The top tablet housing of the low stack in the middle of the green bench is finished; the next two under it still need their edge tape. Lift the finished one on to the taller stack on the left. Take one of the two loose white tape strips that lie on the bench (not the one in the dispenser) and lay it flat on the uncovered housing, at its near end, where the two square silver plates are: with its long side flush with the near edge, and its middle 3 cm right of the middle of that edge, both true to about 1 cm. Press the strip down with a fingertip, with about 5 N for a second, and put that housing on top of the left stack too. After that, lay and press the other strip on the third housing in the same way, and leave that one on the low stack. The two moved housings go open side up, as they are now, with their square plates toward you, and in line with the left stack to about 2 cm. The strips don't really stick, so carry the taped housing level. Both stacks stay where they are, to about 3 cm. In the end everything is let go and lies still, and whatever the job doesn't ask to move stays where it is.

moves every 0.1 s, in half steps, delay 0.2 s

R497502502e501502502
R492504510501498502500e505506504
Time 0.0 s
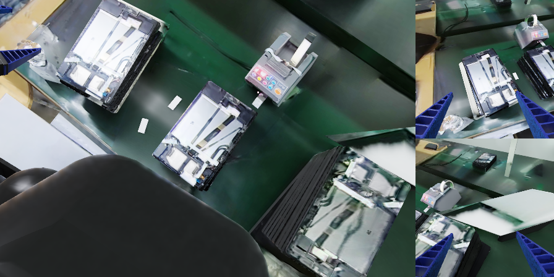C579 R609633245511556582599502485103e563604137 L417637327563560549561499421104e361593228

R482508520503496505500e508512509
R472514531503492510500e513520513
R461518539504490511500e517526520
R451520550504488511500e520530526
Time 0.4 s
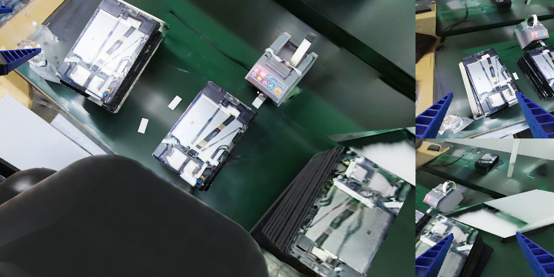C579 R607634247508555583599505487103e565605138 L417637327563560549561499421104e361593228

R438520557505484513500e523532531
R426518564504482514500e527534538
R415516569505480516500e528536544
R403514571504476514500e530534552
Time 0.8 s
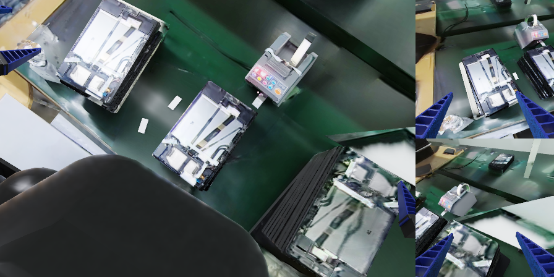C579 R596638258495552585599514497103e569611144 L417637327563560549561499421104e361593228

R394514572501474513500e532532558
R383508569501470513500e534530566
R374504565502466511500e533526571
R367504557500466507500e533520576
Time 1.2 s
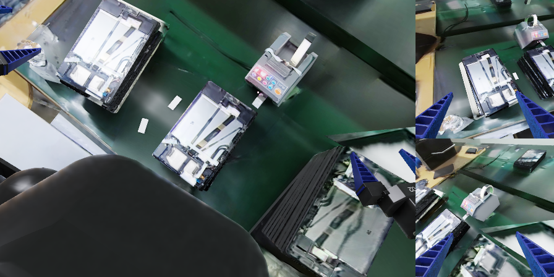C579 R576641272476550583596525514103e575618155 L417637327563560549561499421104e361593228

R361504547496464505500e532512581
R360504534494462501500e532504586
R363506523494462497500e528496588
R367510511493462492500e524490588
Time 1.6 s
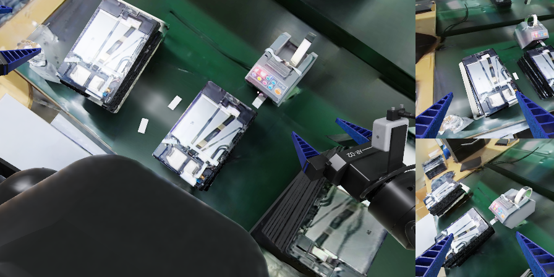C579 R549642283454549574588530536103e582621171 L417637327563560549561499421104e361593228

R373514498492462491500e521482587
R385520486490464487500e517472585
R400528475489466481500e515466584
R416532468490468478500e510460580
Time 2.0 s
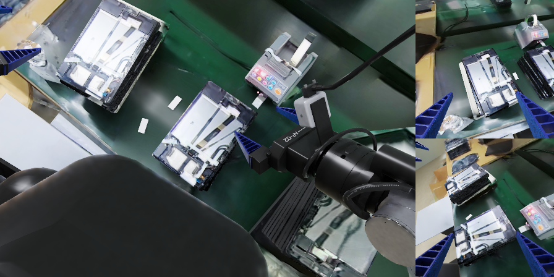C579 R522644285439556556578528556103e587618189 L417637327563560549561499421104e361593228

R432536463489470477500e507454575
R449540460489474474500e502450571
R467542459490476471500e498448564
R483544459492478470500e496446556
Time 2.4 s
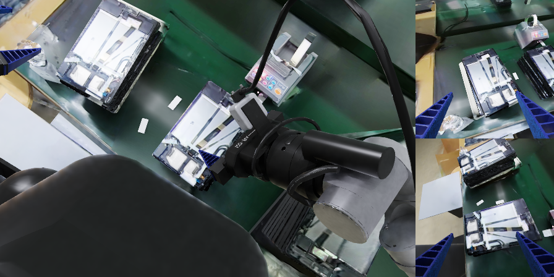C579 R507651279439569538568522569103e589610205 L417637327563560549561499421104e361593228

R498542464493482472500e493444548
R508538465493486472500e492446542
R519534470494488471500e489448537
R524530474495490473500e489450532
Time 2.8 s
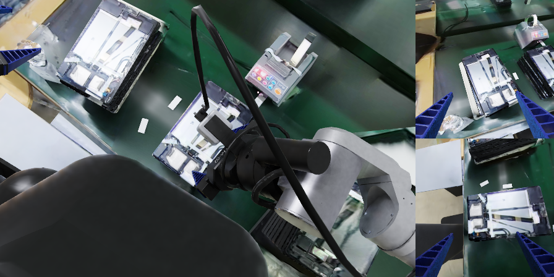C579 R504660271450583525562514577103e588599216 L417637327563560549561499421104e361593228

R529526478495492475500e489456525
R529522483497494479500e489460520
R527518487499496482500e490466515
R523512489498496485500e493474511
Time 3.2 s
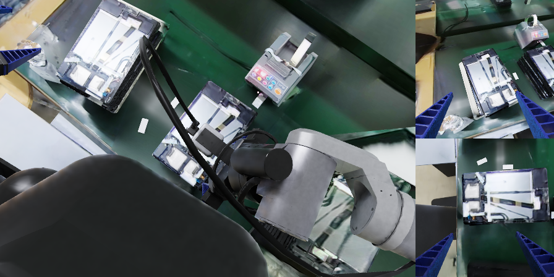C579 R509666266465592520559505581103e586589222 L417637327563560549561499421104e361593228

R518508492498498489500e493482509
R511504496499500494500e496488505
R505502497e498494501
hold
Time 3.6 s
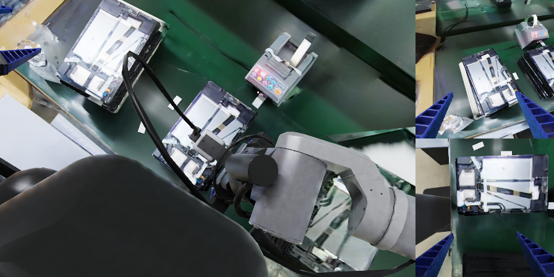C579 R514668265474595518558501581103e584584224 L417637327563560549561499421104e361593228

hold
hold
hold
R497510495500500500460 L505504492495498496460
R494520490499500498460 L511508487492498491460
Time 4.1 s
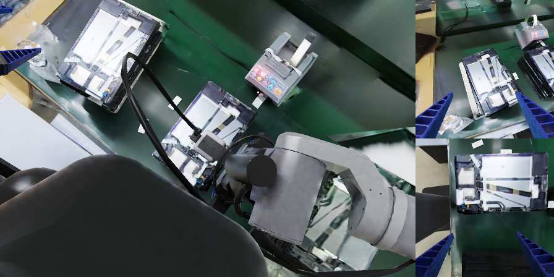C579 R514668264474595518558500581103e584584224 L417637327563560549561499421104e361593228

R486544476497498499460 L522518471483496480465
R482562469496500498460 L534522459477492472484
R478578459495500496460 L538526454472492468494
R478586462496498498460 L539526452471492466500
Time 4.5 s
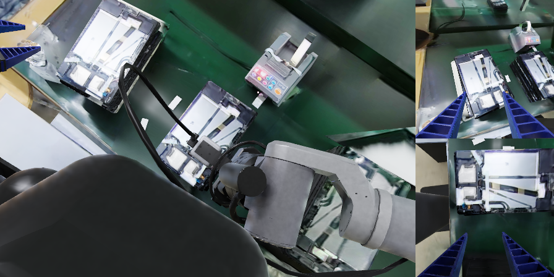C579 R512674262476595518558499581050e583588226 L420639322568557545563486423058e362595227

R484578472496500500474 L535528454470492464500
R493566488497502499492 L537526453470492464500
R490540503 L535526456471490466500
R482522508 L536526455471490466500
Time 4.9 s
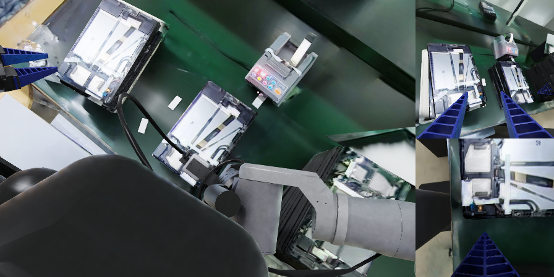C579 R509690257477596517558500581000e580599230 L428644313579548538560455434054e364600223

R478508518 L538524454470492464500
R476504519 L536524455470492464500
R474500522 L535524456470492464500
R473498525 L535524456470492464500
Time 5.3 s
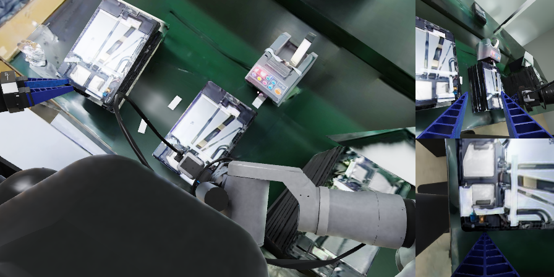C579 R505694258477596516559500581000e577604234 L436649303587535535549428450054e367606218

R475496524 L536524458471490466500
R480496521 L536526455471490466500
R488498514 L540534453470492464500
R493498509 L540540453470492464500
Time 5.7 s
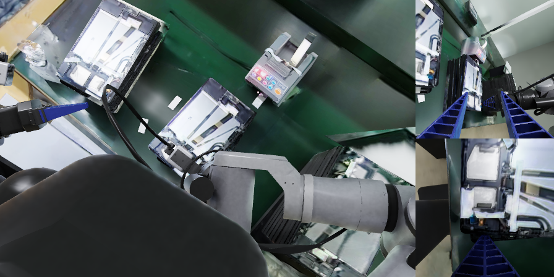C579 R501695262478596516559500581000e573605238 L443654294592520535531409471054e371612213

R499498505 L541562455472492468500
R499498505 L544584456473492470500
R499498505 L539602468480494477500
R499498505 L531612477487496487500
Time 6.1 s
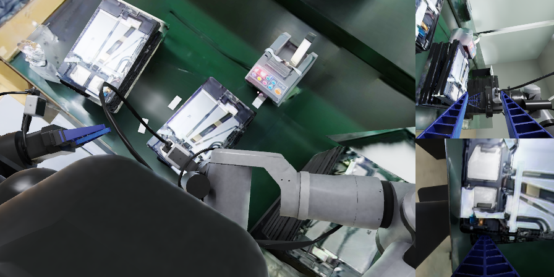C579 R500695262478596516559500581000e572606239 L451665284592505538508401492054e378622209

R499498505 L523604489494498494500
R499498505 L518596494
R499498503 L511566498
L506542499
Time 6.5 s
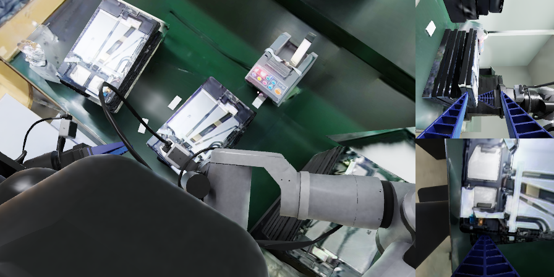C579 R500695263477596516559500581000e572606239 L457687280592500540500400499054e387636212

L504518500
L503506501
hold
hold
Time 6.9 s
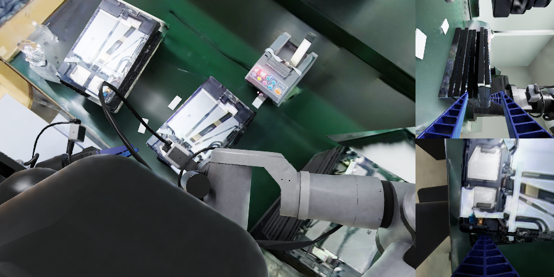C579 R499694263477596516559500581000e572605239 L458694280592500540500400500054e390641216

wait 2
R509496495 L512500505
R519492489 L524500509500496500500
R535486481 L541498515499494498500
R550482478 L551498519499494498500
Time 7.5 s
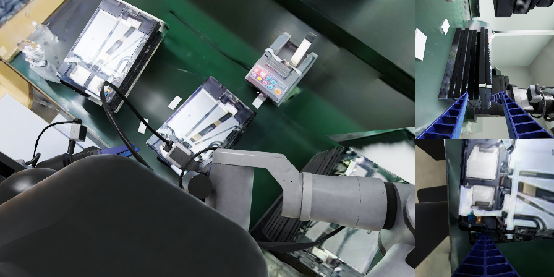C579 R501694263477596517559500581000e574604238 L459694281591500541500400500054e390642216

R555476484498502501500 L543496519502494499485
R555474491498504501500 L534496515502494499485
R556472504500506500500 L518500508500498500460
R555472511501508502500 L506498503500500500460
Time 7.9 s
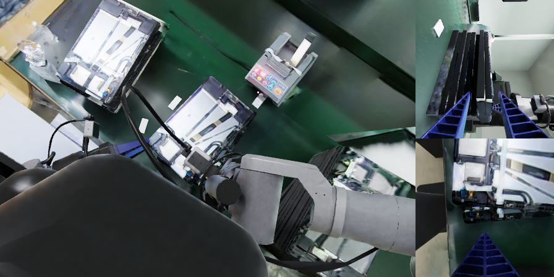C579 R511689260477596517559500580000e581599229 L468694284589500545500400500044e394644214

R554472517501508502500 L500500500500500500474
R553472520500508500500 L501500502500500500474
R553472522501508502500 L500488500500500500474
R555472523501508502500 L500476500
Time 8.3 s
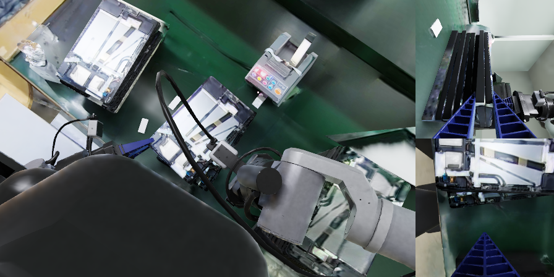C579 R522683263477596519563500578000e587591219 L469694285589499545500400500027e395644214

R556472520500510500500 L500444500e469466483
R554472521501510502500 L502418499e461452477
R554472521501508502500 L497400502
R554472521500508500500 L488398507
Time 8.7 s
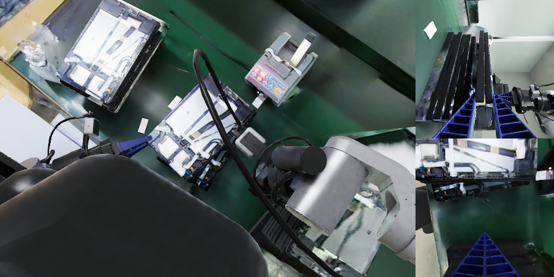C579 R534677267478595521567500574000e589585212 L469688285589501546501400500027e392640212

R540480516500506500500 L468418521502498499490
R529486511500506500500 L454438529502496499490
R514494504 L429464544502494499490
R504498500 L413480553502494499490
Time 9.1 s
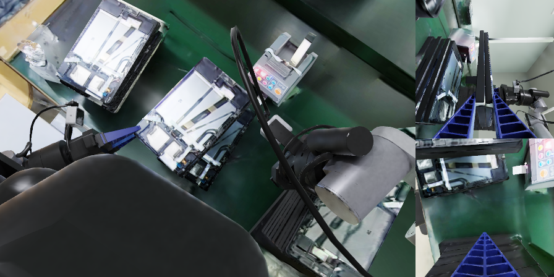C579 R543672271478595522570499571000e590582207 L464671288589500547500400500027e384631209

R498502497 L400494563500494500490
R498502497 L398494567502494499490
R498502497 L396496568502492499490
R498502497 L396496568500492500490
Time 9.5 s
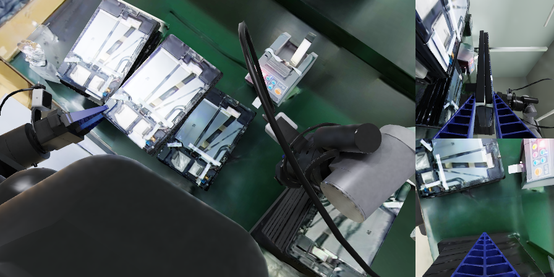C579 R544671272479595523571499570000e590582206 L446668299586500550500400500027e379629214

R498502497 L396496568500492500490
L396494568502492499490
L406494562502494499490
L417494556502494499490
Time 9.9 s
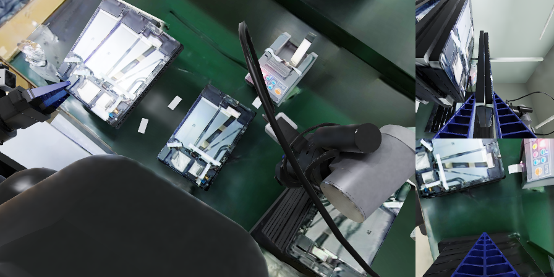C579 R544671272478595523571499570000e590582206 L424668313583500555500400500027e374629224

L443500545
L465506539
L492516535e513528534
L509526532501498497490e520534530
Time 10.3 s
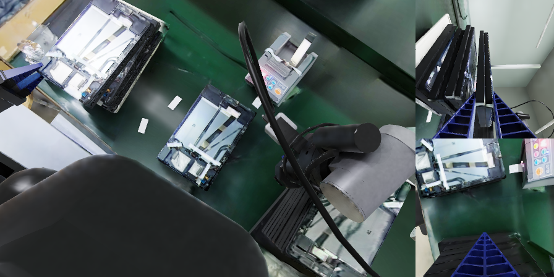C579 R544672272478595522571500570000e590582207 L409669323581501558501400500027e371631236

L510518522
L503514510
L501504502
hold
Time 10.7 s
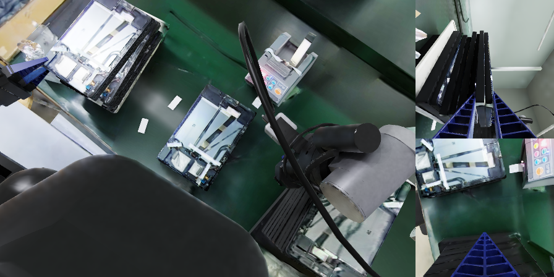C579 R544672271478595522571500570000e590582207 L409674328581500559500400500027e374636241

hold
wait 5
L501500502500500500520
L501502502500500500520
L500502500500500500516
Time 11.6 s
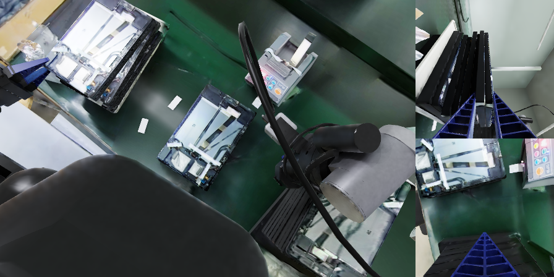C579 R544672271478595522571500570000e590582207 L410674328581500559500400500028e374637242

L497506499
L489506502497496506500
L479506503493492511500
L469502502489490513500
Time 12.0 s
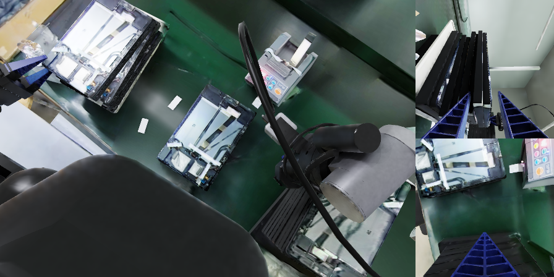C579 R544672271478595522571500570000e590582207 L410674329581499559499400500046e374636242

L464500505489488516500
L480484509491492512500
L495470512495496508500
L510474506
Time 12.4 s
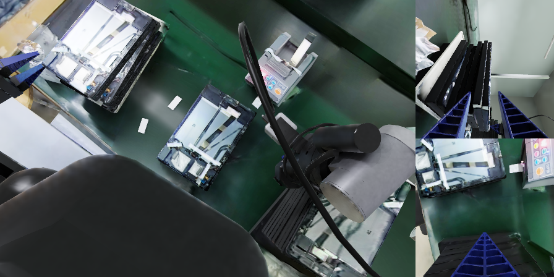C579 R544672271478595522571500570000e590582207 L404673330576509565507400507046e371631237

L514486496
L517496490
L518502487
L518506487
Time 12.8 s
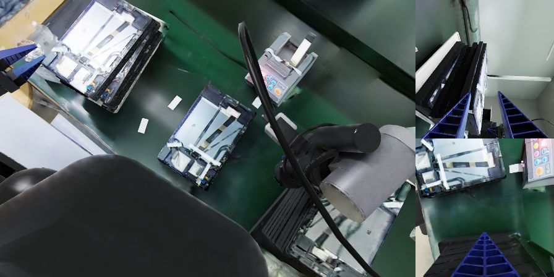C579 R544672271478595522571500570000e590582207 L407667331575511565508401507046e369627233

L521506485
L521508485
L520508486
L512508488
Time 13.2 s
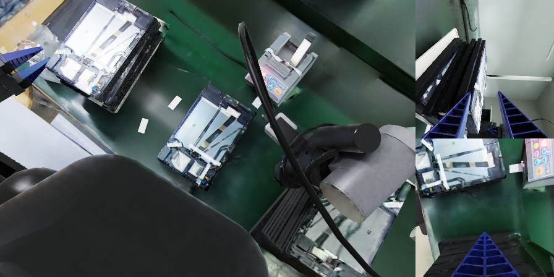C579 R544672271478595522571500570000e590582207 L411667329575511566508401507046e370627230

L505508492
L500508496
L500508496
L500508496
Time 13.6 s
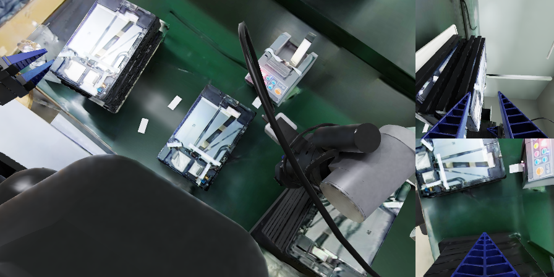C579 R544672271478595522571500570000e590582207 L413667328575511565508401507046e370627229

L500508496
L500508496
L500508496
L499508498
L499504498
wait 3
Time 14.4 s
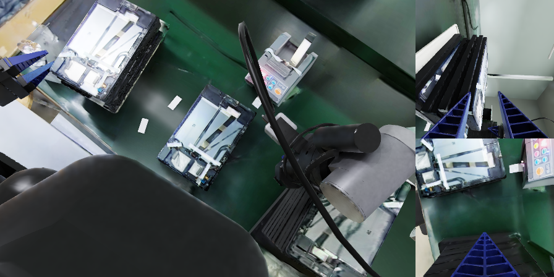C579 R544672271478595522571500570000e590582207 L413668328575512565509401508046e370627228

L496488500
L488476500
L487458501503504501500
L487448498506508503500
L507452496516522507513
L526462494524534509513
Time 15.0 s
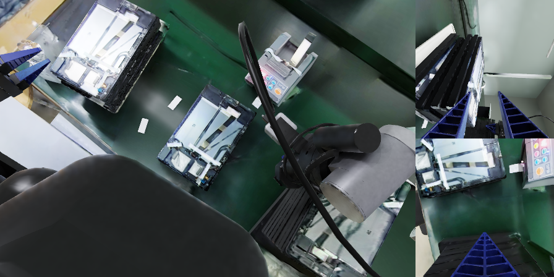C579 R544672271478595522571500570000e590582207 L411662327576512564509401507046e369624229

L541464495532544511507
L549462492536552514500
L552462493536554514500
L551462491536554514500
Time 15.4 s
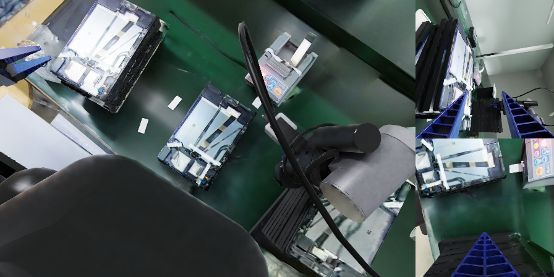C579 R544672271478595522571500570000e590582207 L418654324591508541516403484058e366622239

L552466490538554513500
L553468492539554514500
L555480491538554517500
L558486489541554518500
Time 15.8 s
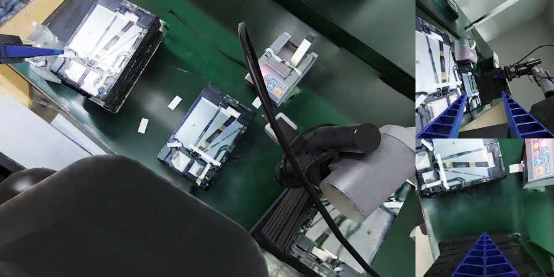C579 R544672271478595522571500570000e590582207 L429647321599512504513413453058e365621258

L561502490541552518500
L563514489542550520500
L565532488544548523500
L567544488546546524500
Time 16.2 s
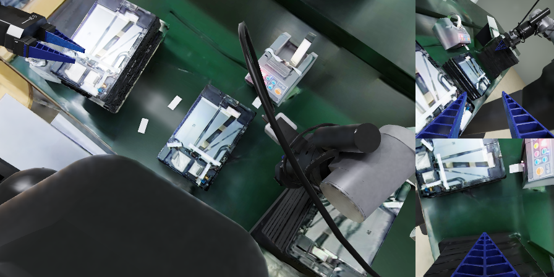C579 R544672271478595522571500570000e590582207 L441647317591530472500432427058e369617275

L566554489546544524500
L566560489546544524500
L566562489546544524500e546518547
L565560488547544525500e552524546
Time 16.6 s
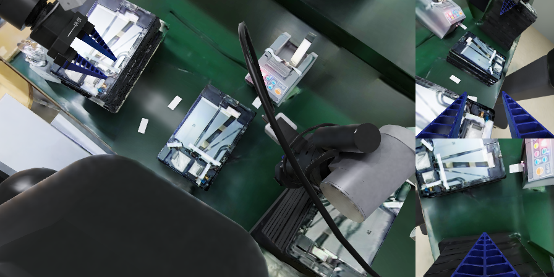C579 R544672271478595522571500570000e590582207 L454659315571558459483458411058e375615287

L569560487546544524500
L569560487548544523500
L567568488545542525500
L564572490543540526500
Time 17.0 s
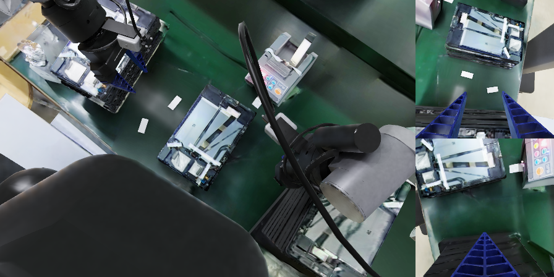C579 R544672271478595522571500570000e590582207 L466674313544583466461484409058e386619296

L548586502535528528500
L534598510529518529500
L516604516523508528500
L508604518520502526500
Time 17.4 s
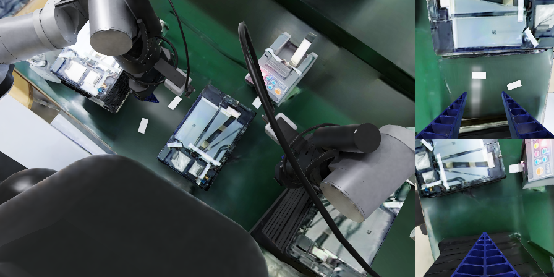C579 R544672271478595522571500570000e590582207 L476692313519597485442499419058e402626303

L503592512510498517500
L503580505501500506500
L499554505
L496536500
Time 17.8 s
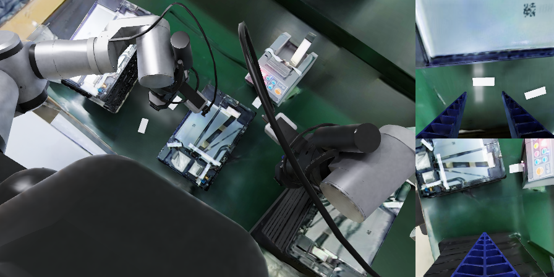C579 R544672271478595522571500570000e590582207 L478712316504600496440500420058e414633303

L501518502
L500510500
L501506502e500492507
L501506502e500490507
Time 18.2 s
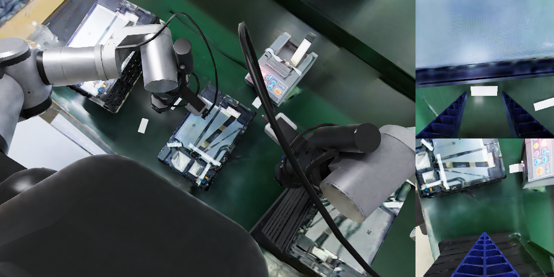C579 R544672271478595522571500570000e590582207 L478719316504600496440499420058e416636301

L499504503
hold
hold
hold
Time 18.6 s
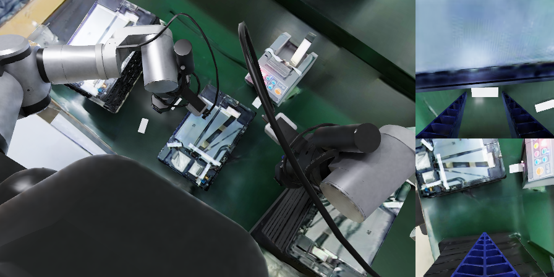C579 R544672271478595522571500570000e590582207 L478719316504600496439499420058e416635302

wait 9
L498502501500498500486
L498502501500498500486
L497498502500498500485
L499496503500498500493
hold
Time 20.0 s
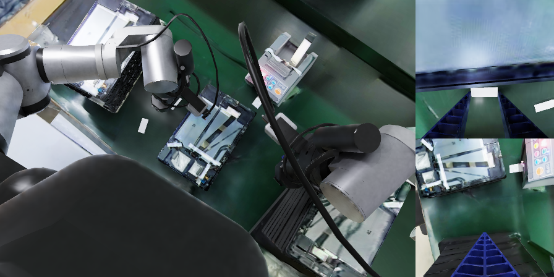C579 R544672271478595522571500570000e590582207 L478719316504600496440499420044e416635302

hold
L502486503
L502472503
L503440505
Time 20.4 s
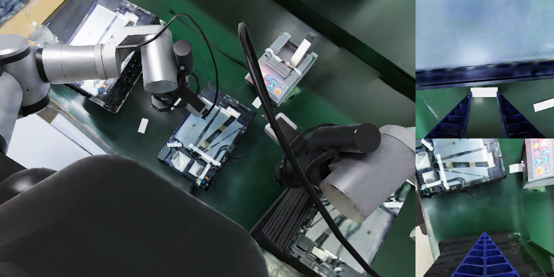C579 R544672271478595522571500570000e590582207 L478719316503600496440499420041e416634302

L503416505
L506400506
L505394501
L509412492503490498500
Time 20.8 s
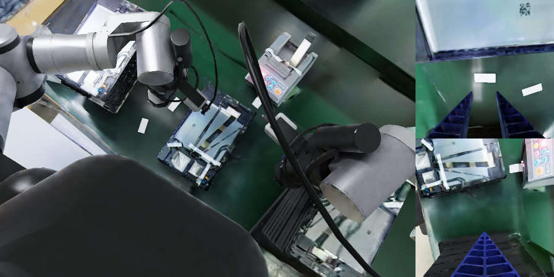C579 R544672271478595522571500570000e590582207 L477706315503600495441498420040e414630305

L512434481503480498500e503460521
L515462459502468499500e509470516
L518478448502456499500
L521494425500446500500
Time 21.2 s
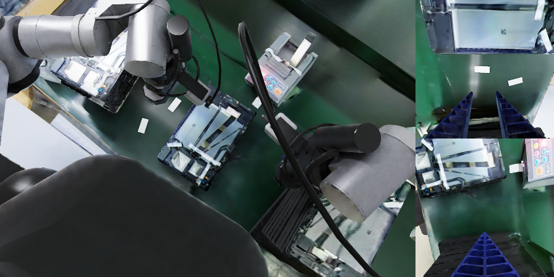C579 R544672271478595522571500570000e590582207 L479690312504600497451499413039e415624309

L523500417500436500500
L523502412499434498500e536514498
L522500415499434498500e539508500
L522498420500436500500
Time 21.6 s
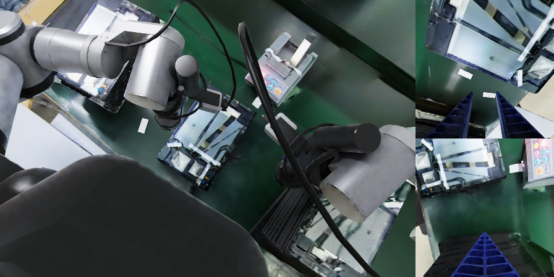C579 R544672271478595522571500570000e590582207 L483689297505600499495499400039e421627308

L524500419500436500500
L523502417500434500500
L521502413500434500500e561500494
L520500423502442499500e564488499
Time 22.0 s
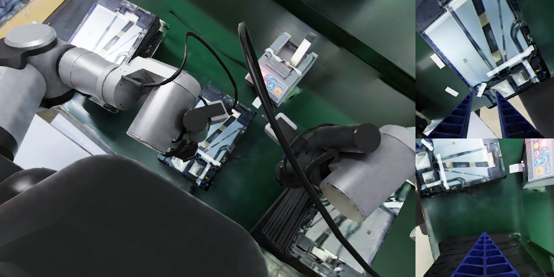C579 R544672271478595522571500570000e590582207 L488689280505600502546500411039e431632305

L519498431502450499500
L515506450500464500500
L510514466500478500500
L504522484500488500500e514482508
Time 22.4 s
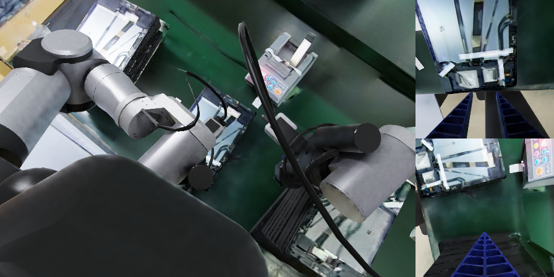C579 R544672271478595522571500570000e590582207 L492689264504600504579500438039e442632303

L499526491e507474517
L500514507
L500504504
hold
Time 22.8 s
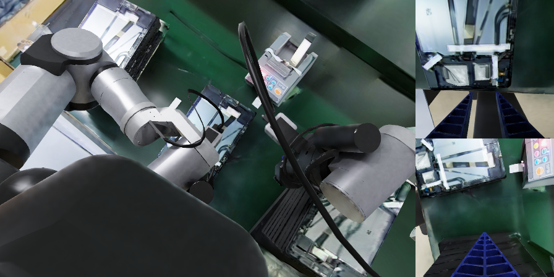C579 R544672271478595522571500570000e590582207 L492693260504600504583499444039e446631303

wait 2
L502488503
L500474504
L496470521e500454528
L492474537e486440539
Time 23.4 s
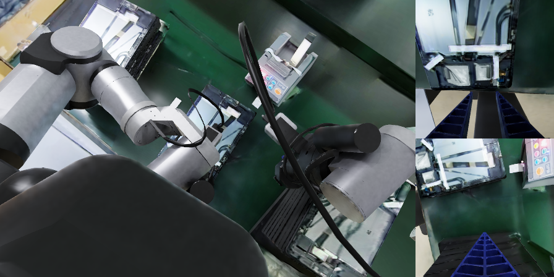C579 R544672271478595522571500570000e590582207 L492692261503600504583500444039e445629304

L485486574
L477494595502504499500
L471498612
L469498613500500500500e416446524
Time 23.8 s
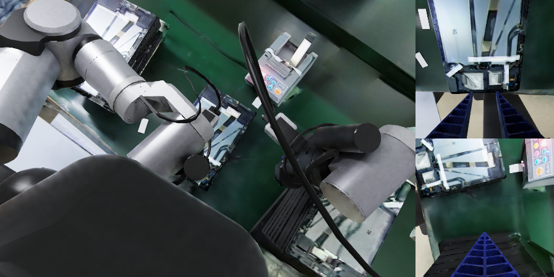C579 R544672271478595522571500570000e590582207 L490688272504600504582500443039e439620310

L469498618500500500500e421448516
L471498621502502499500
L472506610
L473512600502498499500
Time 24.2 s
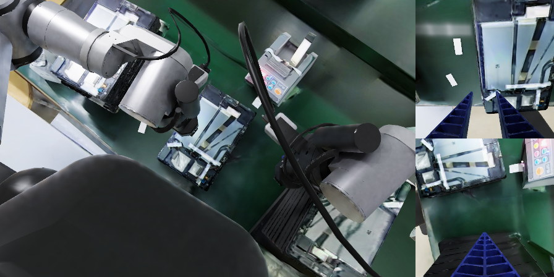C579 R544672271478595522571500570000e590582207 L483687296504600504580499440039e422611315

L480536572
L484556551
L488578523
L493590509e504560484
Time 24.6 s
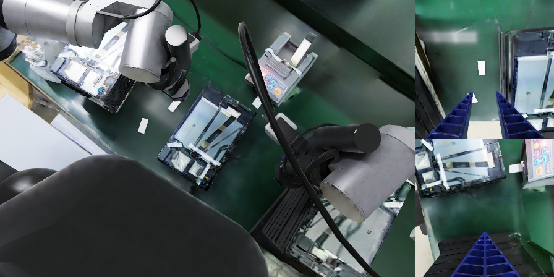C579 R544672271478595522571500570000e590582207 L479692314505600506580499440039e414609314

L495570496e504552484
L497546495
L503518501
L498508497
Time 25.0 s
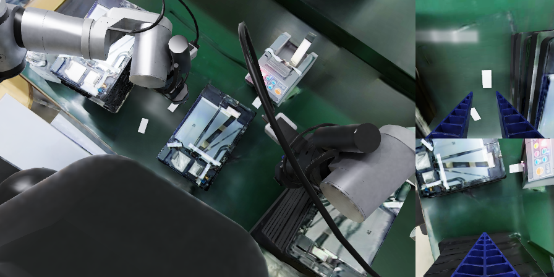C579 R544672271478595522571500570000e590582207 L478707316505600506580500440039e415617312

hold
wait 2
L500512496500500500494
L499520494500500500494
L496534489498498501500
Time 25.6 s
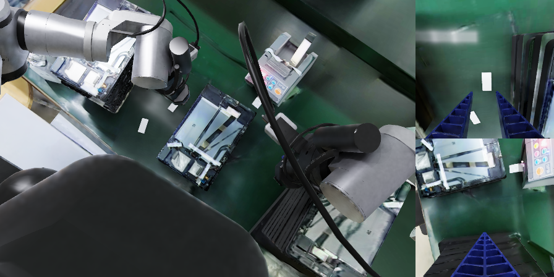C579 R544672271478595522571500570000e590582207 L478709316505600506580500441038e415619311

L496546489498496501500
L497542490
L498530497
L500516500
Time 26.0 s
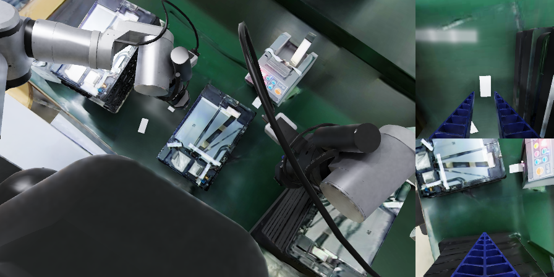C579 R544672271478595522571500570000e590582207 L478716315505600505581499441034e416622310

L499508498
L499506498
L499506498
hold
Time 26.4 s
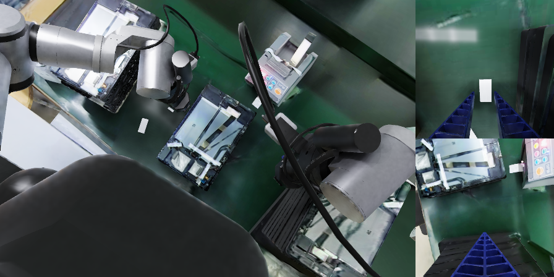C579 R544672271478595522571500570000e590582207 L478719315504600505581499442034e416624309

hold
hold
hold
L502500499500500500487
L502500499500500500487
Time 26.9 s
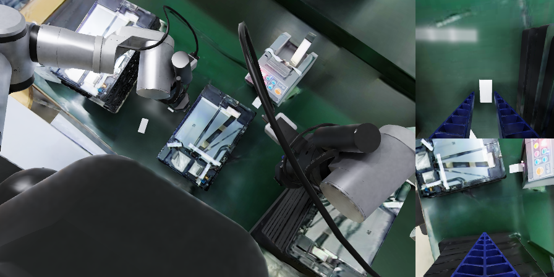C579 R544672271478595522571500570000e590582207 L477719315504600505581500442034e416624309

L502500499500500500487
L502500499500500500493
hold
hold
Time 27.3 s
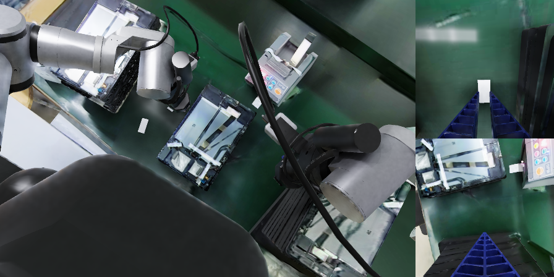C579 R544672271478595522571500570000e590582207 L478719315504600505581500442018e416624309

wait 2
L502492499
L500482500
L501466502
L500456504
L502428503
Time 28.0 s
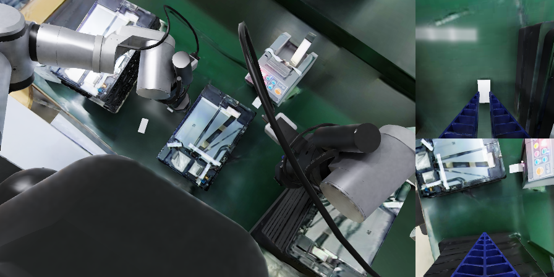C579 R544672271478595522571500570000e590582207 L477717314504600505581500442018e416622309

L502404503
L508396502503504498500
L507402496502506499500e491470508
L509428481501518497500e498486504
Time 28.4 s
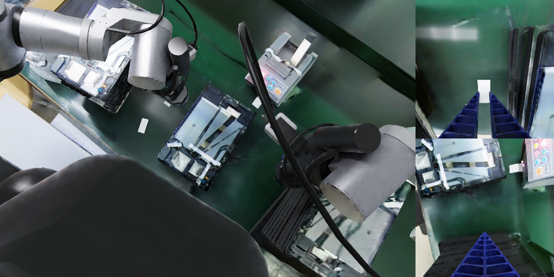C579 R544672271478595522571500570000e590582207 L477702314504600505581500442018e414616312

L513452467501528497500
L514476445500542500500
L522490434499554498500
L521500425499558498500
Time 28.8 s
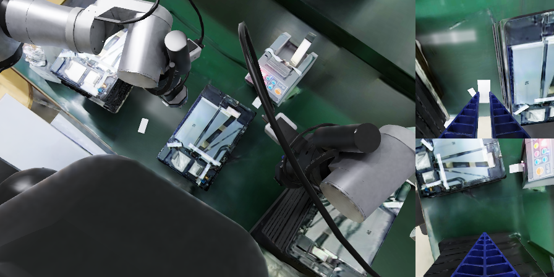C579 R544672271478595522571500570000e590582207 L479689308505600504571500430018e415612313

L521500430500560500500
L520500428500560500500
L519500431500558500500
L518500429500560500500
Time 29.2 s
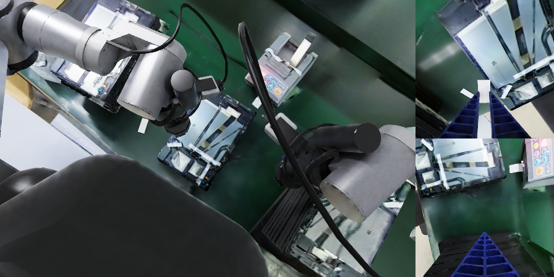C579 R544672271478595522571500570000e590582207 L484689293507600501535499406018e421614314

L519500431500560500500
L518502429500560500500
L521502430499560498500
L519500431499556498500
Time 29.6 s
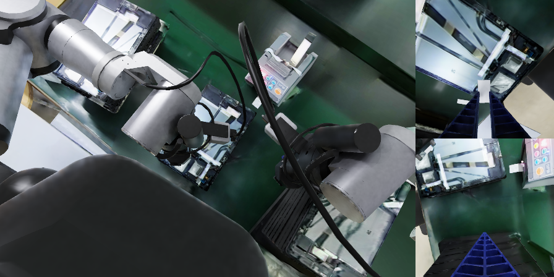C579 R544672271478595522571500570000e590582207 L488689278506600497492498400018e432616313

L519500433500552500500
L513506448500540500500e557492490
L510514466502528499500e540490493
L505522485503516501500
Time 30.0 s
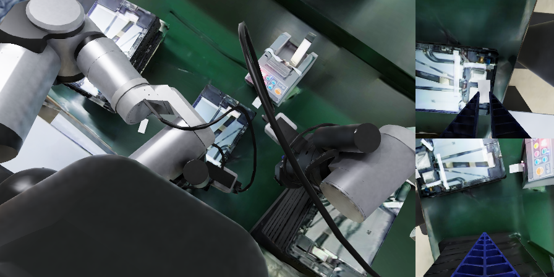C579 R544672271478595522571500570000e590582207 L492690263505600494454497411018e444618310

L502526492
L500516500
L497504499
hold
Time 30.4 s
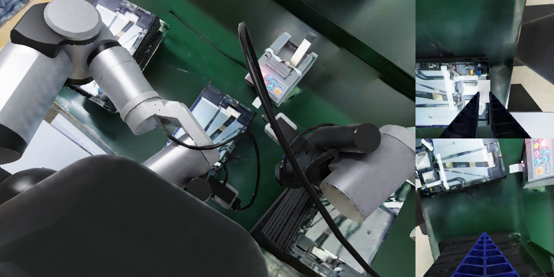C579 R544672271478595522571500570000e590582207 L493694260505600495445498416018e449618309

hold
L500506500
L498512501
L498514501
L498514501
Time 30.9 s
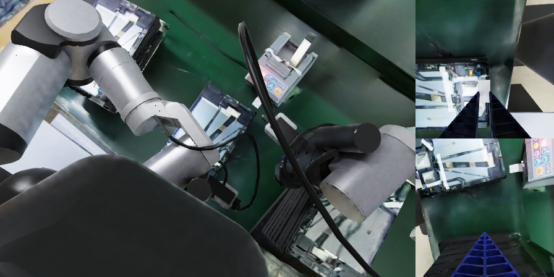C579 R544672271478595522571500570000e590582207 L493695260505600495445498416018e448619309

L500510500500502500511
L499504498500502500511
L499494498499500498507
L499488498
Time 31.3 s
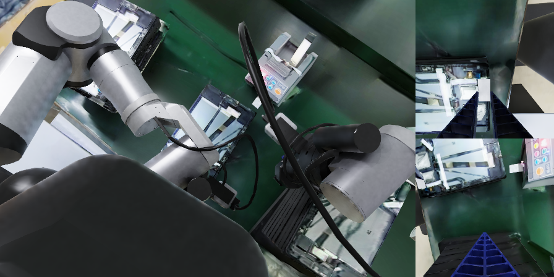C579 R544672271478595522571500570000e590582207 L493697260505600495445498417024e448620309

L494488490
L487492482
L491500484
L495510491e506498499
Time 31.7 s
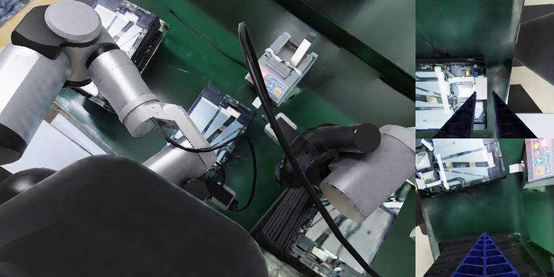C579 R544672271478595522571500570000e590582207 L492695258505600494445498416028e448620309

L497512495e504496500
L498508501
L501506502
L501506502
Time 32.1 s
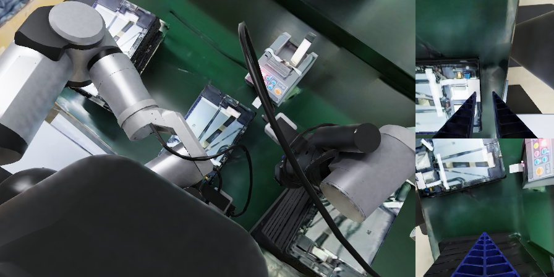C579 R544672271478595522571500570000e590582207 L491697256505600494445498417028e449620308

L501506502
L501506502
L501506502
L501506502
L501504502
L501504502
L501506502
L501506502
L501504502
L501504502
L501506502
L501506502
L501504502
L501504502
L501504502
L501504502
L501504502
L501504502
L501504502
L501504502
L501504502
L501504502
L501504502
L501492502
L501478502
L504468502494496497526
L505464501487492494526
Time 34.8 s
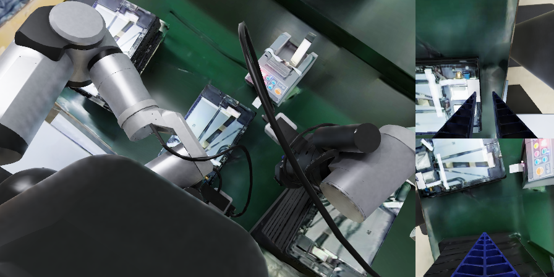C579 R544672271478595522571500570000e590582207 L491696256505600494445498417028e448619309

L511472498470482485514
L513482495456474480500
L512486500450470478500
L515486498449470477500
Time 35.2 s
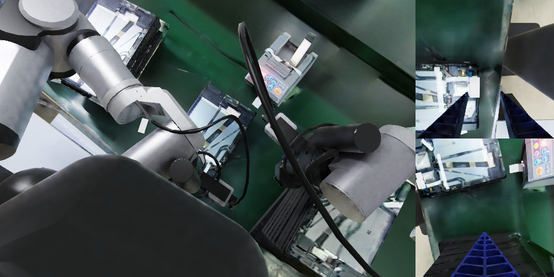C579 R544672271478595522571500570000e590582207 L492690256514597478452487413053e437617312

L511488503450466478500
L508488505451464480500
L502490508454460481500e394520453
L497492511454458481500e399522443
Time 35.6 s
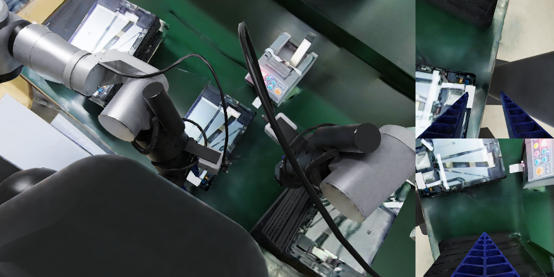C579 R544672271478595522571500570000e590582207 L495686254537578450466461414053e411618310

L488494512458454483500
L482500517462450487500
L472500516463448489500
L467504522467444491500
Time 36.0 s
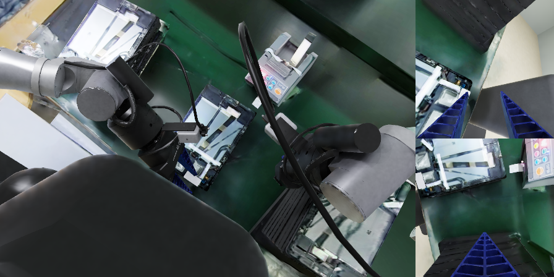C579 R544672271478595522571500570000e590582207 L495683256564553444484438423053e390621298

L464506521469442495500
L463504520470442497500
R491506496500498500500 L465502519470442497500
R481512491500496500500 L465502519472442496500
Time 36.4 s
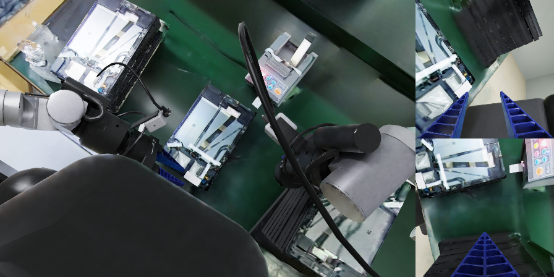C579 R544672271478595522571500570000e590582207 L489683260586536464508421439053e374622279

R455530478498490501500 L465502519472442496500e469508333
R435542469497488499500 L465502519470442497500e490504325
R416554456497484499500 L464502521470440497500
R407558453497482499500 L464502521472442496500
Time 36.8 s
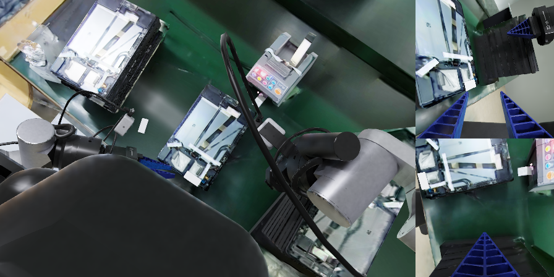C579 R538675269478595522568499573000e589584210 L483683264596528496525410464053e366623250

R405558449495482499500 L463502520472442496500
R410556453495482499500 L463502520472442496500e558476354
R433554465497486499500 L461504521472442496500e573472360
R454552474497490499500 L459502522472442496500
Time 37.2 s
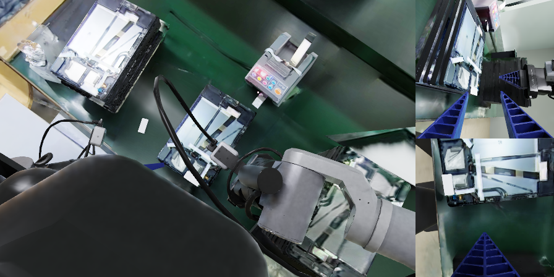C579 R520687261477596518559499580000e586593221 L476684269591528531530405496053e371620220

R477554485 L457506521475446494500
R491556496 L457510521478450490500
R487536505 L460522519488468488500
R478516510 L465530519499486487500e540532486
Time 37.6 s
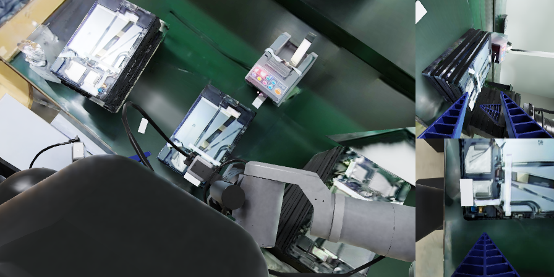C579 R511698258476596515554500584000e581603229 L467685273574532559520406526053e385615198

R474504520 L470546520516510484500e513576527
R474500522 L476554519528526481500
R471498522 L481558518532534483500
R470498524 L486556515533538485500
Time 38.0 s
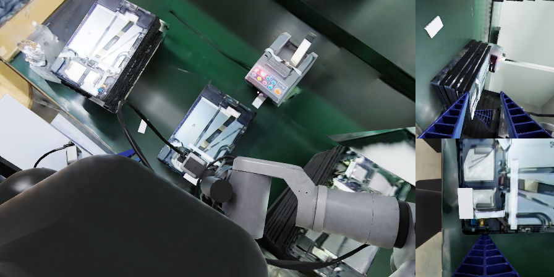C579 R507701260477596514554501584000e577608233 L461691277575520563507403522053e392624197

R474498522 L489542513524528490500
R477498520 L493528511513516495500e515550554
R487498513 L496512505506508499500e516524519
R495498508 L497504506
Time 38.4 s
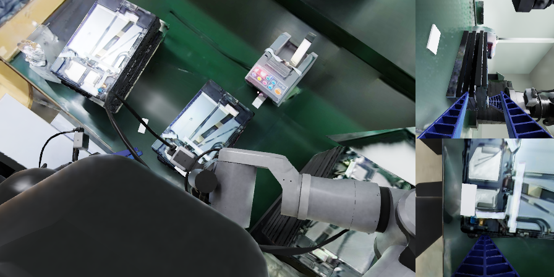C579 R501701263477596514554501584000e573609237 L459700279589501546500400502053e391642215

R499498505
R499498505
R499498505
R499498505
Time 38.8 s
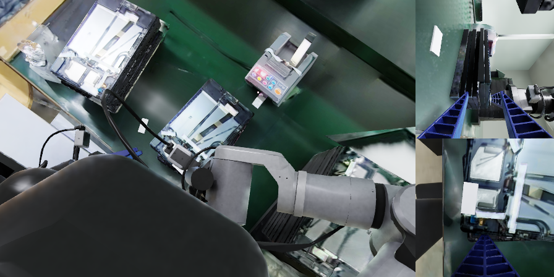C579 R500701264477596514554501584000e572610238 L459701279590500544500400500053e392645217

R498498504
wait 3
R511496496 L511500507
R522492490 L524500514500498500500
R542482480 L540498521
R553476476500502500500 L548498523
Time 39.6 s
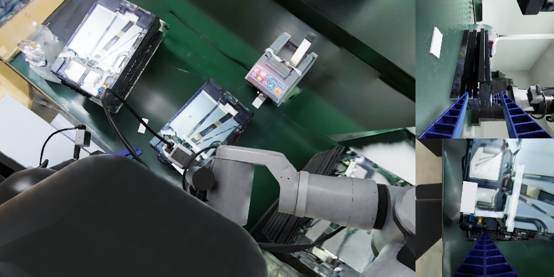C579 R501701264476596515555500584000e573608237 L460701280589500545500400500053e393645218

R558470484500506500500 L544498520501498497486
R557468490498506501500 L535498516499498498486e522512498
R556464504501508502500 L518500508500500500460
R555462511501508502500 L504496507502500499460
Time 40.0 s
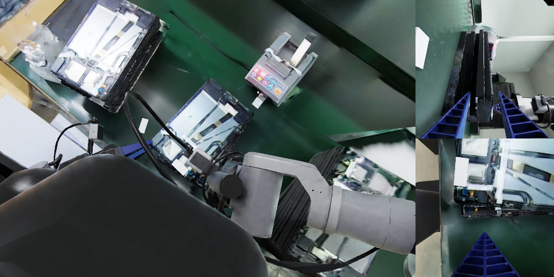C579 R512695261477596516556500583000e581602229 L469701284589500546500400500044e396647218

R553460515500508500500 L500500500500500500474
R552462518500510500500 L501500502500500500474
R553462520501510502500 L501488502500500500474
R555462519501512502500 L501476502
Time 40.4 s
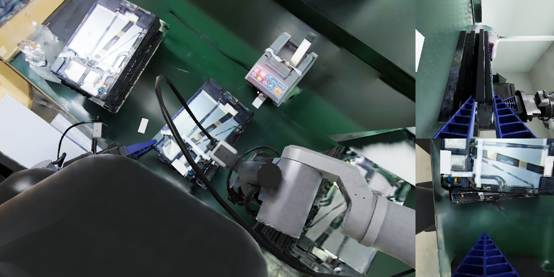C579 R523687264477596518561500579000e586593220 L470701285589499546500400500027e398648218

R555462519500512500500 L499442498
R555462519500510500500 L502414496
R555462519502510499500 L502388496
R557462518503510501500 L503372498
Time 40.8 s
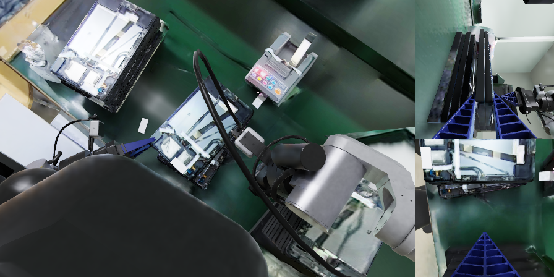C579 R533679268477595520566501575000e589586213 L470694286589501546501400500027e395644214

R542472512501508502500 L497376502
R531480510500508500500 L489388504e451434484
R515492503 L469416518502498499490e453446500
R507498500 L457438525501498497490
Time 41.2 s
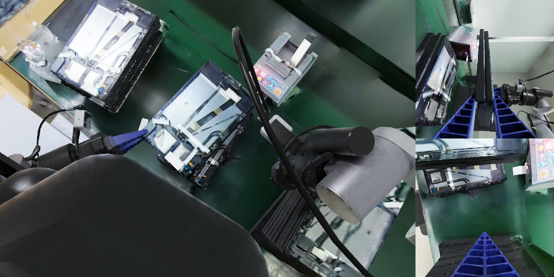C579 R543672271477595522570500571000e590582207 L469672286589500546500400500027e387632207

R501502495 L430464543500494500490
R501502495 L412478552500494500490
R501502495 L398492560500494500490
R501502495 L399496564502494499490
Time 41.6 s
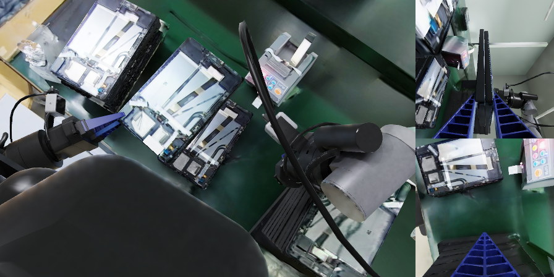C579 R544671272478595523571499570000e590581206 L457661293587500549500400500027e380625209

R501502495 L398496567502494499490
R501502495 L395496566500494500490
R500502496 L393496567500492500490
L393496567502492499490
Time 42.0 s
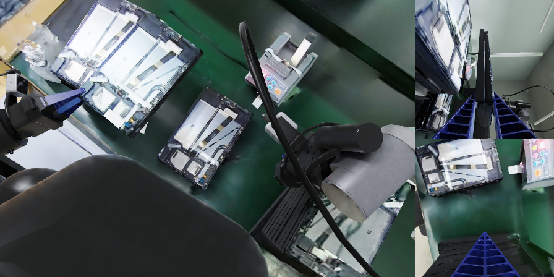C579 R544671272478595523571500570000e590581206 L435661306585500553500400500027e374625217

L405496560502494499490
L415496557502494499490
L443500545e501524541
L464506537501496497490e508528533
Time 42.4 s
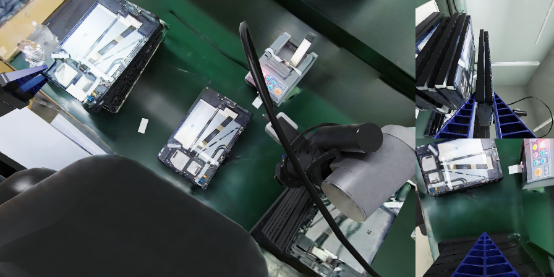C579 R544671272478595523571500570000e590581206 L414661319582500557500400500027e370626228

L491514533
L508526533
L512522521
L505514509
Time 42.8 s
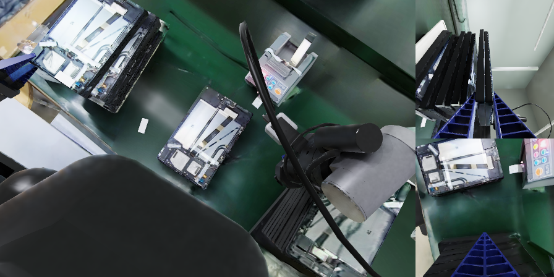C579 R544672272478595523571500570000e590581206 L408665326581500559500400500027e371631235

L502504503
L504498502
L503496501
L503496501
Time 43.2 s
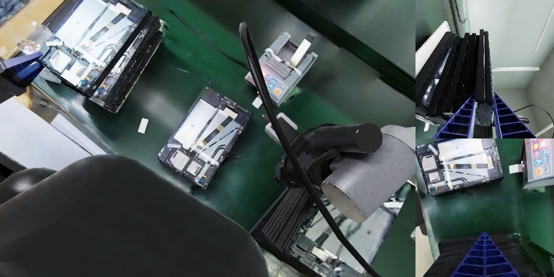C579 R544672272478595522571500570000e590581206 L409668328581500559500400500027e372633238

L503496501
L503496501
L503496501
L501496502
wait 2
L500498500500500500520
L500500500500500500520
L500502500500500500516
L499506498
L487506501497496506500
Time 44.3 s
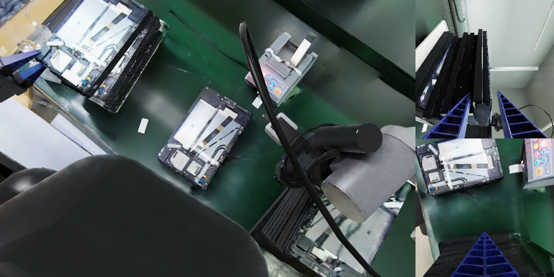C579 R544672272478595522571500570000e590581206 L410667328581499559499400499045e372633238

L477504504493492511500
L466500506488490514500
L462498506489488516500
L477484509493492511500e490474478
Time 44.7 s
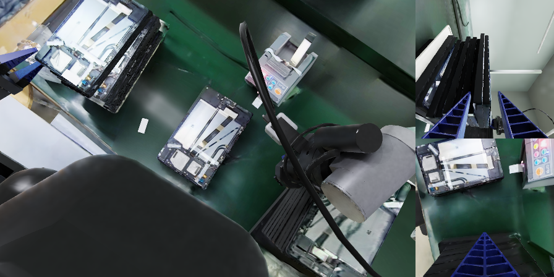C579 R544672272478595522571500570000e590581206 L407667330579504562503400503046e371631237

L497468511496496505500
L510472506
L516488495
L519498489
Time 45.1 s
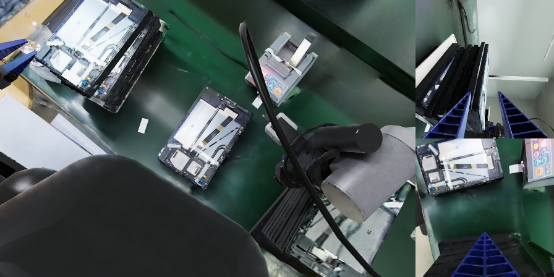C579 R544672272478595522571500570000e590581206 L404662332575511565508401507046e368626233

L520504486
L520506486
L525506483
L523506484
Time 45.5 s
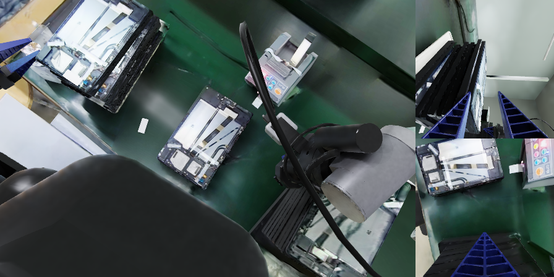C579 R544672272478595522571500570000e590581206 L408660331575511566508401507046e369624230

L520508483
L512508488
L503508494
L500508496
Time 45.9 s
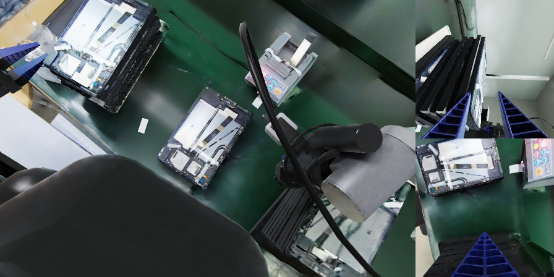C579 R544672272478595522571500570000e590581206 L412660329575511566508401507046e370624227

L500508496
L500508496
L500508496
L500508496
L499504498
L499502498
hold
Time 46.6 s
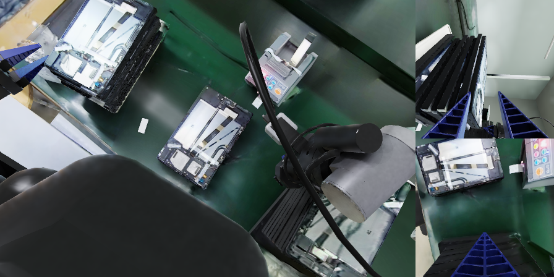C579 R544672271478595522571500570000e590581206 L413661328575511565508401507046e370624226

hold
L493488500
L488476500
L488458500501504502500
L491448496501508502500
L516454491503522501511
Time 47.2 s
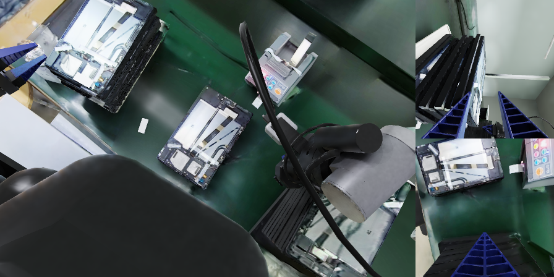C579 R544672271478595522571500570000e590581206 L412658327575512565508401508046e369622226

L539466484504534502511
L565464480504550502506
L580460474504562502500
L586458473504568502500
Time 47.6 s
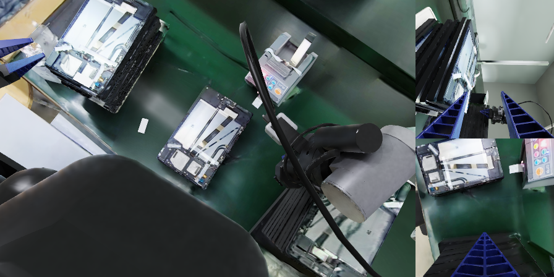C579 R544672271478595522571500570000e590581206 L417649324587512548511401505056e365617234

L584460474505568504500
L585460475506568503500
L584462474508570502500
L581478476514566508500
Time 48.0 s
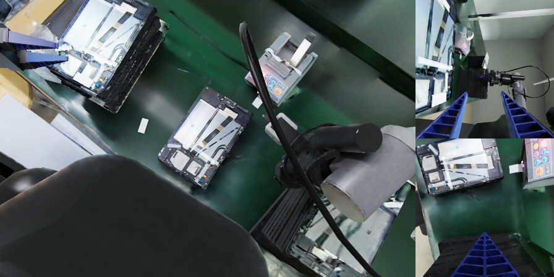C579 R544672271478595522571500570000e590581206 L435641317599513501513401496056e363613257

L576490479521564513500
L565508480531560517500
L557522487539554519500
L546536491544548520500
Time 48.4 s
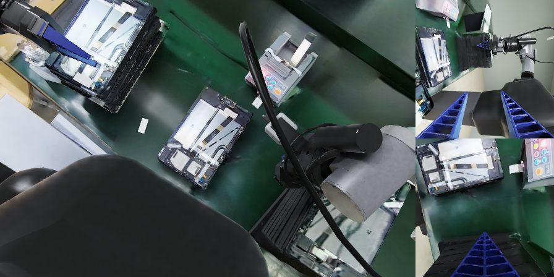C579 R544672271478595522571500570000e590581206 L451639310587524456515404478056e371611283

L537544492551546519500
L529548494553542520500e533470541
L526552494553540520500e526468533
L522554494554540521500
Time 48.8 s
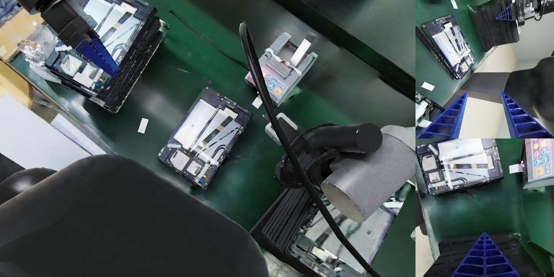C579 R544672271478595522571500570000e590581206 L460648308562554443515420442056e382608297

L524554493553540520500
L528552493553540520500
L527554491553540520500
L528556493553542520500
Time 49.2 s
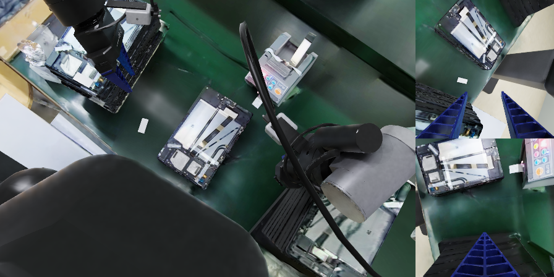C579 R544672271478595522571500570000e590581206 L463661308535583457505452412056e388605303

L527558491552542521500
L516566484543534521500
L504576479535528521500e551526516
L480590470522518522500e535530505
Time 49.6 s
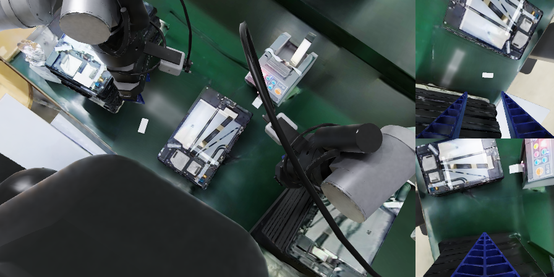C579 R544672271478595522571500570000e590581206 L468674307511598486484488402056e399609308

L464598466512510521500
L451604464506504522500
L448604463503500521500
L462598478501500513500
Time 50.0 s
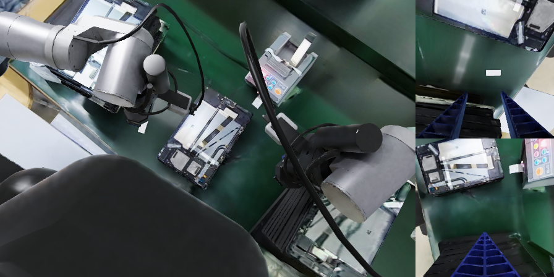C579 R544672271478595522571500570000e590581206 L463694302495600502474500404056e406617309

L474594492500500507500
L486572499
L490552499
L498528501
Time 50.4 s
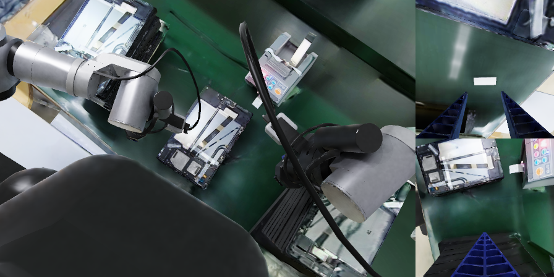C579 R544672271478595522571500570000e590581206 L457713298487599503473500404056e407626305

L498514501
L503508501
L501506502
hold
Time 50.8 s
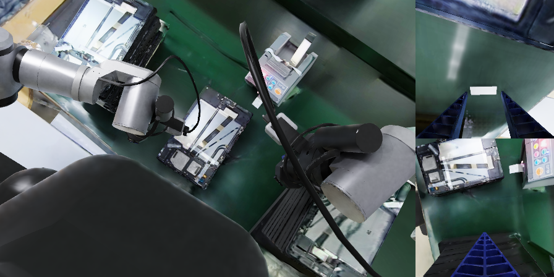C579 R544672271478595522571500570000e590581206 L456719298486599503473499404056e407629304

hold
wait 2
L501500502500500500488
L501500502500500500488
L501500502500498500486
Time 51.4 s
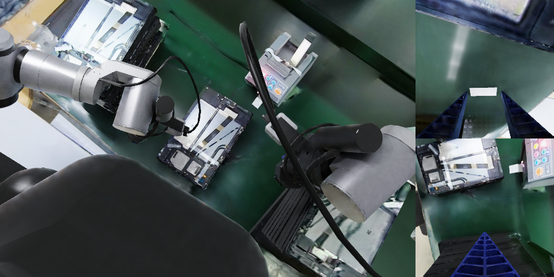C579 R544672271478595522571500570000e590581206 L456719298486599503473499404054e408629303

L501500502500498500492
L501500502500500500495
hold
hold
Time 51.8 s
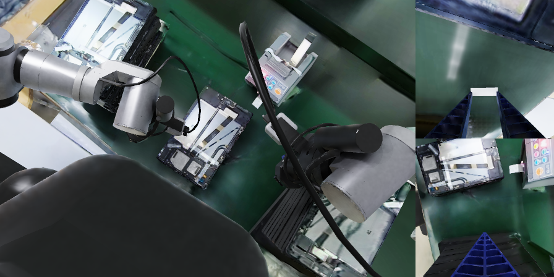C579 R544672271478595522571500570000e590581206 L456719298486599503473499404041e408629303

hold
L503500501500500500507
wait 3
L501492502
L501482502
L502464503
L502452503
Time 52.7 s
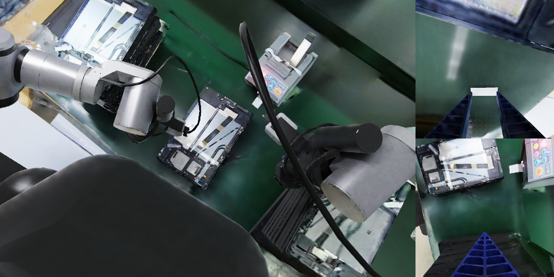C579 R544672271478595522571500570000e590581206 L456718298486599503473499404041e408629304

L504428502501498497500
L504406502
L516416495503490498500
L524434486503482498500
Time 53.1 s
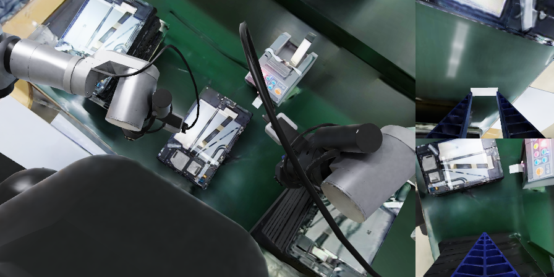C579 R544672271478595522571500570000e590581206 L455706298486599502474498403041e407624306

L540462465501468497500e546484519
L551482456502456499500e561494517
L557496448500450500500
L559500442500442500500
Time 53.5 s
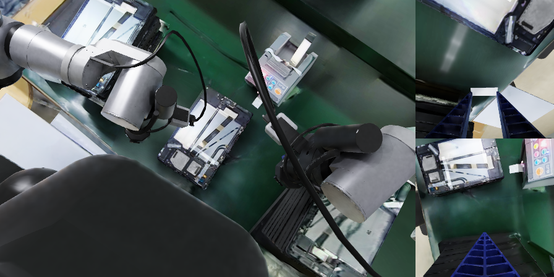C579 R544672271478595522571500570000e590581206 L461695292486599500495499400041e413621309

L561502441500440500500
L561502441500442500500e565512496
L562502440500442500500e563504497
L561502446502442499500
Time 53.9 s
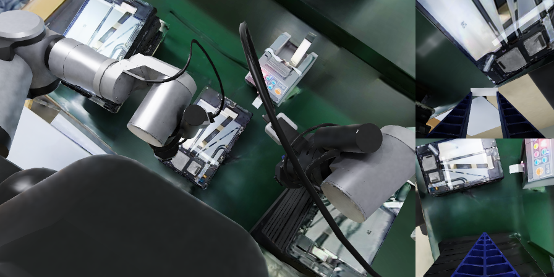C579 R544672271478595522571500570000e590581206 L474696280487599494538499407041e426627308

L559502442500444500500
L556502442500446500500
L544508456500460500500e539496496
L528514469498474501500e528482504
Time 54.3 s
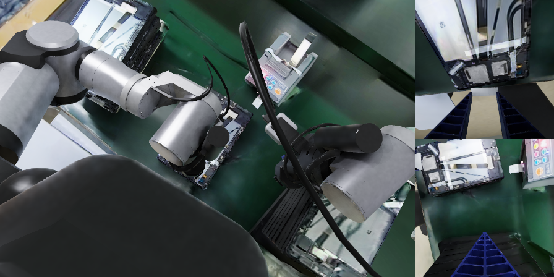C579 R544672271478595522571500570000e590581206 L487696267491599490573500432041e438630306

L514520492502486499500
L506526494500494500500
L499518498e502494503
L499506498e504488507
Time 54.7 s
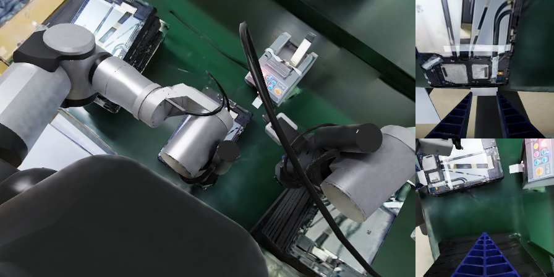C579 R544672271478595522571500570000e590581206 L492699262493599488584499446041e443630304

L500500504
hold
hold
hold
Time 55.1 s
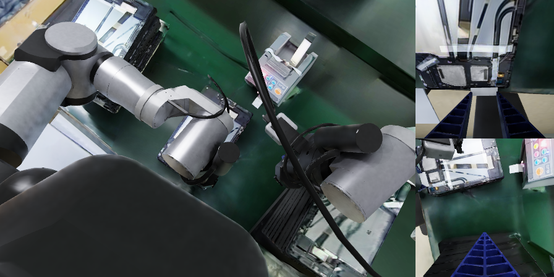C579 R544672271478595522571500570000e590581206 L492701261493599488584500446041e444629305

hold
L500506504
L500512504
L498514501
L497514499e503490505
L499508498500500500514e505484509
L500502504502500499510
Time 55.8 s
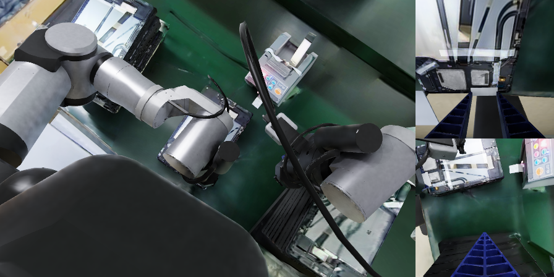C579 R544672271478595522571500570000e590581206 L492703262493599488584500446041e444629305

L500496500500500500505
L499488498
L510488494
L520490491
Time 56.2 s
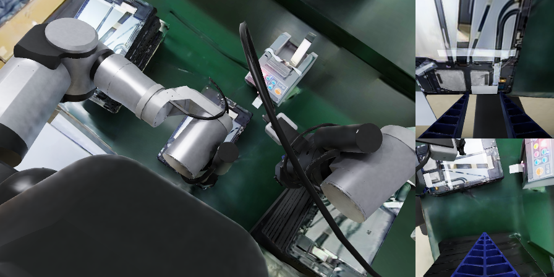C579 R544672271478595522571500570000e590581206 L492703262493599488585500447051e445628306

L528496484e534490494
L533498481e539490491
L521506488
L507512496
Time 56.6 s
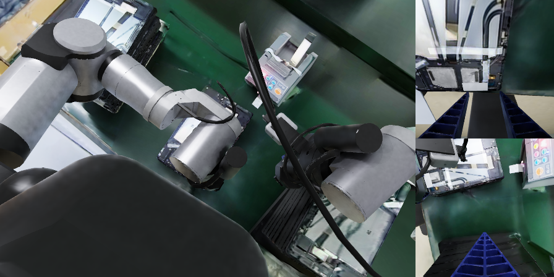C579 R544672271478595522571500570000e590581206 L496702259493599488585500447051e449627305

L500512500
L498510497
L499508498
L499506498
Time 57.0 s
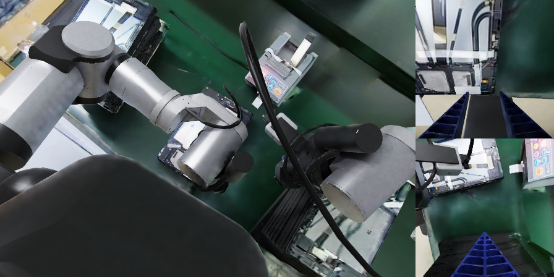C579 R544672271478595522571500570000e590581206 L498703259493599488585500447051e451627304

L499504498
L499504498
L499504498
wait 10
L499504498
L499504498
L499504498
L499504498
L499504498
L499504498
L499504498
L499504498
L499504498
L499504498
L499494498
L499484498e504484507
L495460503e502472515
L490446511
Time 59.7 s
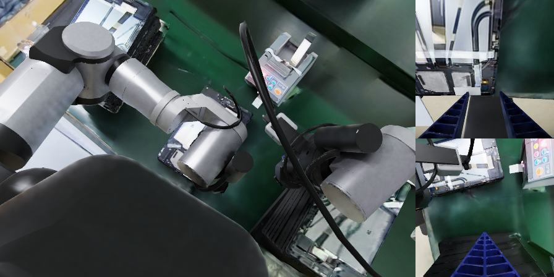C579 R544672271478595522571500570000e590581206 L498703258493599488585500447051e451626304

L476440523
L462440534
L460444538
L464450533
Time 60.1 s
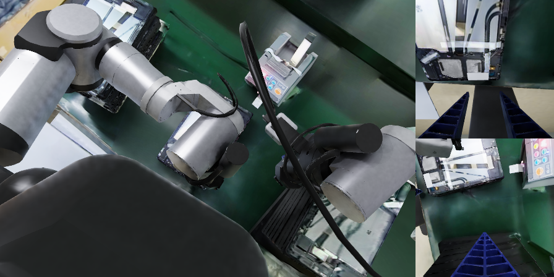C579 R544672271478595522571500570000e590581206 L494693262492599488585500447051e448620308

L474464522e471456522
L483478515e483460515
L492490507
hold
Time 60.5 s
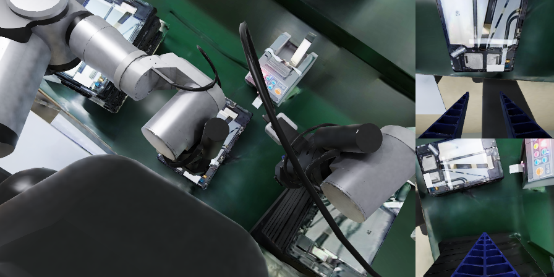C579 R544672271478595522571500570000e590581206 L487684267493599488585500447051e440613313

hold
hold
R500500500500500500536
R500500500500500500536
R500500500500500500525
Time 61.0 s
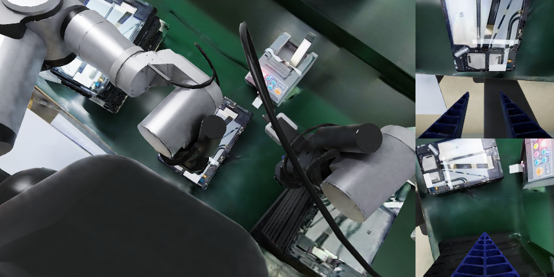C579 R544672271478595522571500570005e590581206 L486683268493599488585500447051e440610314

R500500500500500500506
hold
hold
hold
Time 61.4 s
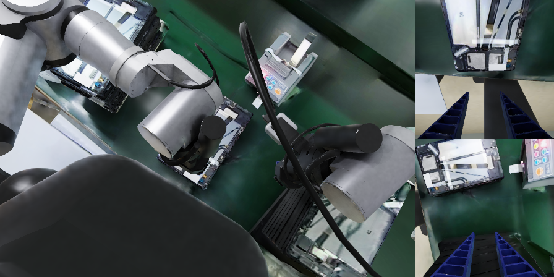C579 R544672271478595522571500570035e590581206 L486683268493599488585500447051e440610314

hold
hold
hold
hold
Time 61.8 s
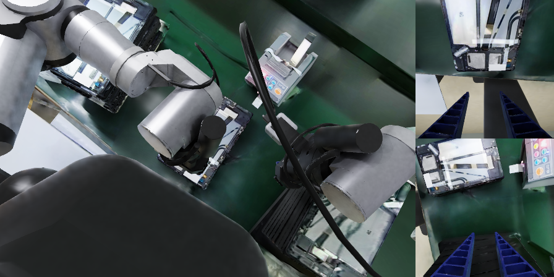C579 R544672271478595522571500570035e590581206 L486683268493599488585500447051e440610314

hold
hold
hold
hold
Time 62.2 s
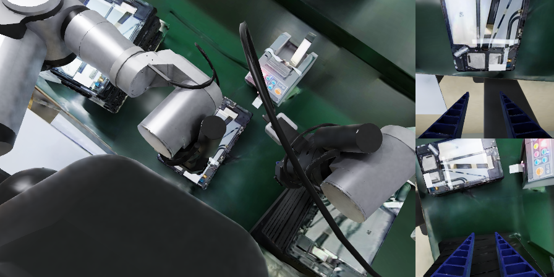C579 R544672271478595522571500570035e590581206 L486683268493599488585500447051e440610314

hold
hold
hold
hold
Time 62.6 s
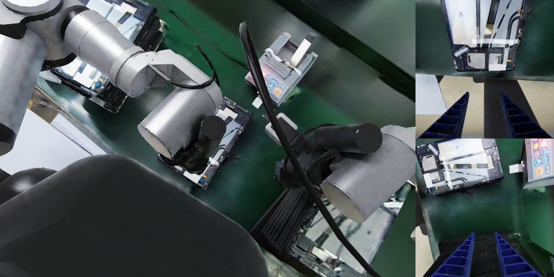C579 R544672271478595522571500570035e590581206 L486683268493599488585500447051e440610314

done
